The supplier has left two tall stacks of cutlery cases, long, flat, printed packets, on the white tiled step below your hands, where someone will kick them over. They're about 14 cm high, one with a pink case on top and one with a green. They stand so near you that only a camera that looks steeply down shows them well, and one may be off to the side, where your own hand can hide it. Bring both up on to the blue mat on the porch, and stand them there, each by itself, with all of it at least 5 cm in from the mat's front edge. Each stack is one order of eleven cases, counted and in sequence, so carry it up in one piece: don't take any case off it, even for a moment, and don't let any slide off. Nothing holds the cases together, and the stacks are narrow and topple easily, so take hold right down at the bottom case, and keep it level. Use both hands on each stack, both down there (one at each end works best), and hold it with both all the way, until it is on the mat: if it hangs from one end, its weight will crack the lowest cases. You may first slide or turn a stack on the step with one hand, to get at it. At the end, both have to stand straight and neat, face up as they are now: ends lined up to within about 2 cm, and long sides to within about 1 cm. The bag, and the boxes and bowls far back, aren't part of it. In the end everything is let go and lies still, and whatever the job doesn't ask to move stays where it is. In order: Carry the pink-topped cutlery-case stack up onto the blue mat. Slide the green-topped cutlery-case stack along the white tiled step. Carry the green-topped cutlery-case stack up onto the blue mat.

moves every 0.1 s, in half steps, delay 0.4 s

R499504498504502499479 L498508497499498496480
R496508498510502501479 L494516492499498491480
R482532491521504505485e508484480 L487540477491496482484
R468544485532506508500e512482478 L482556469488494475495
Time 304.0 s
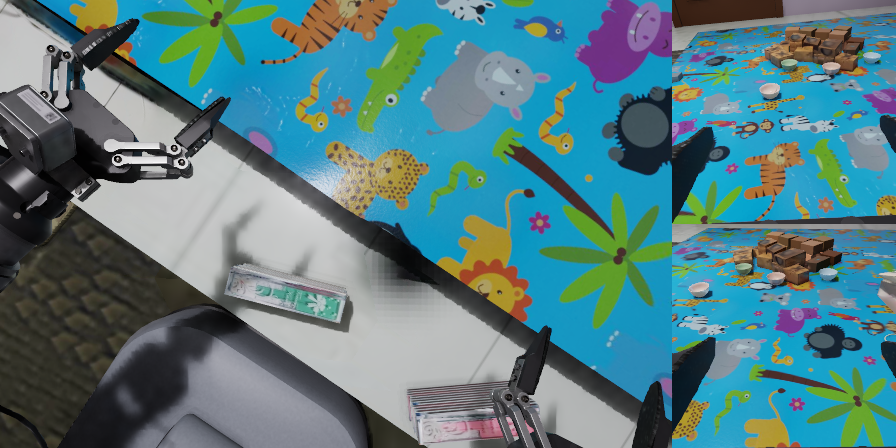C586 R554598231541530586591498458101e479571085 L466593291561525575578499437100e348568178

R439578466539506522500 L474580455479490468500
R421592457545506535500 L468596445473488463500
R424610455538504549500e501496497 L464608440464488461500
R436612461530500559500e527502494 L462614439457488461500
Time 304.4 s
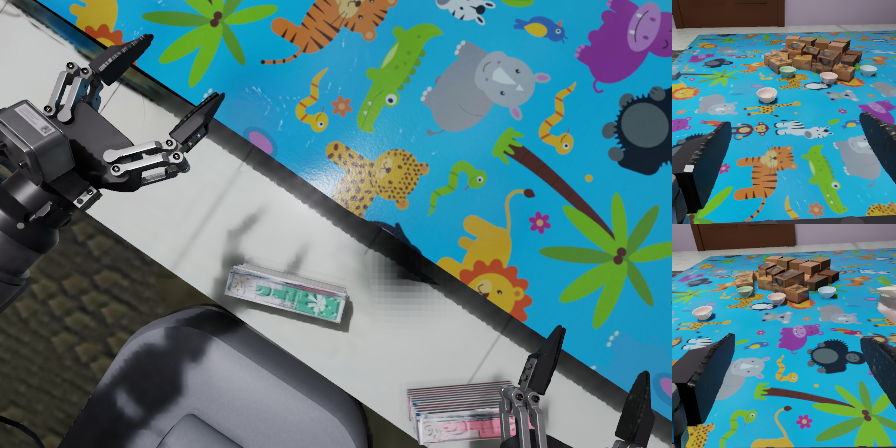C586 R552598230543518588589505455081e478569084 L465596289562520576579489439081e349567174

R449606479520492562500 L463612445452486465500e492486491
R461600488515490565500 L465610451450486469500e487490502
R473592492509488564500 L472606451449490471500
R474592491505486564500 L469608453448492472500
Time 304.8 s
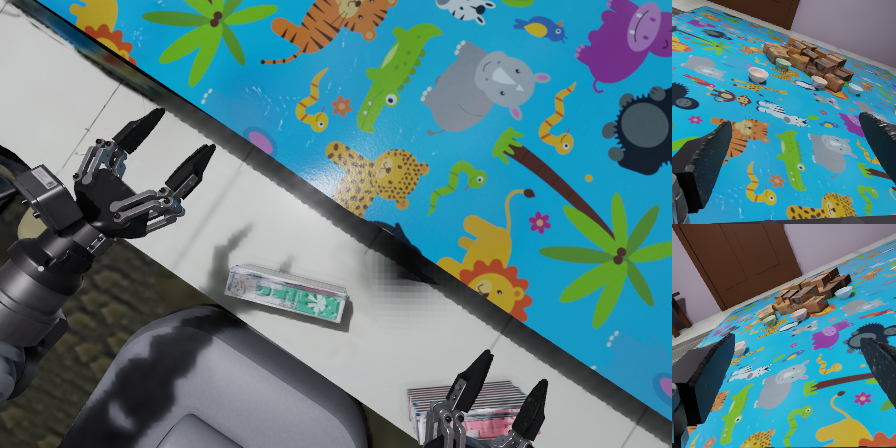C586 R539613223545501589580544459081e476568083 L459612279561518577575455451080e352565165

R478586488500484565500e557500491 L468604456447492475500
R478584488495482564500e559500492 L466602460445490479500
R471582493489480563500 L470600460443490480500e488498518
R472580495486482562500 L470598460443490483500e487502523
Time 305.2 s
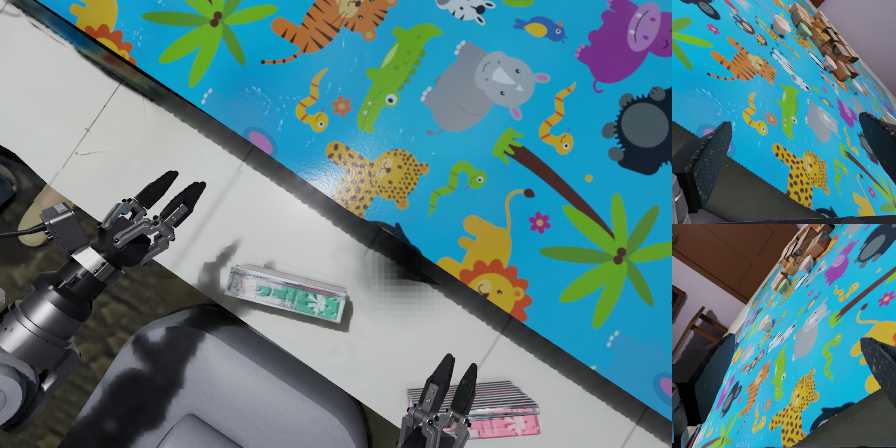C586 R532633220535512593552580470081e482569083 L452632270560531574563425481080e351563163

R473580496481482561500 L475596459442492486500
R472584497477480559500 L475594463442492486500
R471588503470480552500 L474596469444490492500
R472598505463478549500 L473600470443490495500
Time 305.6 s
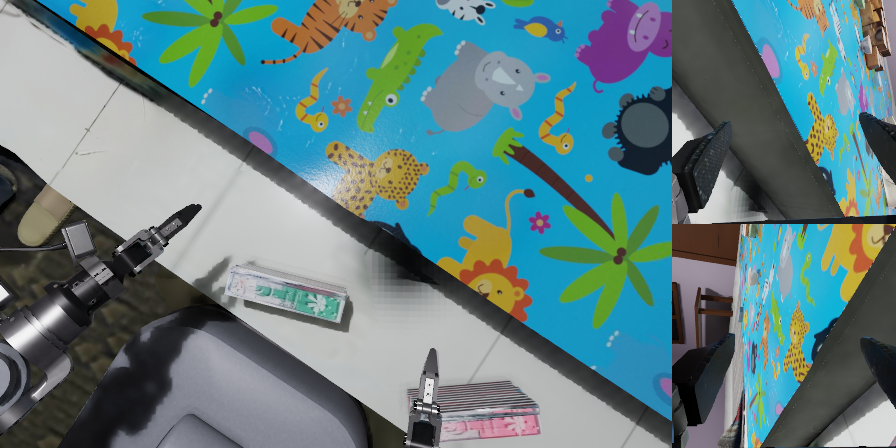C586 R526650218513528595511595470081e493569082 L446653262562549561549415519080e350563164

R472602512455478545500 L477600470443488497500
R480610513450478536500e581546592 L475606473443488505500
R476608518445478530500e582546611 L484604472442486507500
R473614513442476525500 L490602471443486509500
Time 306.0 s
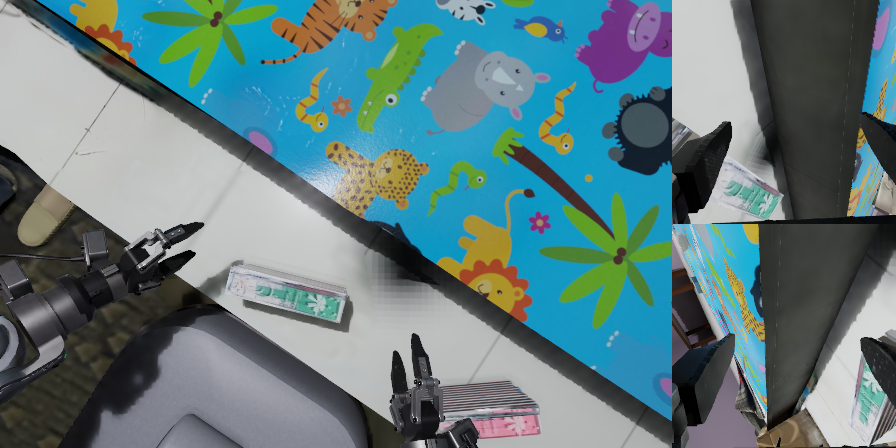C586 R518668218484547587477584451081e503573088 L441673254564566540539428557080e351566169

R469612518440480518500 L500600468446484512500
R465614519438484512500 L507596471448484513500
R468598517446488502500 L518578473457484512500
R476584514457492493500 L515566480468486514500
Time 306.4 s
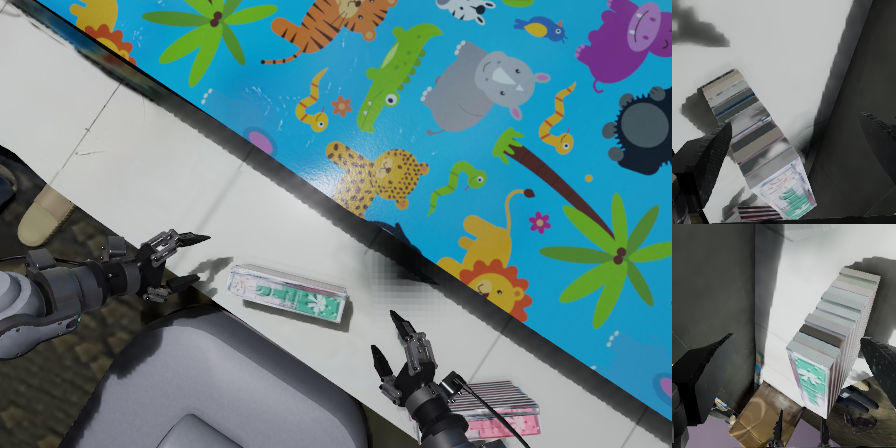C586 R511691219457568560469551420081e516582107 L437695247559580514534460585080e357574177

R488560503470494491500 L515544483480492509500e530520540
R490540499481496493500e506496563 L512526489487496506500e513510534
R501522494491498494500e512496528 L501514494493500504500
R502508496 L502504499
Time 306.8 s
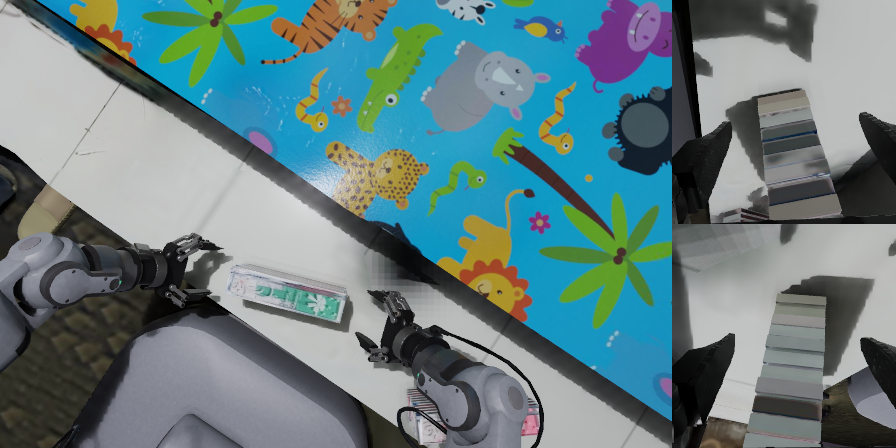C586 R504712222448582524476513404081e519590136 L437713241550586492526494596080e369584186

hold
hold
hold
R498504501 L506502501
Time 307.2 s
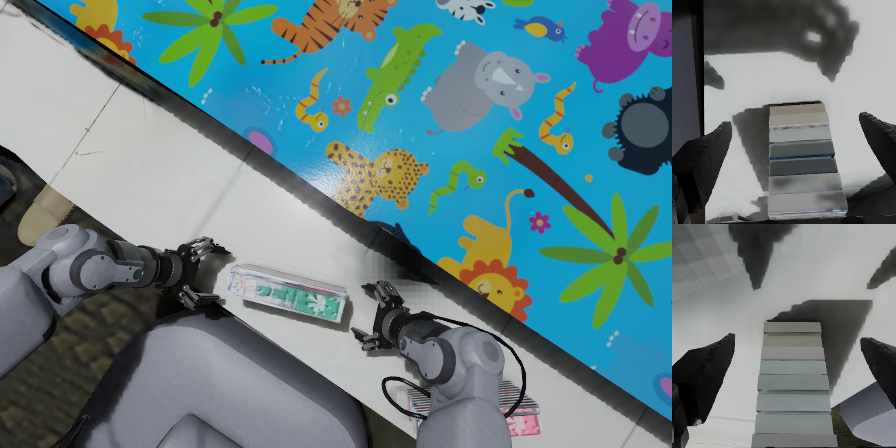C586 R502719222451586513479503402081e519590148 L439718239548587486523503597080e373586192

R492506503 L510506501
R478514507 L522512497
R468518510 L533518492
R463524510 L539524493
R467528508e491498537 L537526494e521510524
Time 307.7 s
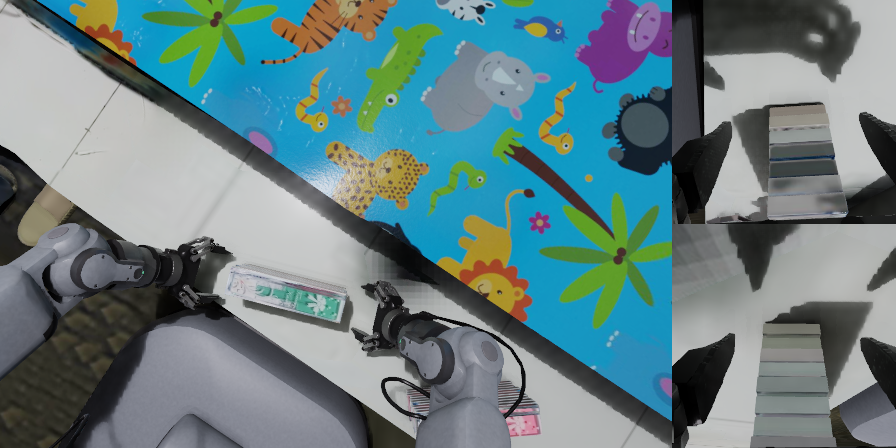C586 R502720222451586513479503402081e519590149 L440719239547587486523503597080e373587192

R474524505498500501485e496496534 L528522495500500500486e512506525
R484520498498500501485 L517518493501502502486
R490514499498500501489 L506516498501500502489
R492512498 L508514497
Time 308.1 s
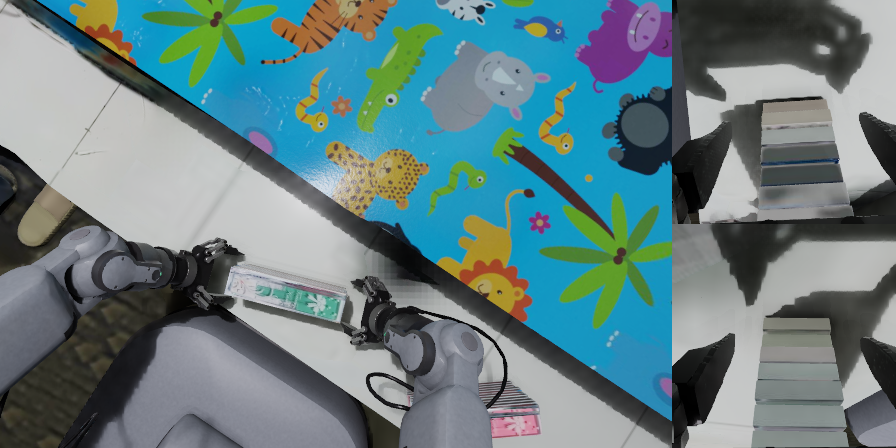C586 R496723225451586514479504402081e516591153 L446722238548587486522503597080e377589194

R497506502500500500463 L505508497500500500463
R497504499500500500463 L503502498500500500464e497498509
R497502499500500500473 L503500498500500500473e494498509
R497502499500500500482 L502500499500502500482
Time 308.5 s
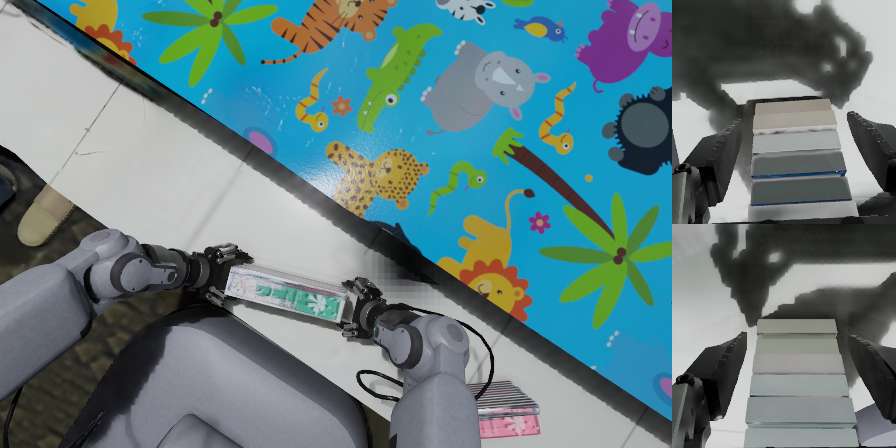C586 R493727225451586513479503402067e515590158 L449726238547587487522503597067e380590197

R497502499500500500482 L502500499500502500482
R497502499500500500482 L502500499500500500482
R497498499 L502496499
R497494499 L502492499
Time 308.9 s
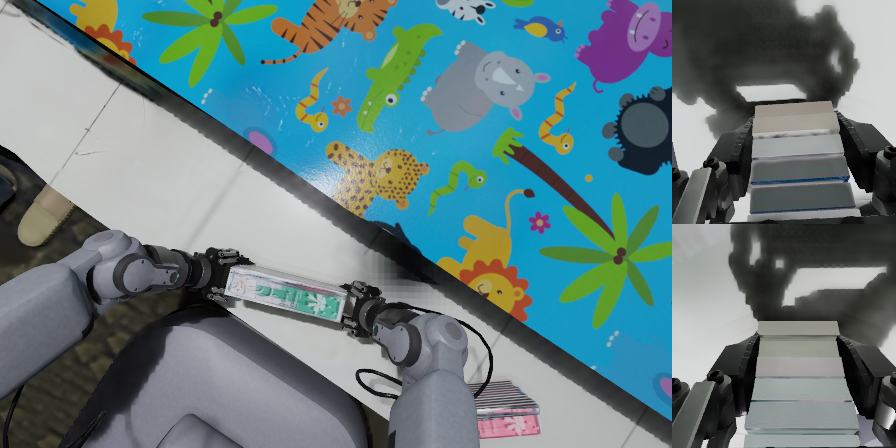C586 R493727225451586513479503402049e515590160 L449726238548587487522503597049e380590199

R497490499 L502490499
R497488502 L501488502
R497492502e513498491 L501492502
R497496502e512496497 L501496502e488496508
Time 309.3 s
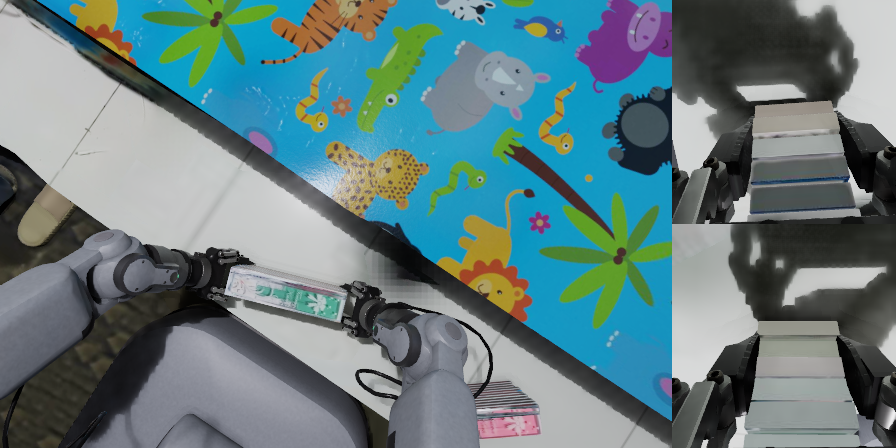C586 R493727225451586513479503402049e515590159 L449726238547587486522503597049e379590199

R497498502 Le491498508
R498498504 L501498504
R498498504 L502498503
R498498504 L502498503
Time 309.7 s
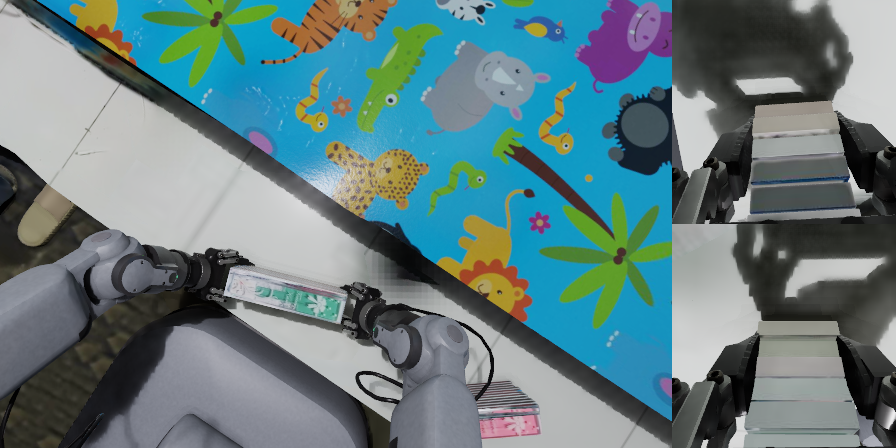C586 R493726225451586513478502402049e516590157 L449725237547587486523503597049e378589198

R498498504 L502498503
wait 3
R497490499 L501490502
R496484501 L499482503
R493464500501502502490 L497464502500502500490
R492448498 L497448502
R492426506501504502490 L497426509501504497490
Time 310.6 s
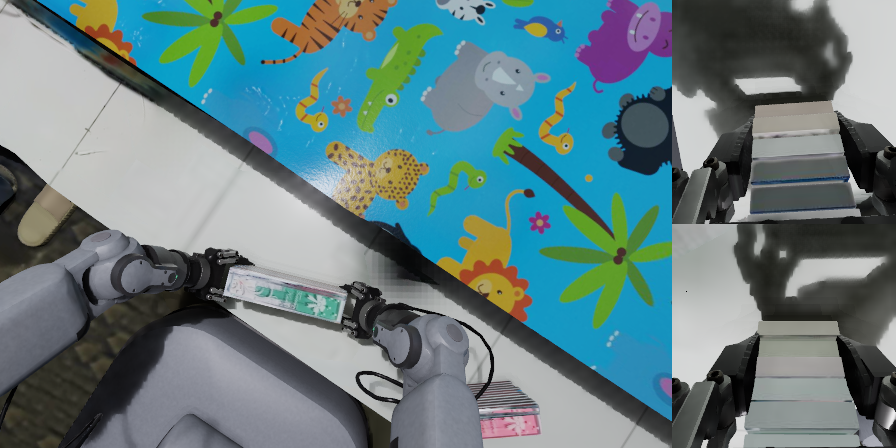C586 R494725225451586513478503402049e517590156 L449724238547587486522503597049e377589199

R489410509 L496412515501504497490
R491402516503504501490 L497404524502506499490
R492402517503506501490 L500402524502506499490
R493402522503506501490 L498404530502506499490e469482487
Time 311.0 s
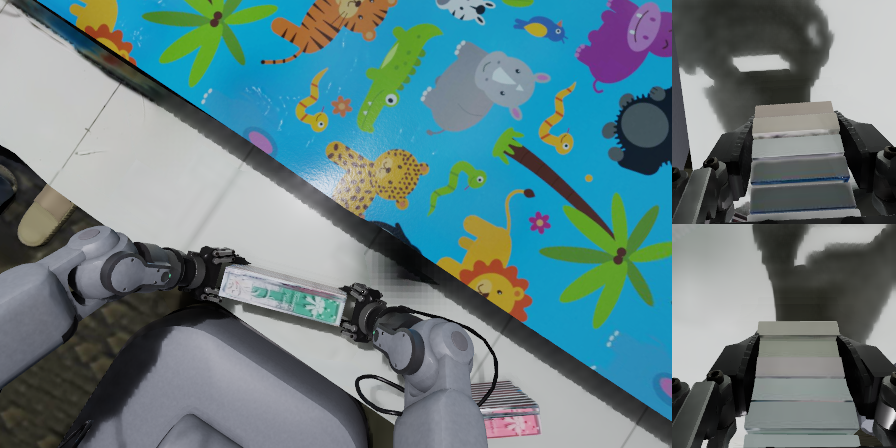C586 R493717225451586513477502403049e519590148 L449716238547587485524504597049e372586197

R494404523502506499490 L498406530502506499490e479486487
R497406531502506499490 L501408540502506499490
R495408535503506501490 L501410545503506501490
R498414544503506501490 L505414554503506501490
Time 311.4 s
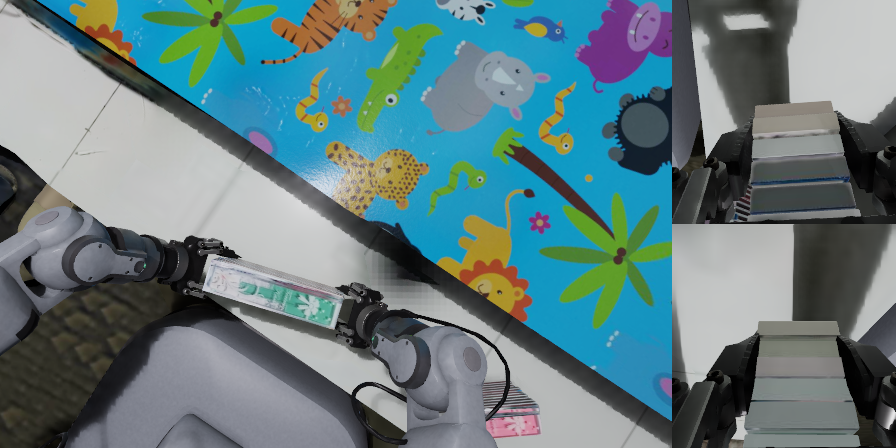C586 R492699227452586515473502404049e522589137 L448698242547587483528504596049e362582196

R501418548503508501490 L507418560502508499490e505504528
R502424561503508501490 L510428575502508499490e515510540
R506432566502508499490 L511436582502508499490
R507444575502508499490 L512448590502508499490
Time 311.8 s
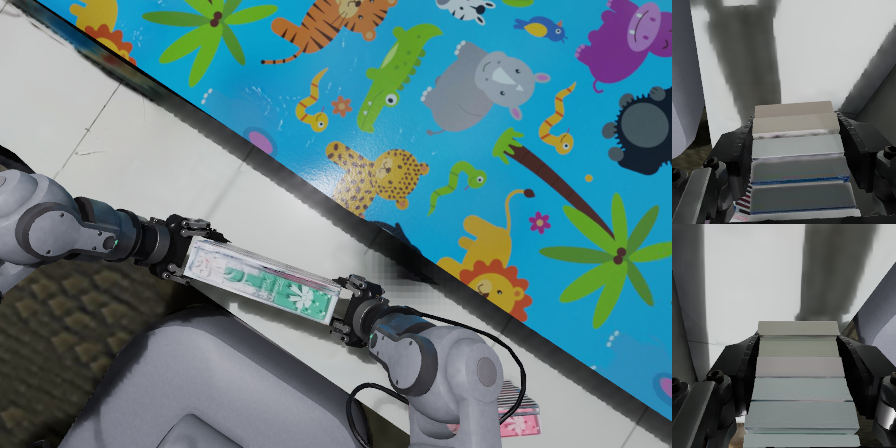C586 R491681233453586517469502405049e524588134 L448680249546587481532504595049e358579198

R507456579503508501490 L515458594502508499490
R509472581501508502490 L516474595500508500490
R510482583500510500490e514490570 L517484597500508500490
R510492583500510500490e514486575 L517494597500508500490
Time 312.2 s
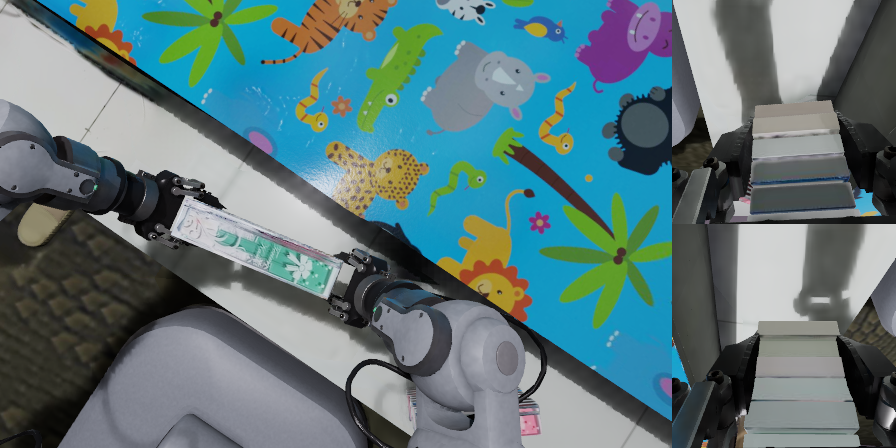C586 R492667244454586520463502407049e525588139 L450666263545587478538503592049e360580207

R512498583500508500490 L520500598500506500490
R511502584498508501490 L519504596498506501490
R511504584498508501490 L520506598498506501490
R512508583500508500490 L520510598500506500490
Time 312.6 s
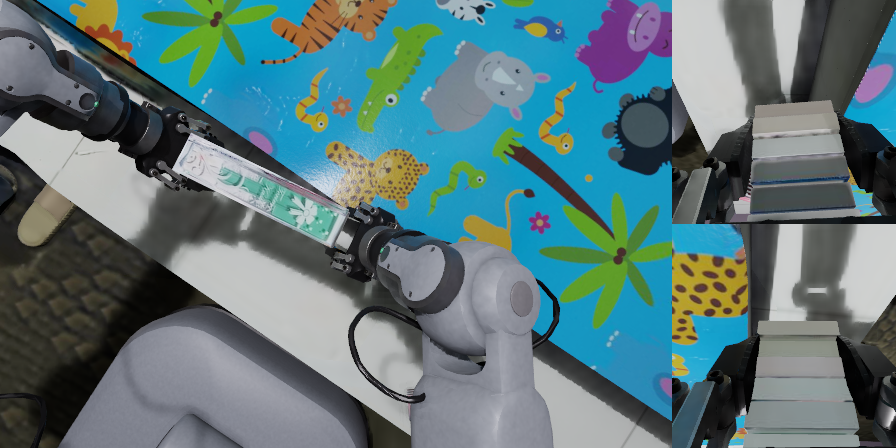C586 R494662260456586524457503410049e526587152 L453661282543587476544503590049e368581224

R512512583500508500490 L520514595500506500490
R510518575498508501490 L519520589498506501490
R511522570498508501490 L519522581498506501490
R506526549 L513526559
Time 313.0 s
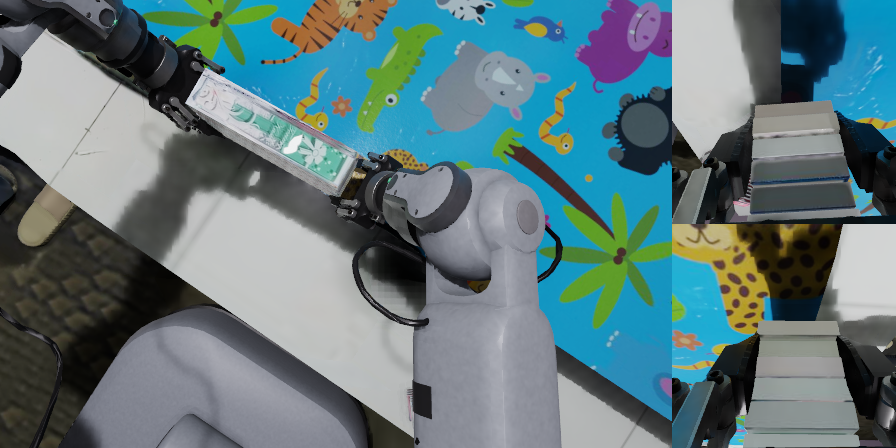C586 R496663277457586527452503412049e525585168 L457661301542587474550502587049e380579240

R503526534 L507528539
R500524514 L505524518
R497516507498502501490 L501518509498500501490
R497512502 L501514504
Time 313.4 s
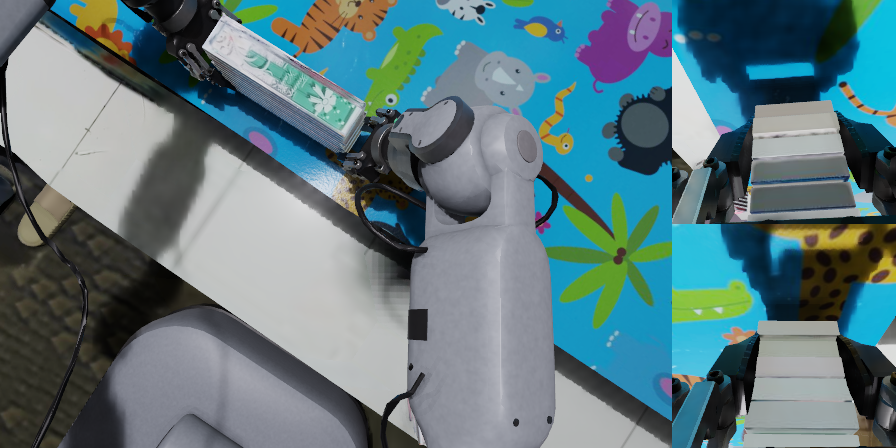C586 R499666292459586529448504415049e521580182 L461665318541587472554502584049e394574255

R497512499 L501512502
R499508498 L503508501
R497502499 L503504501
hold
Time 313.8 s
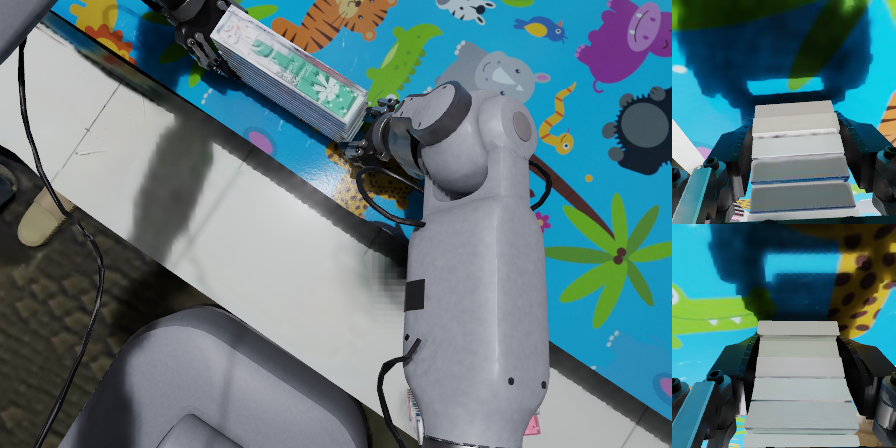C586 R499670296459586529447503415049e520577188 L461669322540587471555503584049e401570260

hold
hold
R497502499499500503532 L502502499500498500532
R497502499499500503532 L502502499500500500532
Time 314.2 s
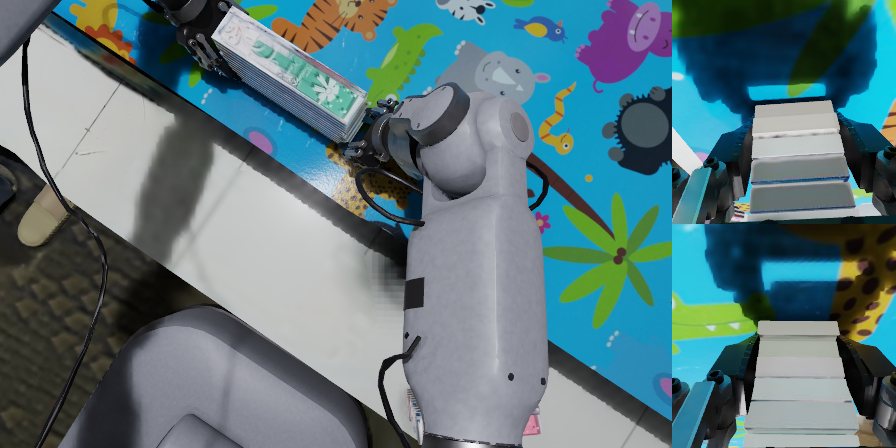C586 R499671296459586529447503416049e520577188 L461670322540587471555503584049e403569261

R502502499500500500526 L499502498500500500527
R503502498499500498509 L496502498498500501510
R503502498 L496502498
R503502498
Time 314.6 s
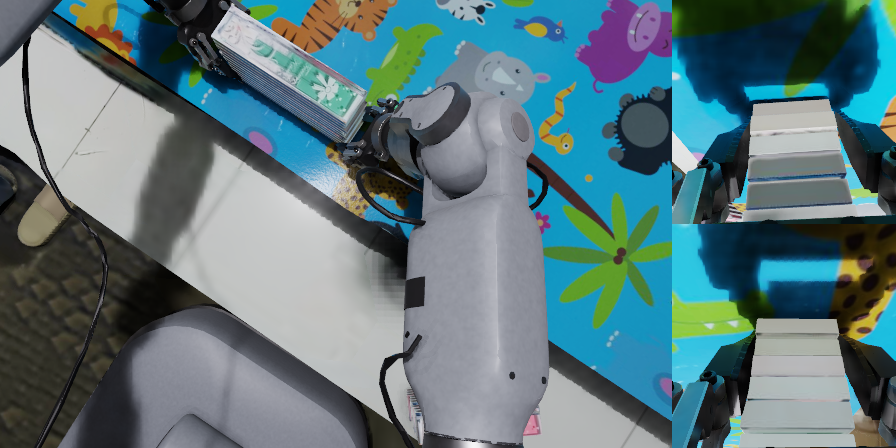C586 R499671296458586529447503415062e520577188 L462670323540587471554502584062e403569261

R504502499
hold
R508492494 L497498499
R512480492 L498496501
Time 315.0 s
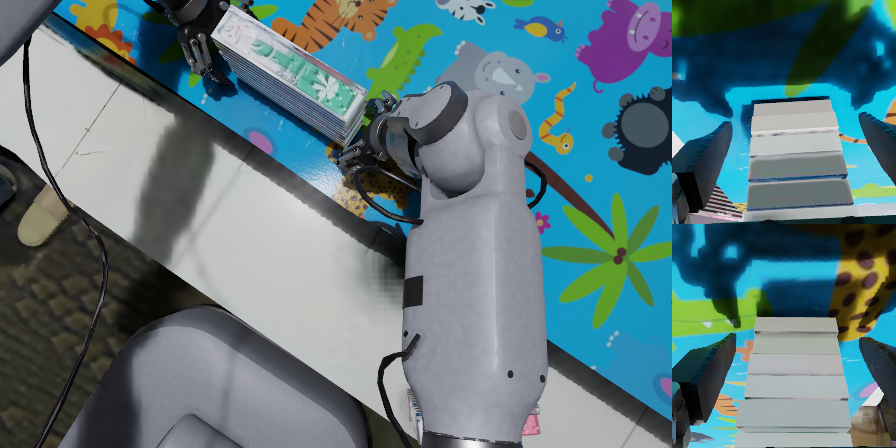C586 R498671296458586529447503415079e520577189 L462670323540587471554503584080e403569261

R525456483 L493490504
R533436478 L490486507
R536438471514494500500 L486480512
R528446467524488500500 L483478511
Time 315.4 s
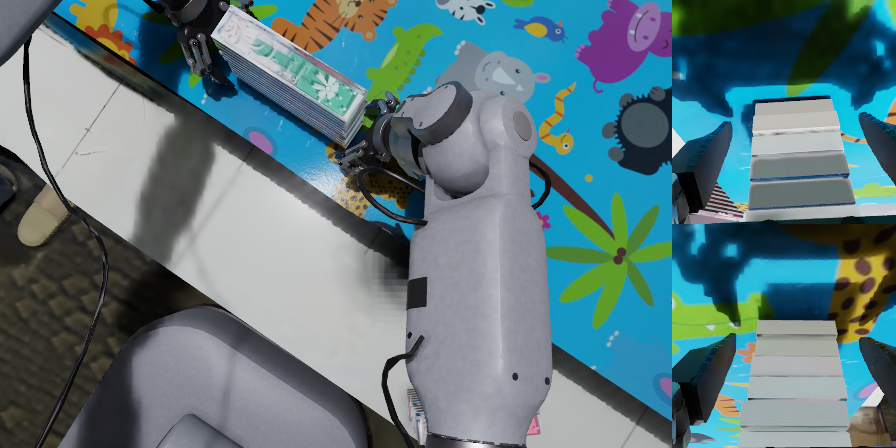C586 R500670295459586529447502415079e521577187 L462670322540587471555503584080e403569261

R521472438540480495500 L478472514
R516482424557474488500 L477468516
R507494399559476480500e493534300 L474466515
R502492392559480473500e483514302 L476468514
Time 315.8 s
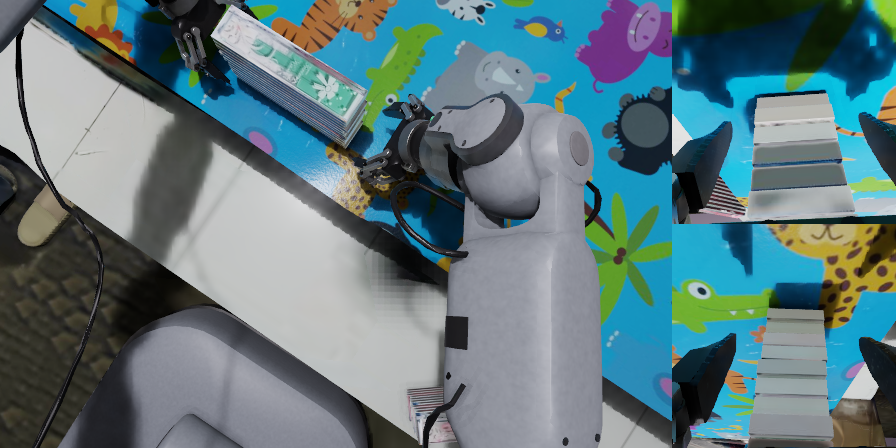C586 R507660290458585532449507414079e528580176 L460667323540587470555503583080e401569262

R491486390558482468500 L475476510502496499500
R491494383553484464500 L476482507502494499500e464502490
R484496386550482459500 L471490500503494501500
R482504384545482455500 L470494498503494501500
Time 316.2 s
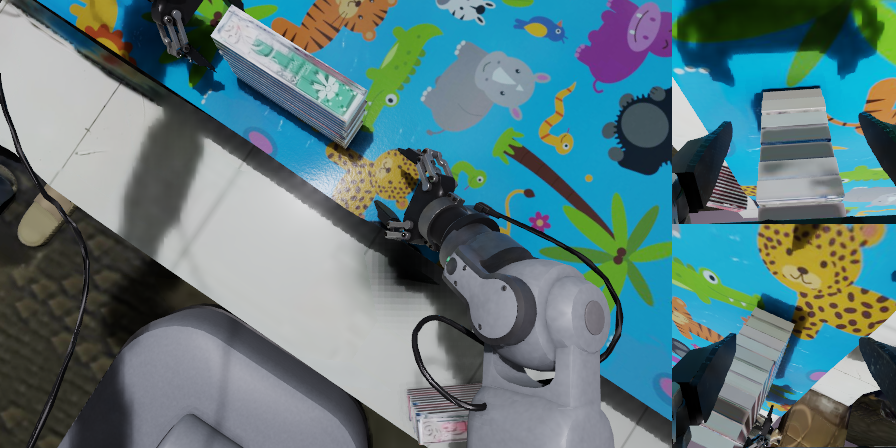C586 R512656275461573556467546418079e532585143 L456660326540587470555503583080e397568262

R481508392538478453500 L469500490503494498500
R482512399534476451500e493458425 L465502487504492499500
R488512414533472449500e497466449 L464504478503490501500
R496522418528472448500 L468502473502492499500
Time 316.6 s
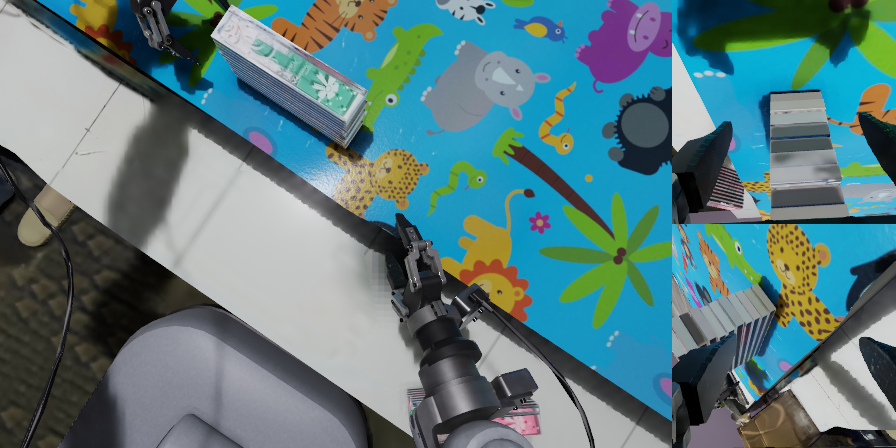C586 R513654254472555579496581442079e530579110 L451657327541587473552502585080e391569260

R504524427524470446500 L471504467502492499500
R503526433524468446500 L473504463502492499500
R506528441522466447500 L477504455
R509532446519466446500 L480502453502496499500
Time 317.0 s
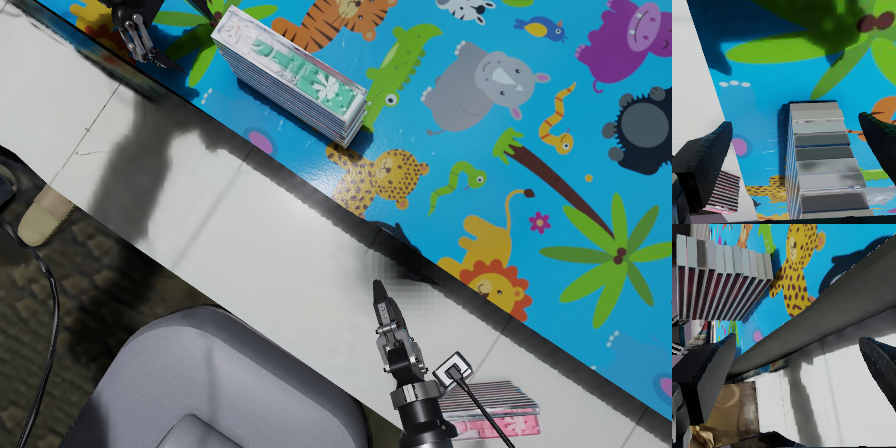C586 R511654236475542587538587469079e531570096 L445657324543587477547500588080e382572254

R514530452520464443500 L488502450e470516448
R513532451519464446500 L491502443e475516449
R511532452518462447500e511498509 L501500441498500501500
R511536452518460447500 L506500438
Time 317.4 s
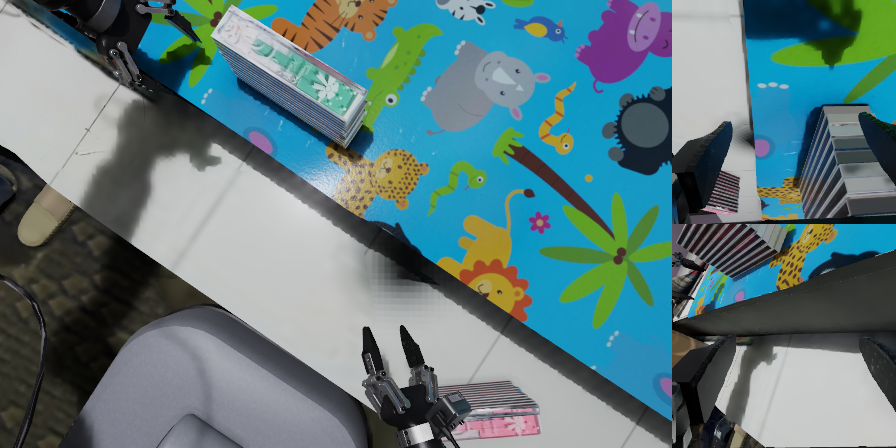C586 R511658223470537588574567497079e535566094 L440658316544587480543499590080e373574245

R515536454516458448500 L514500438498504501500
R514542449514456449500 L515500437498504501500
R508546447511454452500 L519500439497506502500
R503552443508452451500e506502508 L521500438497506502500
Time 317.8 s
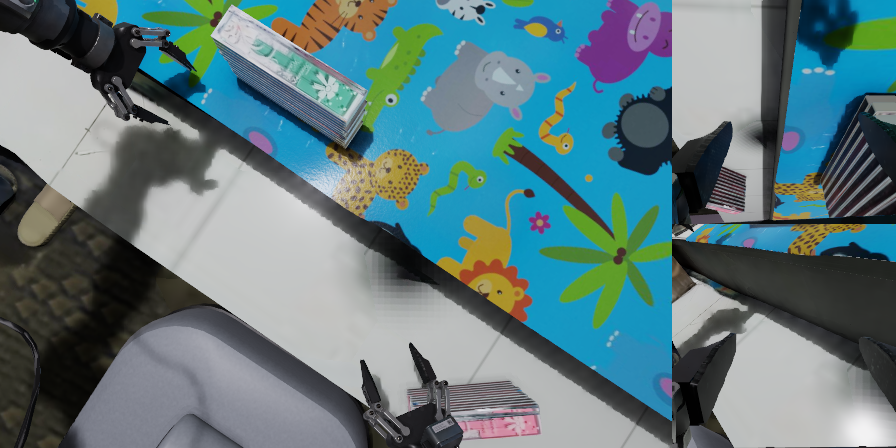C586 R512664213460538583590531529079e538565095 L439659305544588480543499590080e368577235

R499558441503452450500e504498502 L524500438497506499500
R495564443498456451500 L524500436497506499500
R487568444492460448500 L523502437498506501500
R485568450489462445500 L524500438500506500500
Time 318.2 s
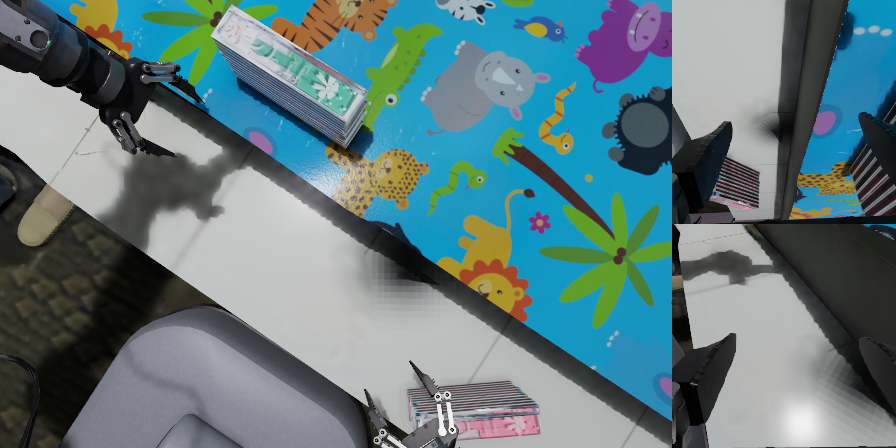C586 R512674201449548571579494561079e542564098 L443658293542588478545501589080e365578229

R481562457489466445500 L523500437500506500500
R487558466490470442500 L523500437e482496481
R494556473489474440500 L522500439497504499500e483494485
R497552481490476442500 L516502441497506499500
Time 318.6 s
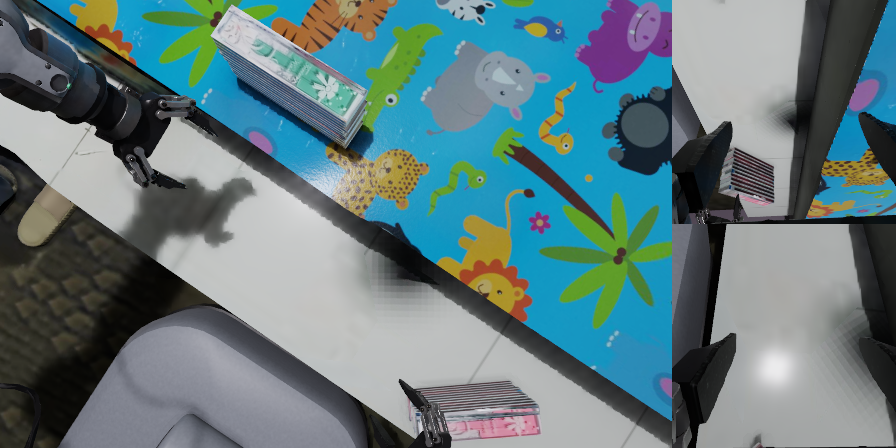C586 R513689188452571552548472583079e543563098 L447658281541588475549502587080e363579224

R501554480484480441500 L515500451
R509556474479484440500 L515500454499504498500
R508552480472488444500 L512500461
R514552474468490445500 L511502466500504500500
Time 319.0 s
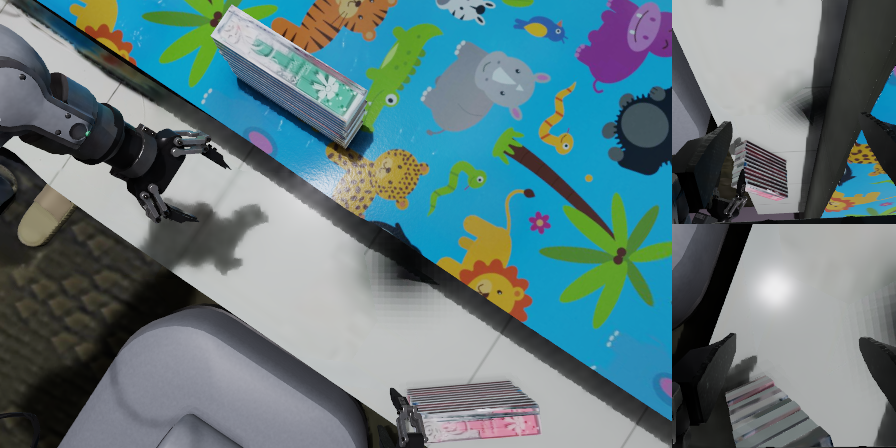C586 R516703180481591537515466593079e541564097 L452658270541587473551502586080e361579219

R513540484472494454500 L508502473e491494501
R508532483473496463500e432556553 L509500477e491494504
R511518491481498475500e439540531 L502500484
R503512491488502486500 L499500488
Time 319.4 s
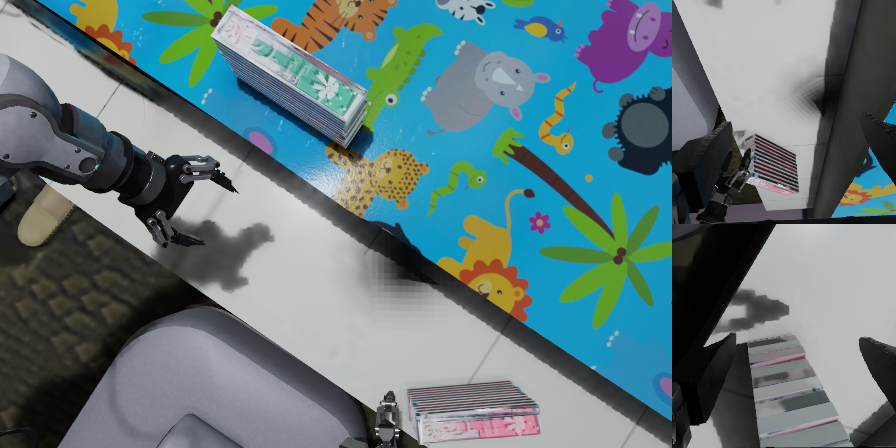C586 R520714174520596519491482598079e533574104 L455658262540587472554502584080e360579216

R507506488493502493500 L498502494
R501504497
hold
hold
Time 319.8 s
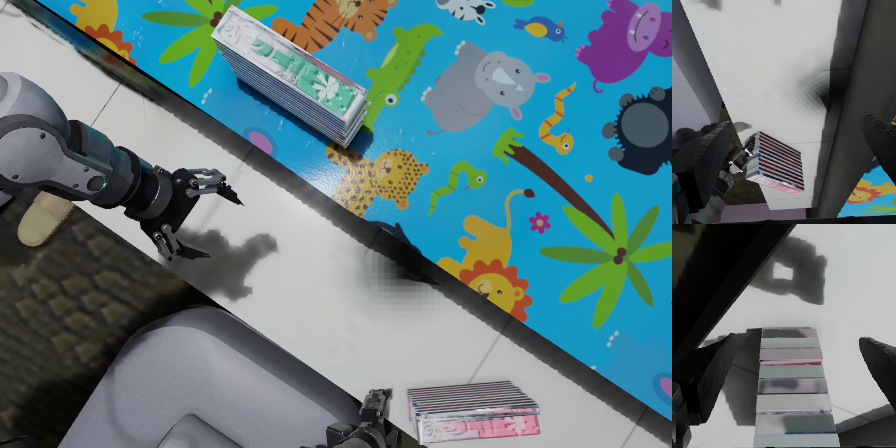C586 R522719172542591506486500599079e522584113 L456658258540587472554502584080e359578216

hold
hold
hold
hold
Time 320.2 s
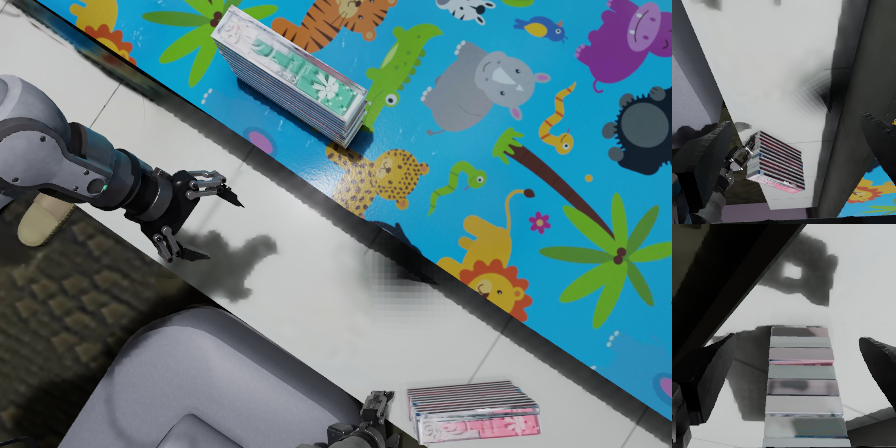C586 R523719171544590503487503599079e520585114 L456658257540587471554502584080e358578216

hold
R504502499
R508506502
R518514505
R524520508e474508498
R531526506e469510501
R528530498
R524526496499502498486
R518518502500502500486
R508514502500500500490
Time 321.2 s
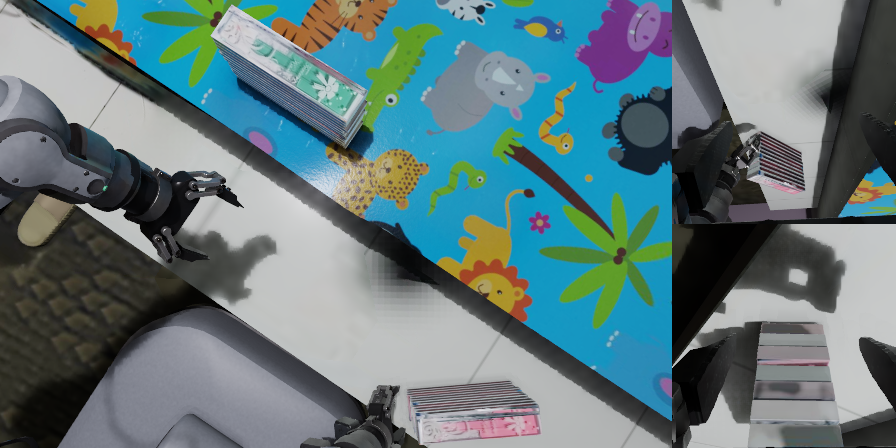C586 R526722174544590504486502599079e518586115 L456659257540587471554502584080e358578215

R507512500e481504501
R502508499500500500463e481504496
R497504495501502502463
R501500497500500500473
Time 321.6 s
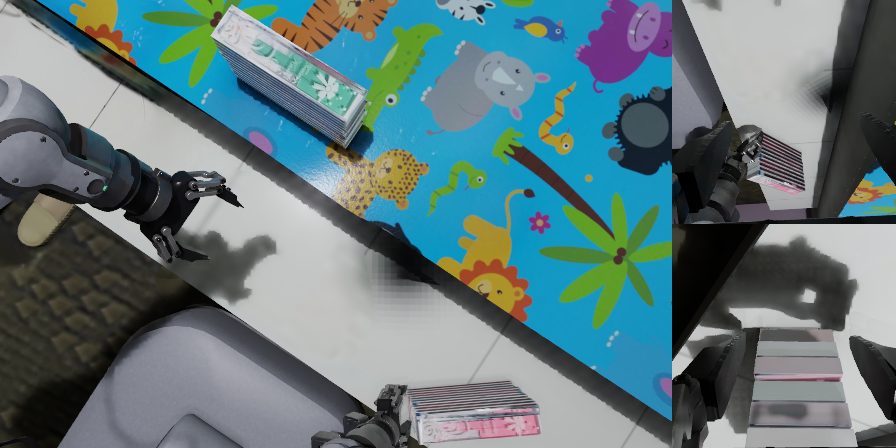C586 R530727173544590503487503599068e516587117 L456659257540587471554502584080e358578215

R502500499500500500482
R502500499500500500482
R499500498500500500482
R500498500499500503490
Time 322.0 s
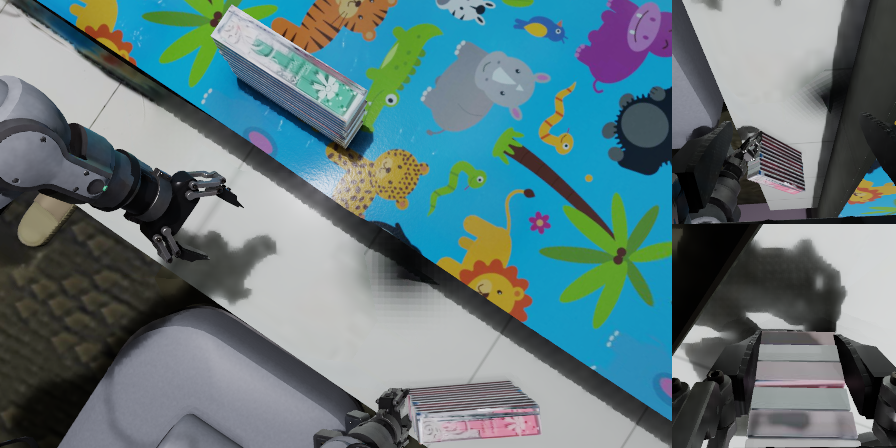C586 R530728173545589503487503599049e514588117 L456659257540587471554502584080e358578215

R500496500
R500492500499500506490
R500490500500500507490
R500494500
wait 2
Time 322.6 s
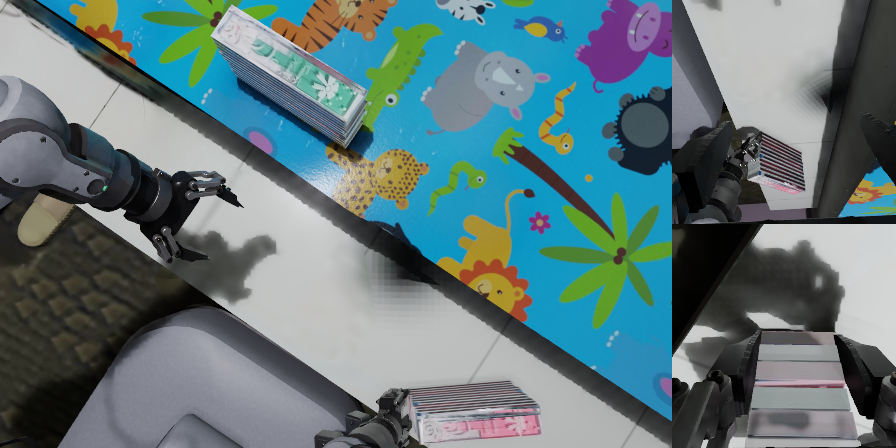C586 R530727173543590503487503599049e514588117 L456659257540587471554502584080e358578215

hold
R498498501
R495500503500502500490
R490500507500504500490
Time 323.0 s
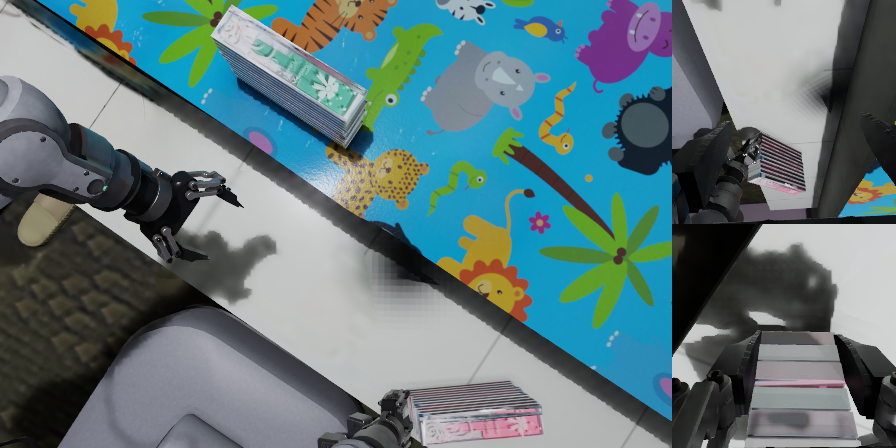C586 R530726173541591503487502599049e515587116 L456659257540587471554502584080e358578215

R484500508500506500490
R482500512500506500490
R482500512500506500490
R480500513500508500490e472508509
R480500513500508500490e470508508
R479500512500506500490
R481500508500506500490
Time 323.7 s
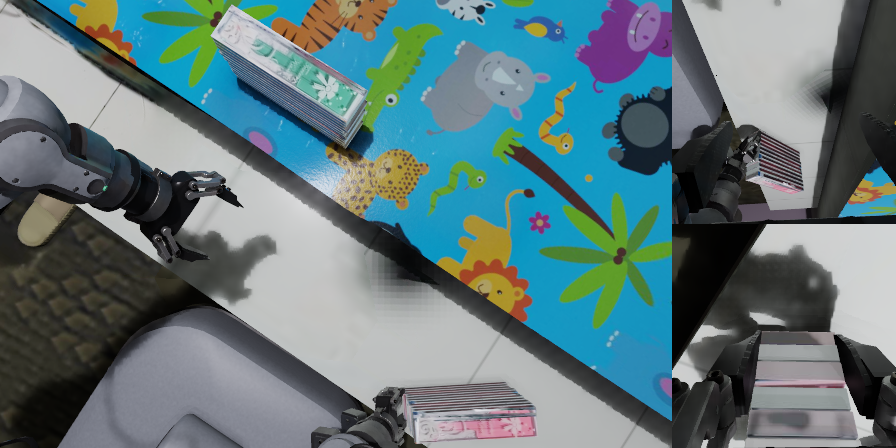C586 R527726175541591502490503600049e513588117 L456659257540587471554502584080e358578215

R480500509500506500490
R478500510500506500490
R479502512500506500490
R480500513500506500490
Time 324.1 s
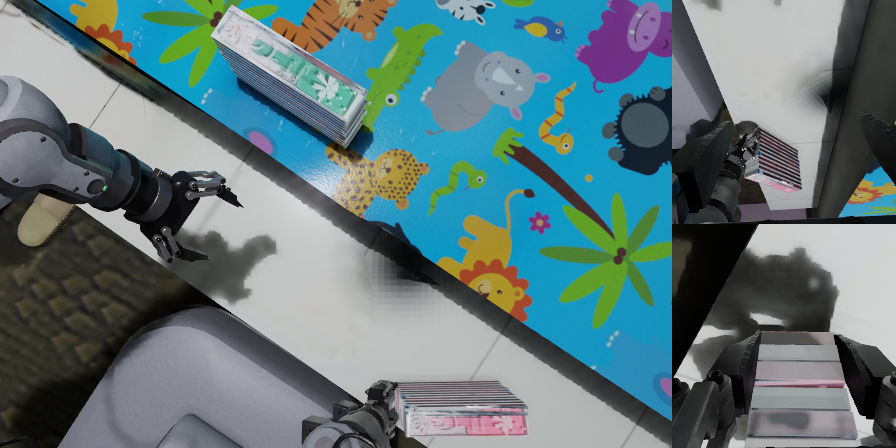C586 R523726177541591500495502600049e509589119 L456659257540587471554502584080e358578215

R480500513500506500490
R480500513500506500490
R482500512500506500490e473506513
R483500514500506500490e472506512
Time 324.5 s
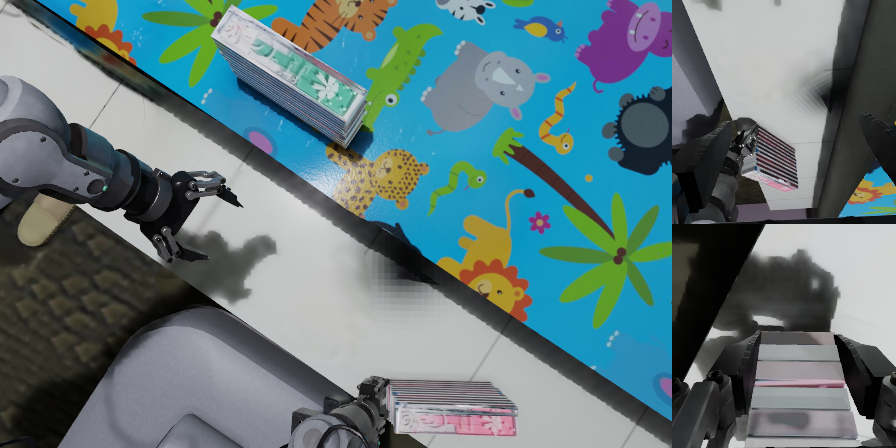C586 R519726179541591498499502600049e506590121 L456659257540587471554502584080e358578215

R479500512
R478500510500506500490
R478500510
R479500512500506500490
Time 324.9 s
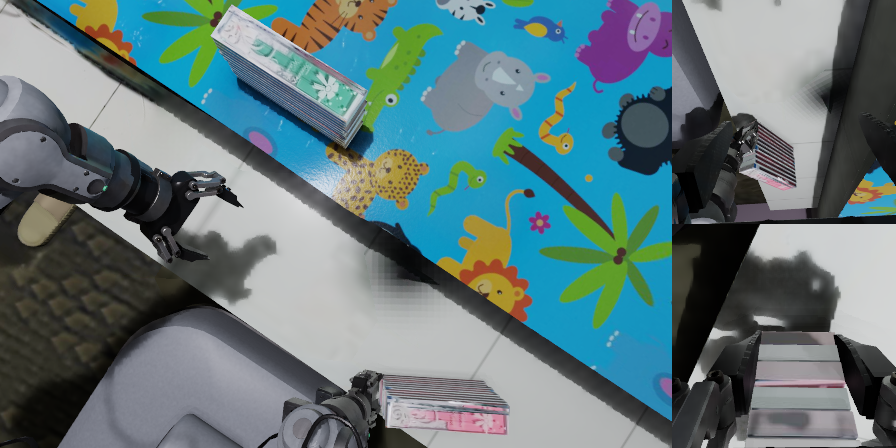C586 R516726181541591497503502600049e502591123 L456659257540587471554502584080e358578215

R482500512
R480500513500504500490
R480500513499504498490
R478500514500504500490
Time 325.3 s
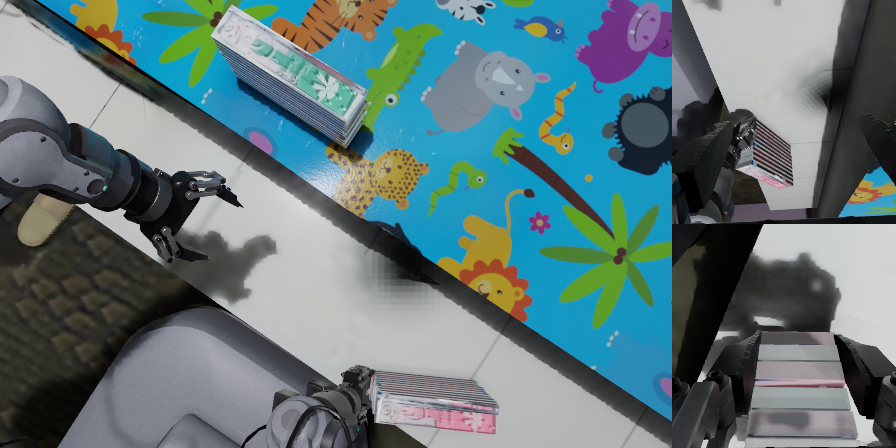C586 R511726183540591495507502600049e499592125 L456659257540587471554502584080e358578215

R480498516500504500490
R482498512500504500490
R478500514500504500490
R480500513500504500490
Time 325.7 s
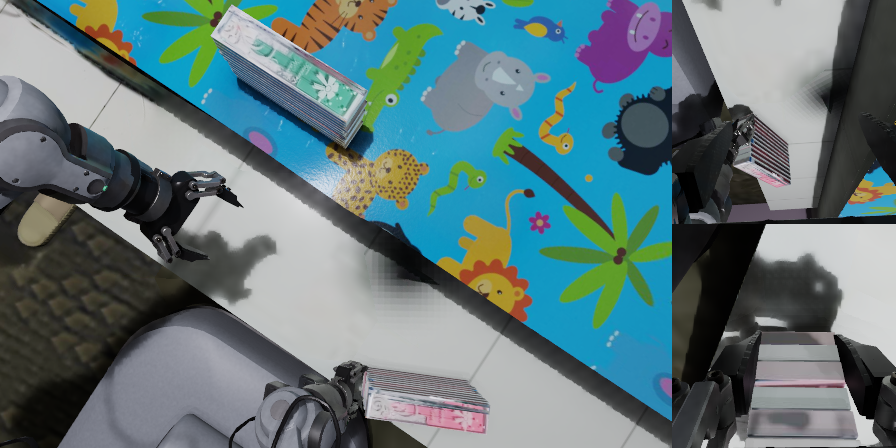C586 R507727185540591494510503599049e496593128 L456659257540587471554502584080e358578215

R480500513500504500490
R480500513500504500490
R480500513500504500490
R480498513500504500490
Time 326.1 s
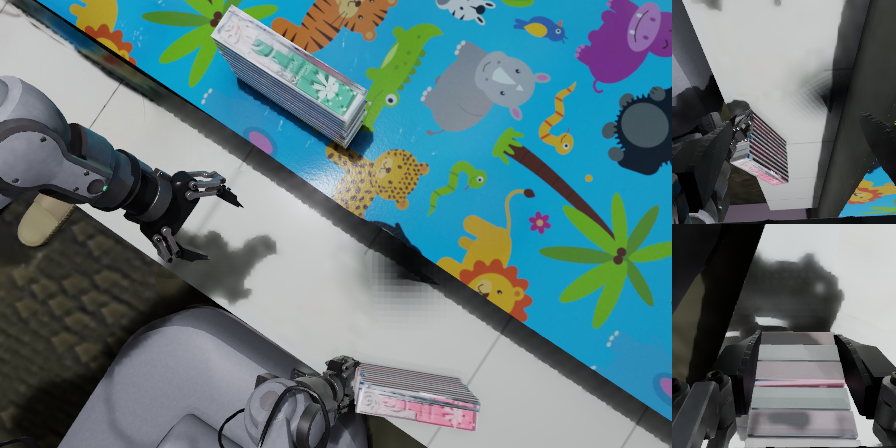C586 R504726187540591492513503599049e493593130 L456659257540587471554502584080e358578215

R482498512
R483500511500504500490
R488500511e482500512
R491498508
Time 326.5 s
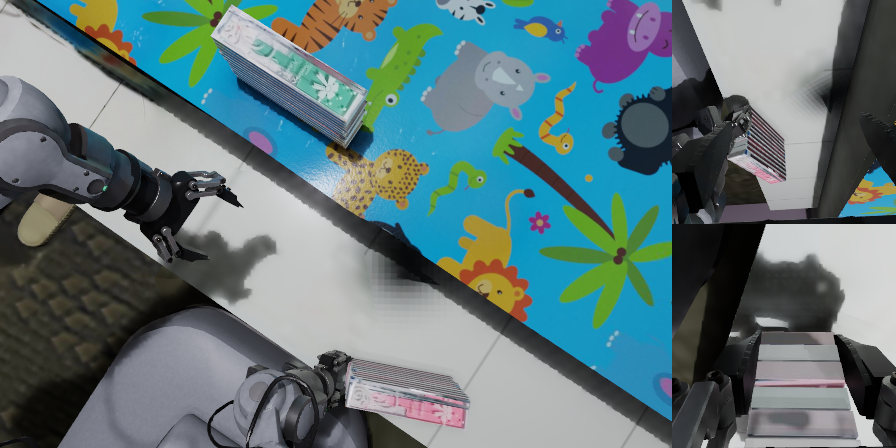C586 R500727189540591491515503599049e491594133 L456659257540587471554502584080e358578215

R495500503
hold
hold
hold
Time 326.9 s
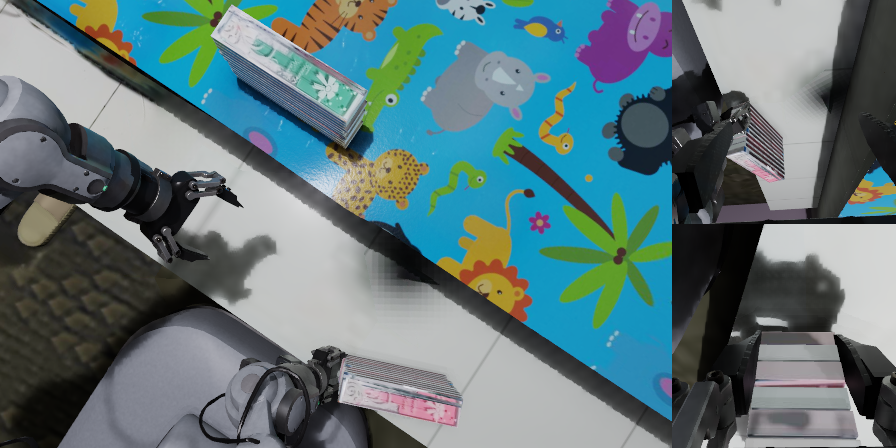C586 R497726191540591491517503598049e488594135 L456659257540587471554502584080e358578215

R497504499
R498508501 L502502499
R498506501500500500532 L504504495498500501500
R498502501500500500532 L504508492
R492490503500500500526 L511510491497500499500
R488482503500500500509 L511512488496498501500
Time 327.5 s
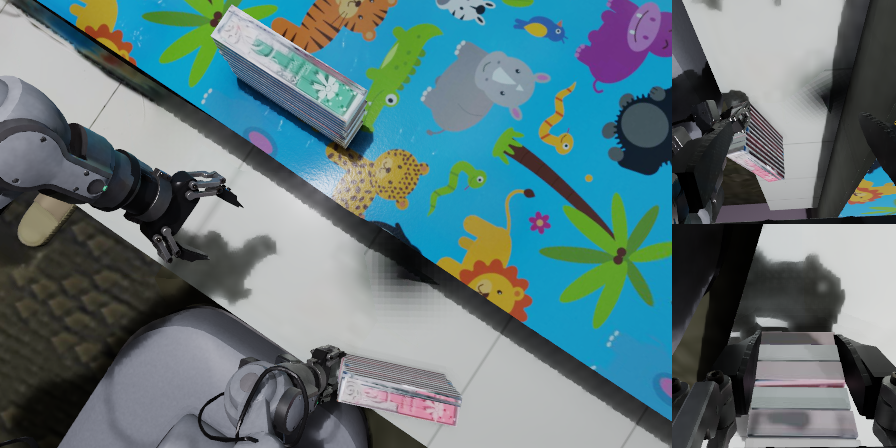C586 R497727191540591491517503598049e487594136 L456659257540587471554502584080e358578215

R470458508 L513516484
R458440509 L515518483497498502500
R446432512523494506500 L516520477
R447432511543488514500 L518522476496498501500
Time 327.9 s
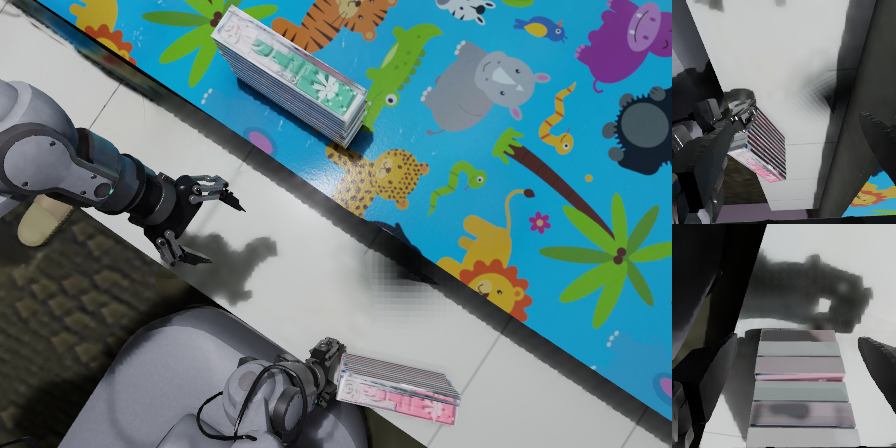C586 R496726191540591490518503598079e487594135 L457660256540587470554504584080e359579215

R463438484551482521500 L520526472496496501500
R473438492558476526500e531432335 L519530471497496502500
R490434485556476533500e549420351 L520532465497496502500
R492434474549476537500 L520534462494496502500
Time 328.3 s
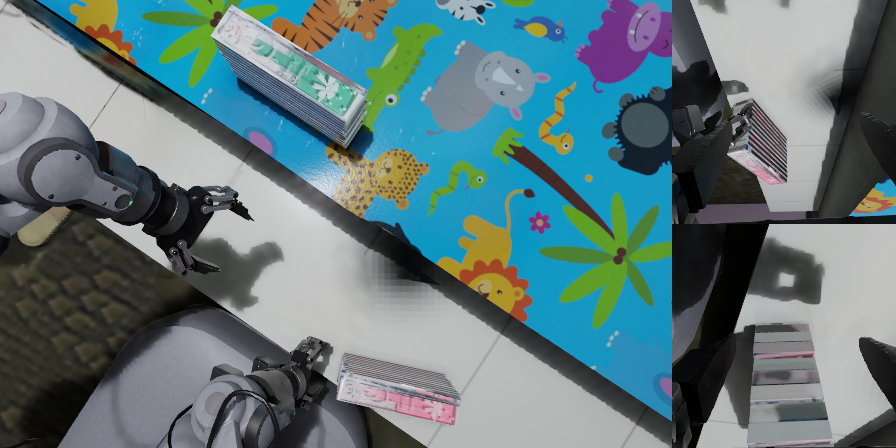C586 R488715194538593501515493599079e488591124 L459664252539587469553507585080e362580214

R517430474545482542500 L521536459e515510490
R523434466539486551500 L520536462497498502500
R558434461530500555500 L520534462498496501500
R580438458520512559500 L524534464
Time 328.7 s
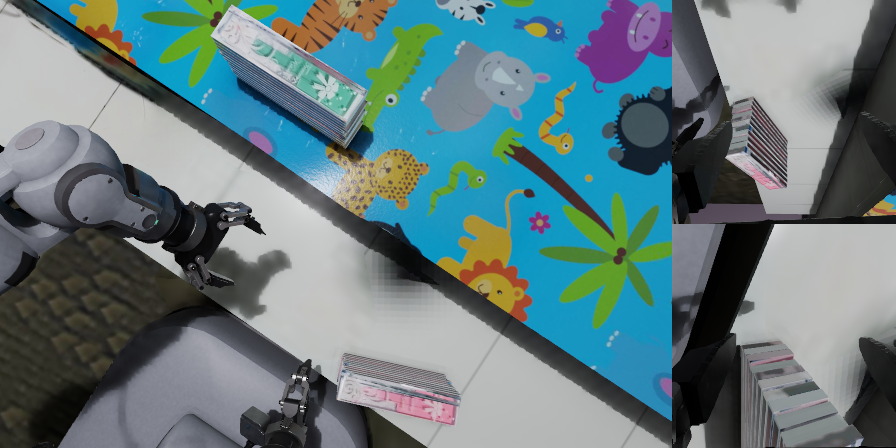C586 R482703192513590542505457590079e497578094 L463670247539587468550509586080e365582211

R597442461510524558500 L519536461498496501500
R604452464501532555500 L518536459
R590458469496536551500 L519534461497496499500
R580468468492540549500 L519534461
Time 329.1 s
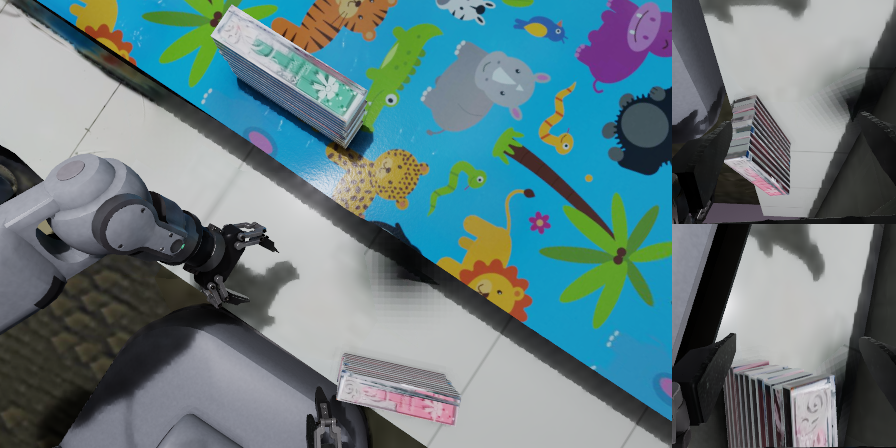C586 R487689186478572565523439576079e515564081 L467677240539586468548510587080e368584208

R566476470490542550500 L518536459499496498500
R562484470487542549500e529478500 L520536458
R559492473485544546500e523482499 L516536456499496498500
R554498476484544544500 L519534461499494498500
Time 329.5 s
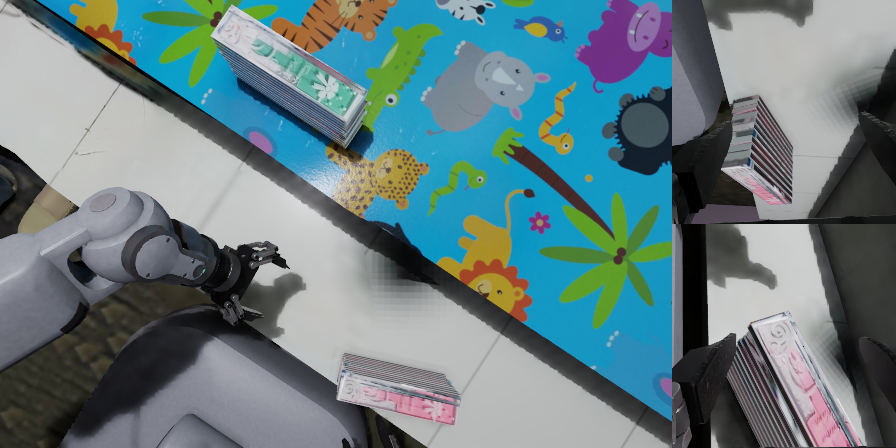C586 R505677181468559574564456563079e525556079 L471684233540586469546511588080e371586204

R550506481484546544500 L517534457499494498500
R554512480483548543500 L517534457
R557518484483548543500 L516534456501496497500e507502488
R559522487483548543500e478506493 L517534457501494497500e505502489
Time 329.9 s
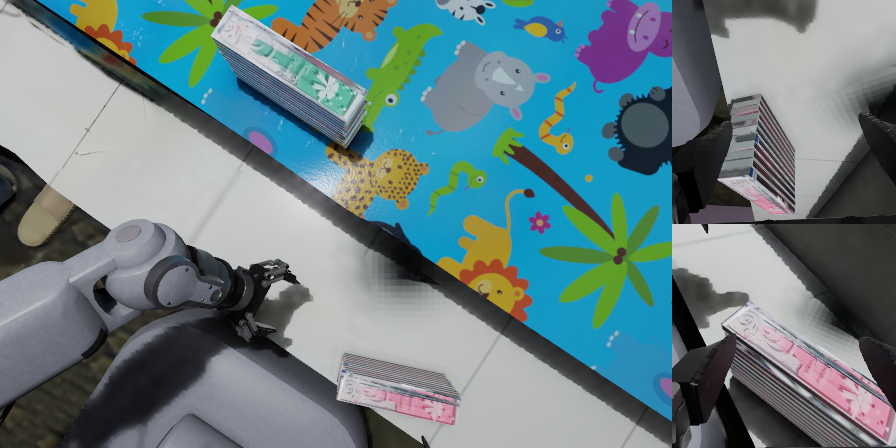C586 R518673177473554579592490538079e529553078 L474691226542586471543510590080e374587199

R565526493482550541500e474510493 L512536453499494498500
R567526496481552539500 L516534456499494498500
R565526497479550541500 L518534454499494498500
R564526503480548542500 L516534456501492497500e509502489
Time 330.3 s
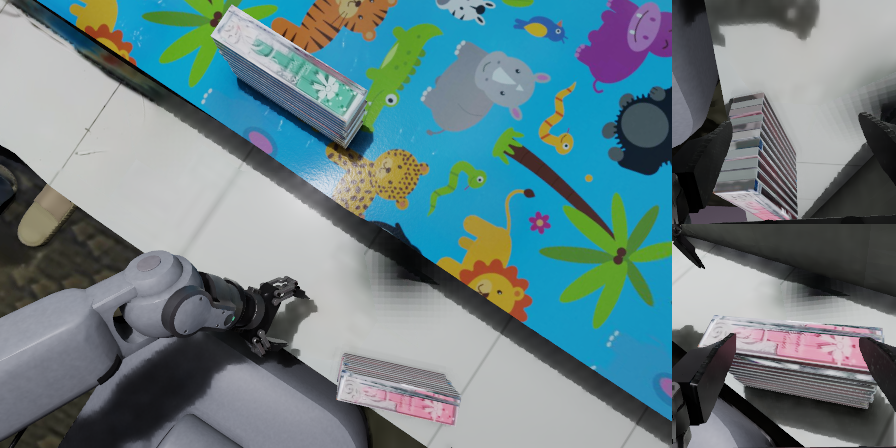C586 R529675174484557581597524503079e529552077 L478697220545586473540508591080e376588195

R560528508480546542500 L513534455501492497500e507502493
R560530510480546542500 L510536454500494500500
R552534509478544543500 L515532458499492498500
R547536509476544543500 L518528459501492497500
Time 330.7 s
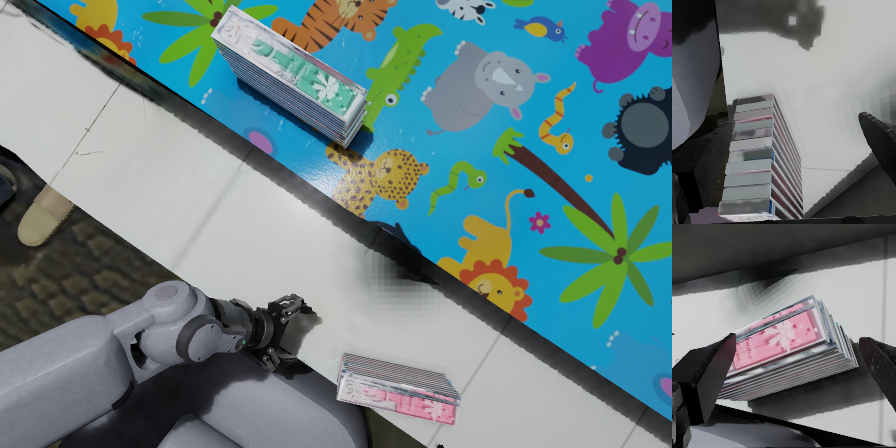C586 R543682173494566575579549463079e525554077 L481704212547585477535506593080e379589191

R539542512472540545500 L513528462500492500500e515502490
R530548516471538546500 L514526464500492500500e515504497
R525562519467534544500 L514522471500494500500
R514572522462530544500 L515518476500494500500
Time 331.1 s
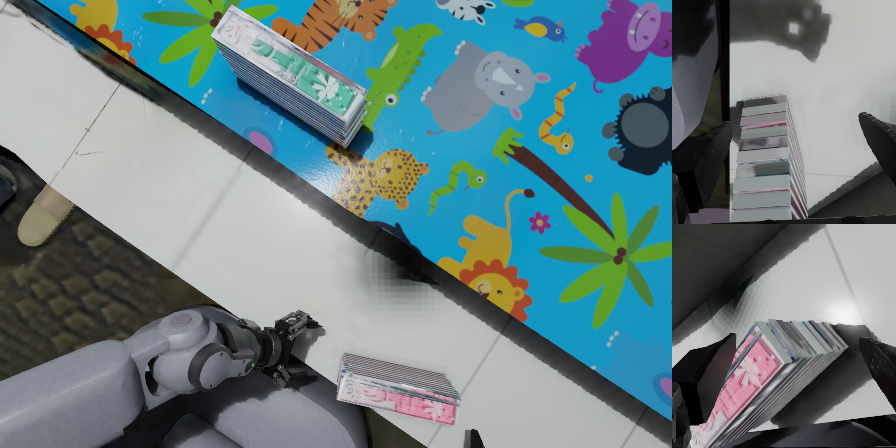C586 R553689174495576565542561432079e525559081 L484710205550584481530505595080e382589188

R502580525455524540500e541564622 L515514480500494500500
R493584529450518536500e553558650 L514512481500494500500
R485570524453508527500 L509510484
R484552523460504520500 L507508486500496500500e505502504
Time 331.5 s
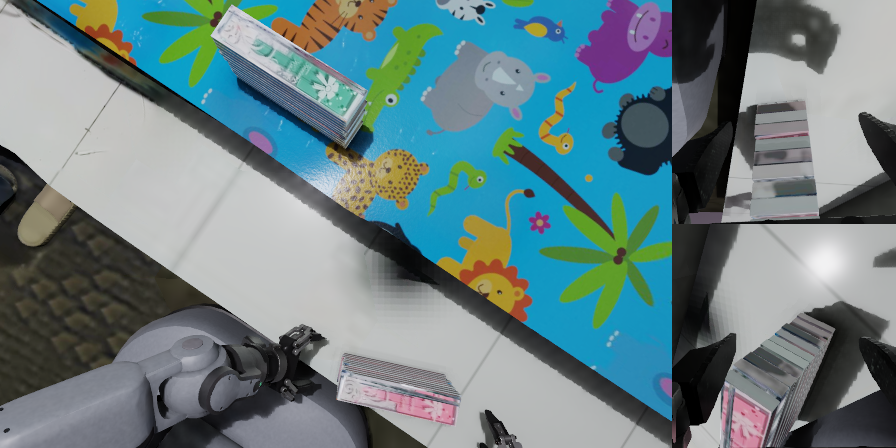C586 R557701175481586547501548412079e527569093 L486715199551585484524504597080e385590186

R489530512473502513500 L506506491e503502508
R492516510483502507500 L506504494
R499508496489500502500e519494528
R497504499e517492510
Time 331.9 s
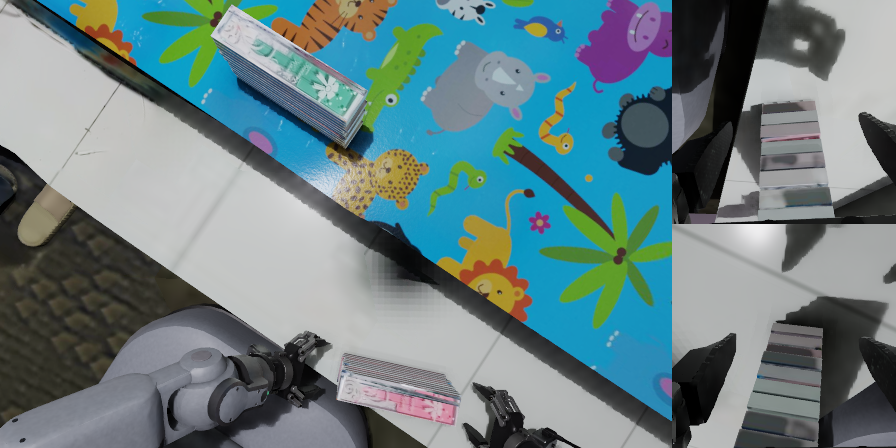C586 R554716179464591520483514402079e533581118 L488718196551585486521503598080e388590184

R507502493 L504498499
R505500497 L504498499
R504500499
hold
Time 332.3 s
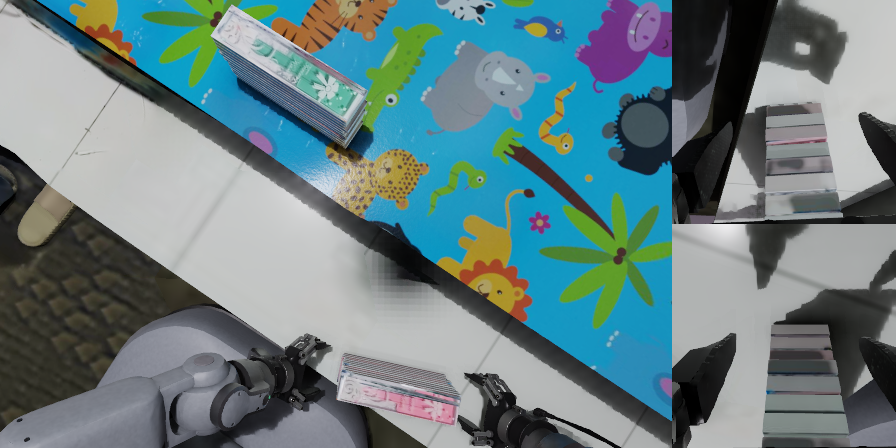C586 R552719182460591510482503402079e535583131 L488718195551585487520503598080e388590185

hold
hold
hold
hold
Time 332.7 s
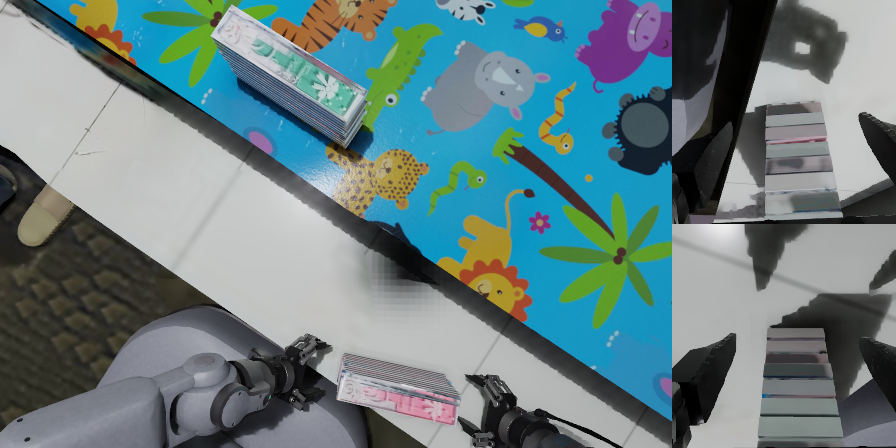C586 R552719181460591510482503402079e536582131 L488718195551585487520503598080e388590185

R496502501 L504502499
R491506501 L509506499
R479514505501500502500 L519514497
R467520505501500504500 L527520494
R463524506e501502523 L533526492
R464526507501500504500e503502529 L532530493501498502500
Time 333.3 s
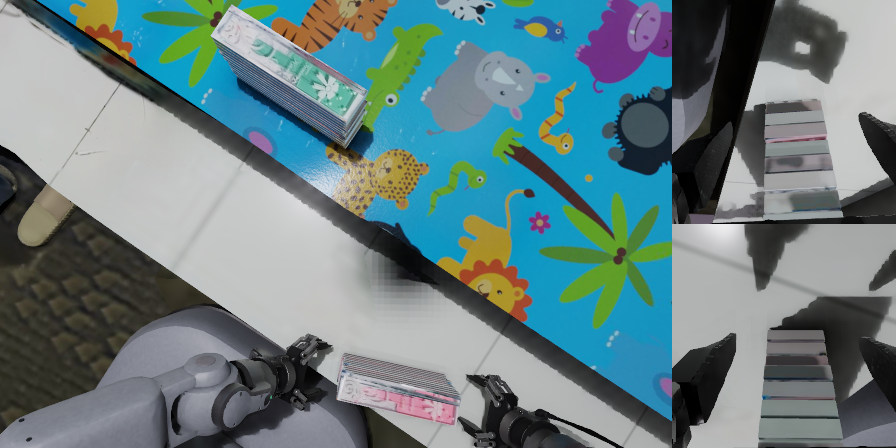C586 R553719181460591510482503402079e536582131 L489718195551585487520503598080e389591185

R473524499499498506486 L521526495501498502486
R480518499499500506486 L511522495501500502486
R490514499499500503490 L503518498499500503489
R490512499501500504500 L503514498
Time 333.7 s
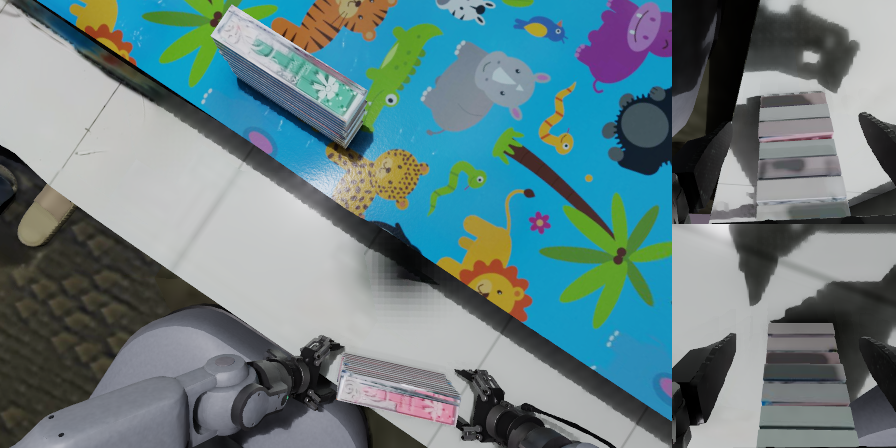C586 R547723183458590511482503402079e536583134 L495722194552585487519503598080e396592186

R493508500499500503463 L500510500500502500463
R502504489497496499463 L497504499500502500464
R499500496500500500473 L496502501501500502473
R497500499500500500482 L496502501501500502482
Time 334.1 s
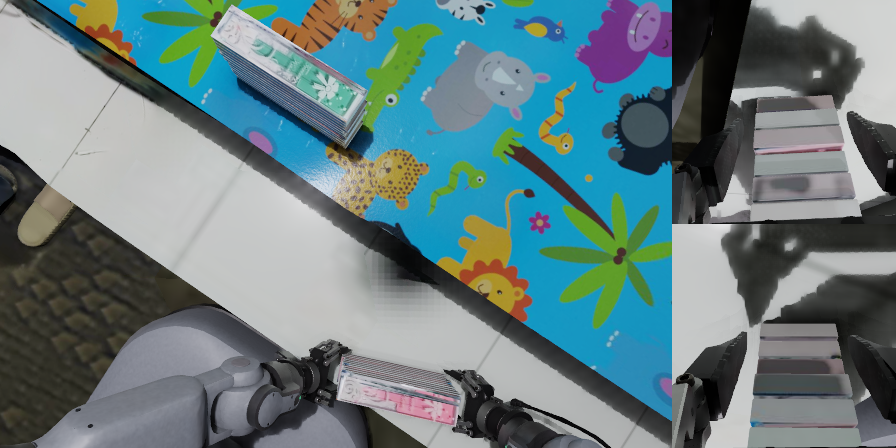C586 R544727183456589512481503402067e536583140 L498726193551585488518503598067e402593189

R498500501500500500482 L496502501500500500482
R498500501500500500482 L496502501500500500482
R498496501 L497498499
R498494501 L497494499
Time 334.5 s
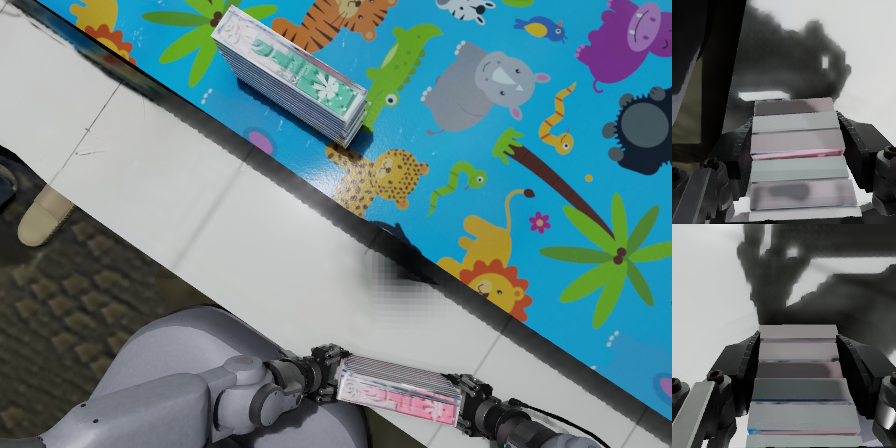C586 R544727182455589511482503402049e537582142 L499726193551585488519503598049e403593190

R498490501 L497492499
R500488500 L498490501
R501492502 L498494501
Re507494500 Le499498488
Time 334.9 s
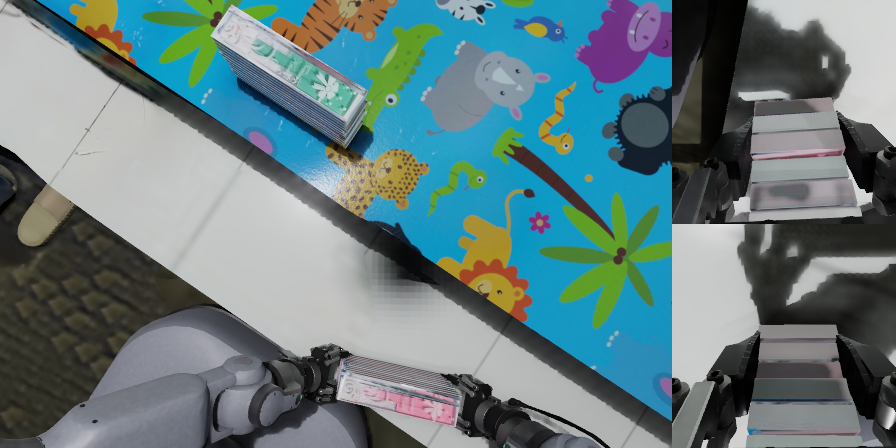C586 R543727182455589510482503402049e538582141 L499726193551585488519503598049e402593190

Le501498490
hold
hold
hold
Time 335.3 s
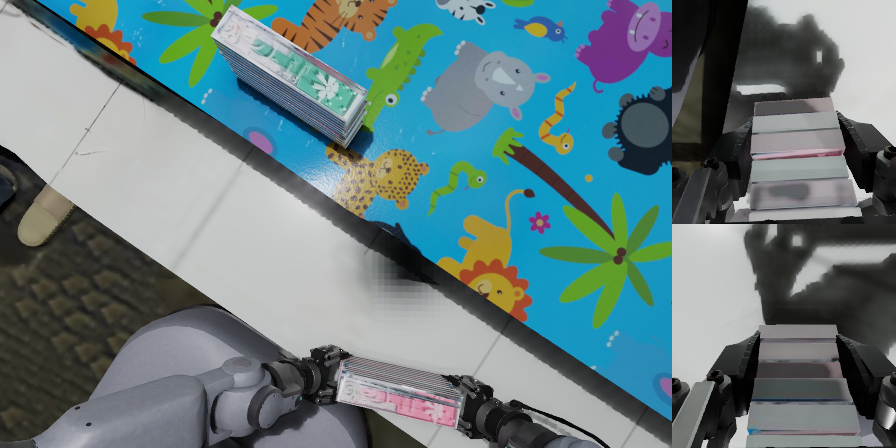C586 R543726182455589511482503402049e538582138 L499725194551585488519503598049e401593189

R502490499 L500490500
R502482499 L500482500
R500464500 L499462503
R499448498501504502490 L498446504500504500490
R501424502 L504424509502506499490
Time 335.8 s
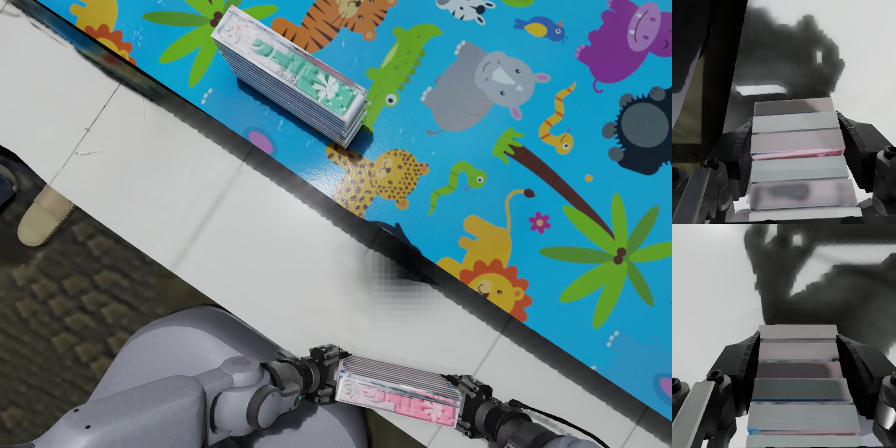C586 R543725183455589511482503402049e539581137 L498724194551585488519503598049e400593188

R503410505502506499490 L503410512502506499490
R504402509 L505404518502506499490
R505402511502506499490 L507402522502506499490
R510402515502506499490 L512402525502506499490
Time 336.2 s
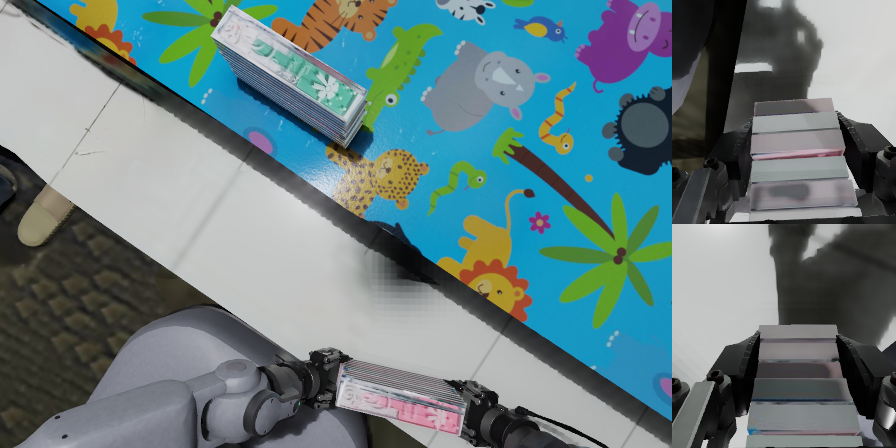C586 R543717182455589511480502402049e542577127 L499716194551585486520504598049e394592187

R512404518502506499490e493476447 L515404529502508499490e477496508
R515406526502508499490e483490456 L518408538502508499490e488498515
R517410529503510501490 L520410544502508499490
R524414539503510501490 L530414555502508499490
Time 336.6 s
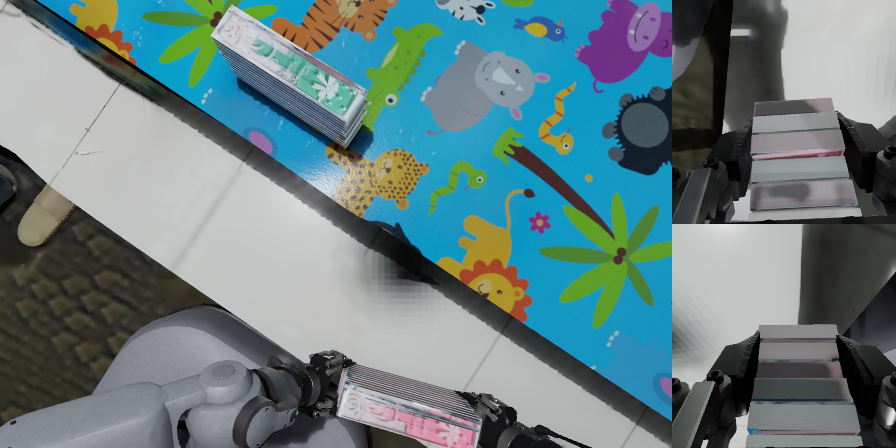C586 R544698183456589513476502403049e547569112 L500697196550585484524504597049e385590188

R530418545503508498490e490504492 L534418561504508499490
R534428554503510498490e481522508 L540428570504510499490
R536438558503512501490 L541438576503510498490
R541450564503510501490 L549452583502510499490e551508558
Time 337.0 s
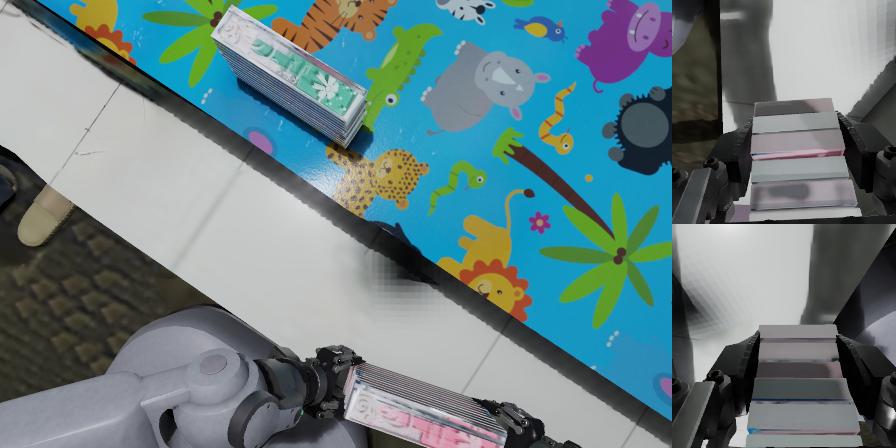C586 R547680186456589515471501404049e546565105 L504679202549585480530505595049e383590193

R544460569502510499490 L551460586502510499490e560506556
R548474571502510499490e497534560 L553476590502508499490
R547484574502510499490e496536570 L554486591503508501490
R547494574501510502490 L554494591503508501490
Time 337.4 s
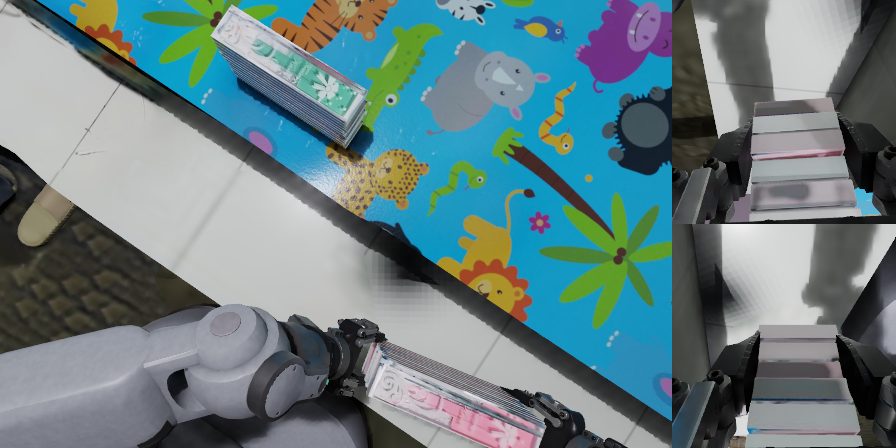C586 R554667196457589518465502406049e546567107 L512666215548585478537504593049e389592206

R548496576501510502490 L555496593502508499490
R547502574501510502490 L554502591500508500490
R546504573500510500490 L555504589501508502490
R546506573500510500490 L555508589501508502490
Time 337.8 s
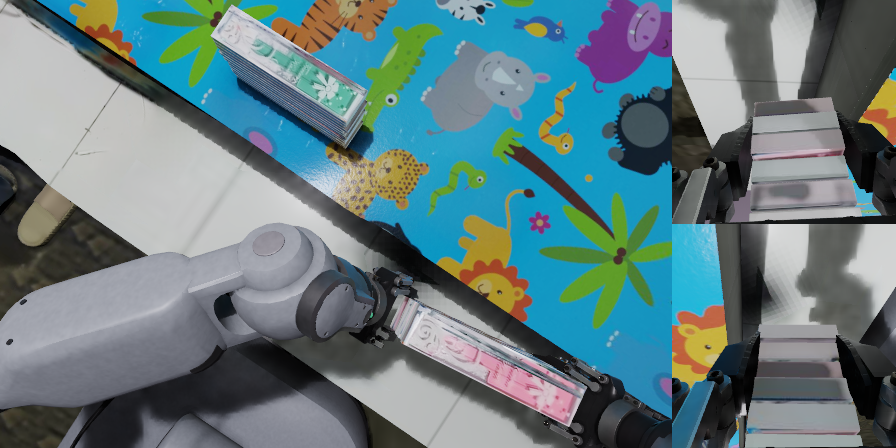C586 R563662210459589521459503409049e547572118 L522661231546585475543503590049e401592218

R545510574500510500490 L553510590500508500490
R541516569501510502490 L550516585500508500490
R538520564501508502490e502494590 L545520578501506502490
R527524547501506502490e500494575 L533524557501504502490
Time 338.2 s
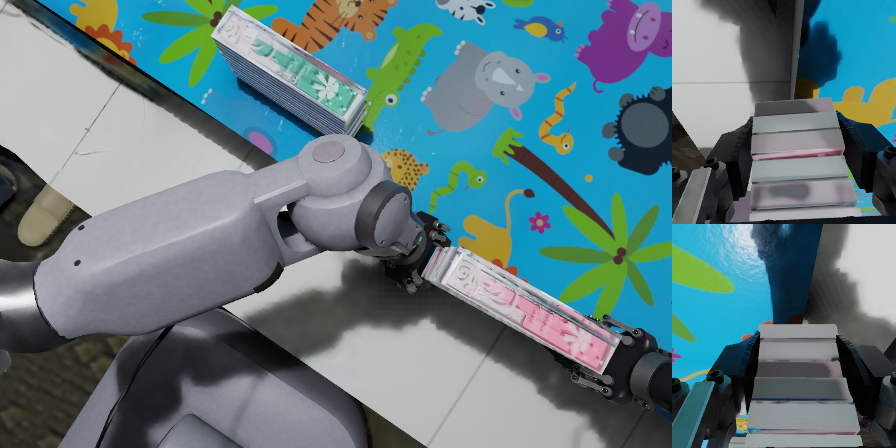C586 R573663224461589524453503412049e549573134 L533662248545585472549503587049e415588230

R516526535501506502490 L523524545501504502490
R507522517 L511522524
R502516511 L504516517
R499512506 L501512509
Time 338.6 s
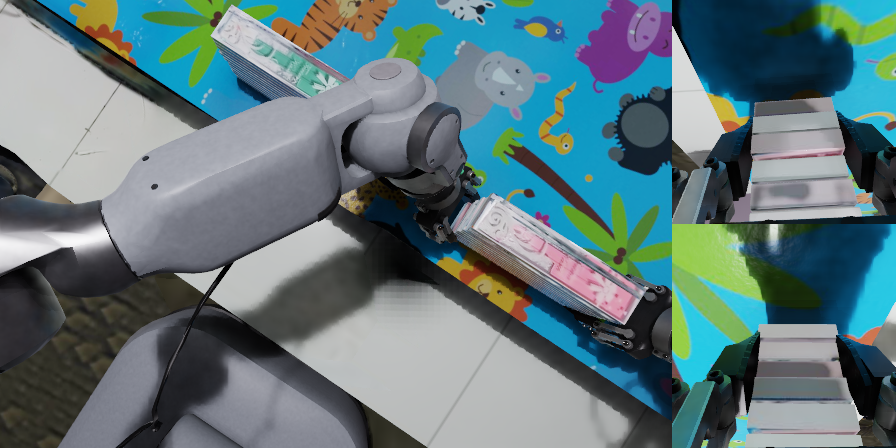C586 R581666237463589526448503414049e551572150 L543665263544585470553502585049e430581240

R497510507 L500510507
R498506504 L499506506
R498502504 L499502506
R498500504 L499500506
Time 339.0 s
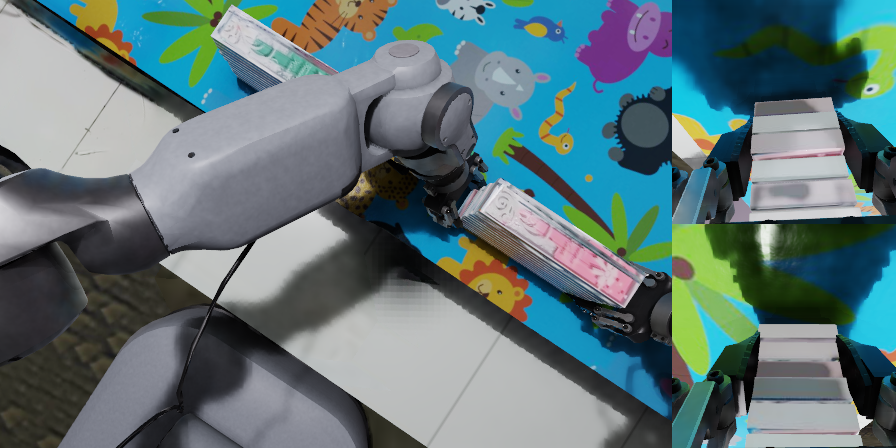C586 R583670240463589527447503416049e551571157 L545669267543585469555503584049e437576244

R498500504 L499500506
R498500504 L499500506
R498500504 L499500506
R498500504 L499500506
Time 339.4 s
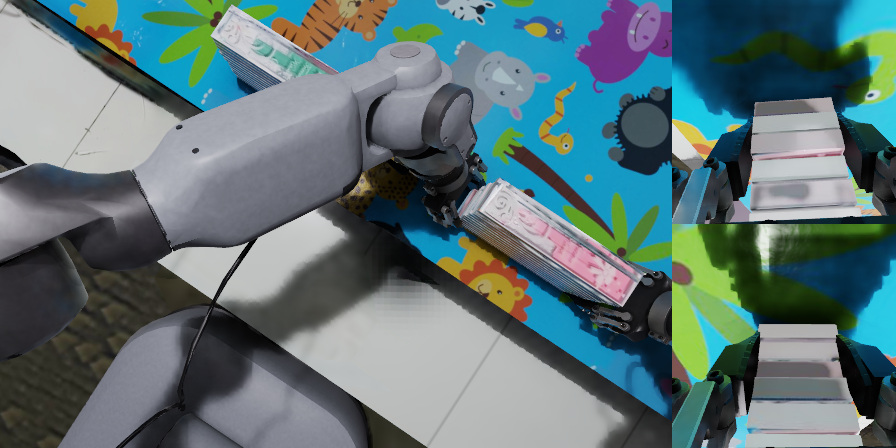C586 R583671240463589527447503416049e551571158 L545670267543585469555503584049e438575244

R497500502 L499500506
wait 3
R498500501500500500532 L498500501500500500532
R498500501500500500532 L500500500500500500532
R499500498498500501526 L502500499498500501527
R499502498498500501509 L502500496498500501510
L502500496
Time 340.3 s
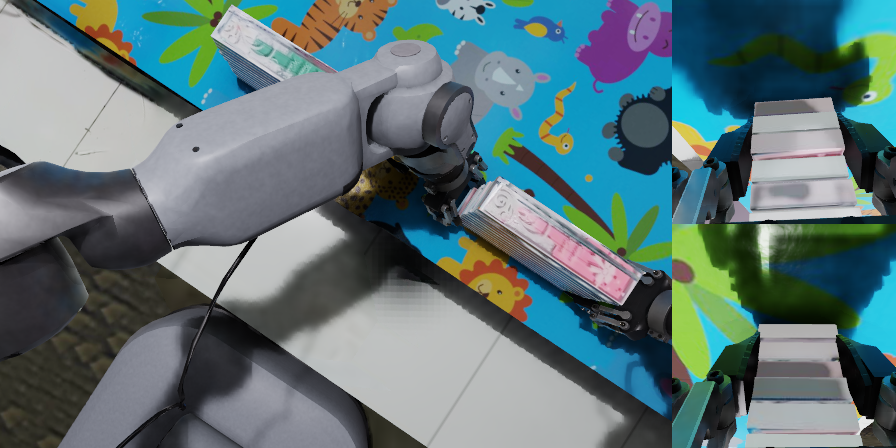C586 R583671240463589527446503416051e551571158 L545670267543585470555503584051e438575245

L501500494
L501500494
L499502496
R505492497 L494494499
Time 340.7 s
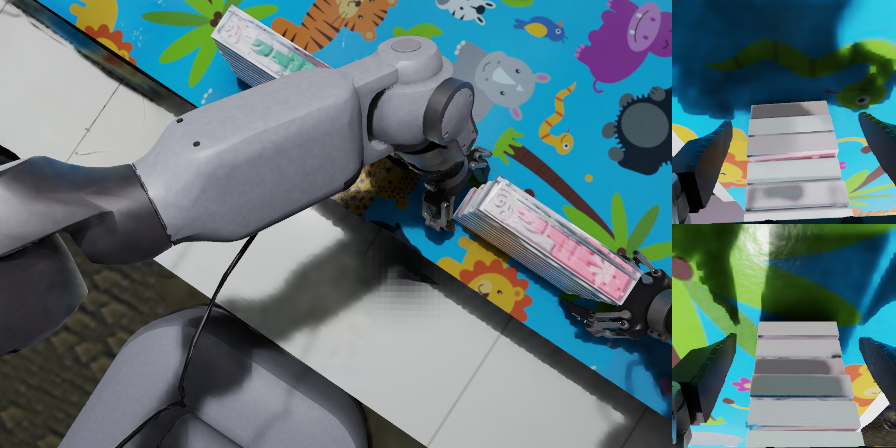C586 R583671240462589527446503416079e551571159 L545670268542585470554503584080e438575245

R510484493 L491486504
R520460487 L479462512
R526442478 L471444515e455520497
R527416472 L468416514e443522497
R522398471 L471394507
R513386472 L472382505
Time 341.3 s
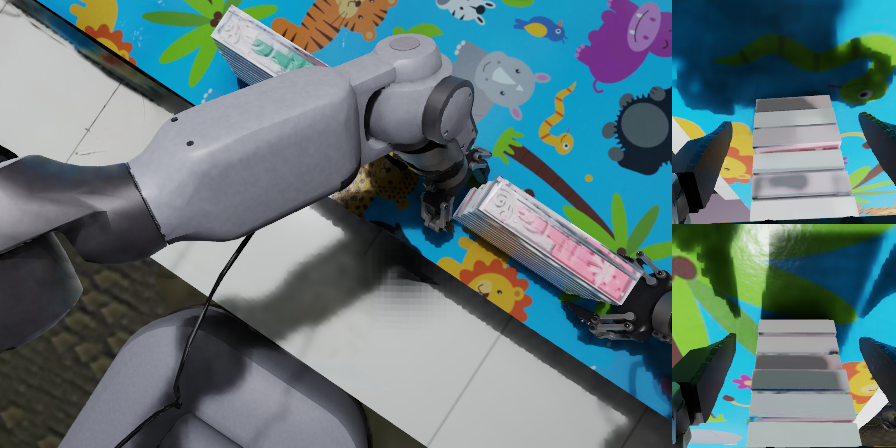C586 R584669239462589526447502415079e552570157 L544668268542585469554504584080e435575246

R505384475 L477382494
R498404479 L483400490
R498426475 L487418492
R490452485 L491448494
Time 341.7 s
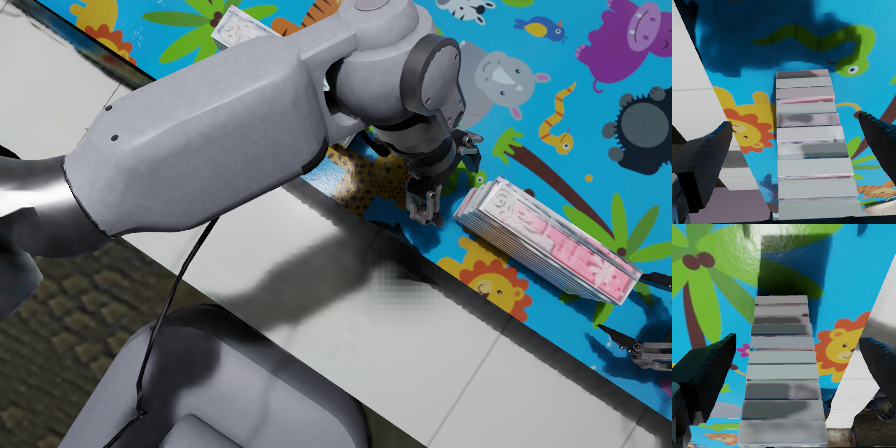C586 R588652233462589526446501416079e555568148 L537651269541585468554505584080e425578247

R496468491 L496466501
R495486496 L497484502
R498494497 L499492506
R501498497 L499498506
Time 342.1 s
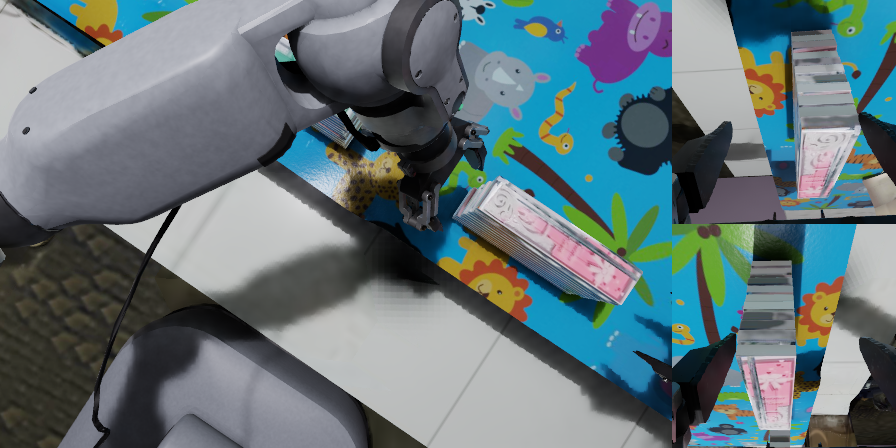C586 R588634229462588527446503416079e562561136 L533633266542585469554504584080e419578250

L497500507
L497500507
L499500506
L498500504
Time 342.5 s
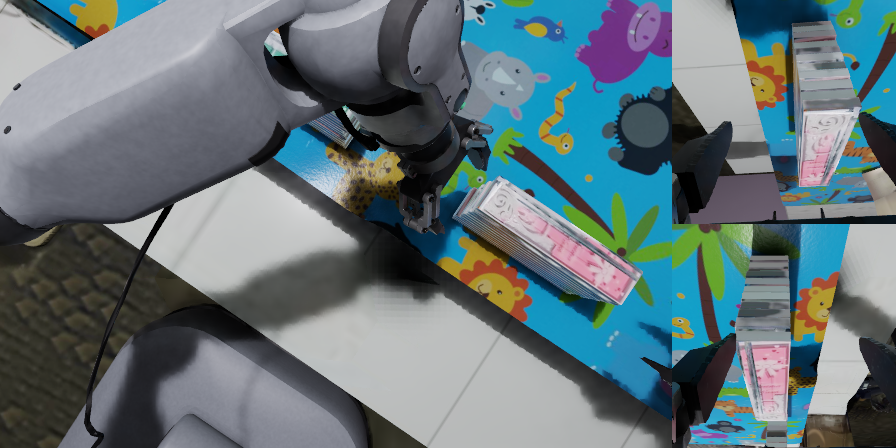C586 R587631229462589527446503416079e563559134 L533630266542585469555504584080e418577250

L499500503
hold
hold
hold
hold
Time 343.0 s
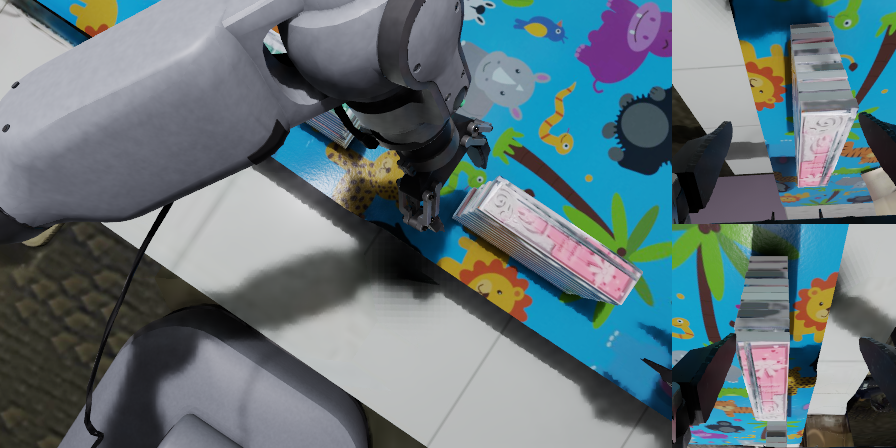C586 R587631229462589527446503416079e563559134 L533630267542585469554503584080e418577251

hold
hold
hold
hold
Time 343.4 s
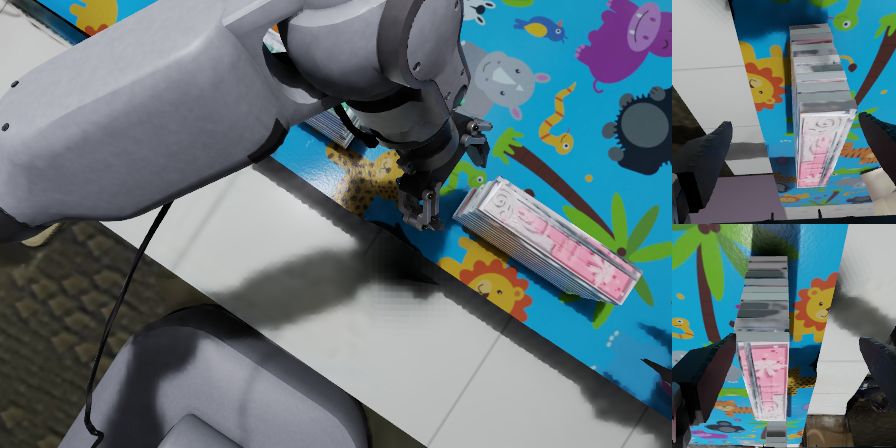C586 R587631228462589527446503416079e563559134 L533630267542585469554503584080e418577251

hold
hold
hold
hold
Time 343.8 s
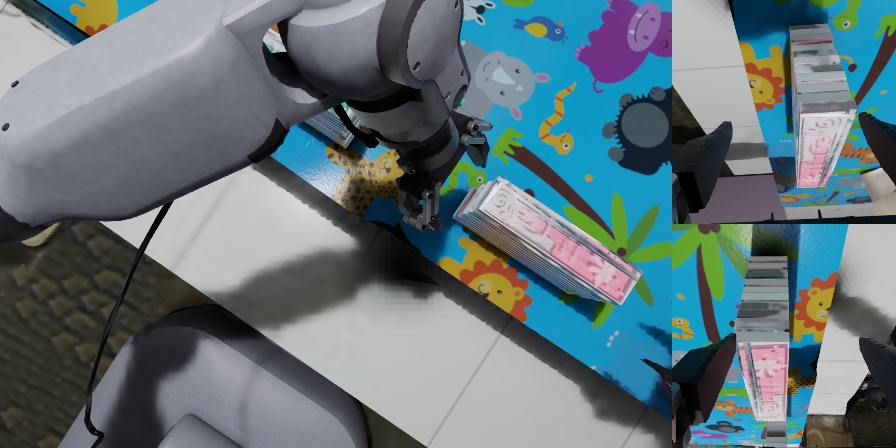C586 R587631228462589527446503416079e563559134 L533630267542585469554503584080e418577251

hold
hold
hold
hold
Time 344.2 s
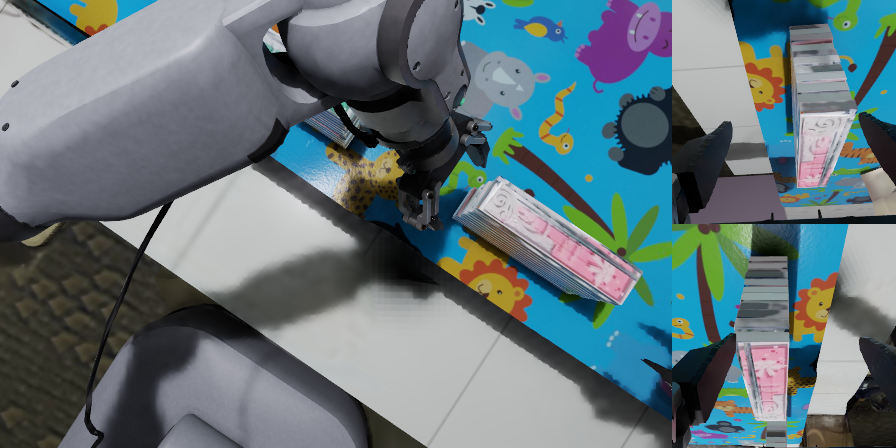C586 R587631228462589527446503416079e563559134 L533630267542585469554503584080e418577251

done
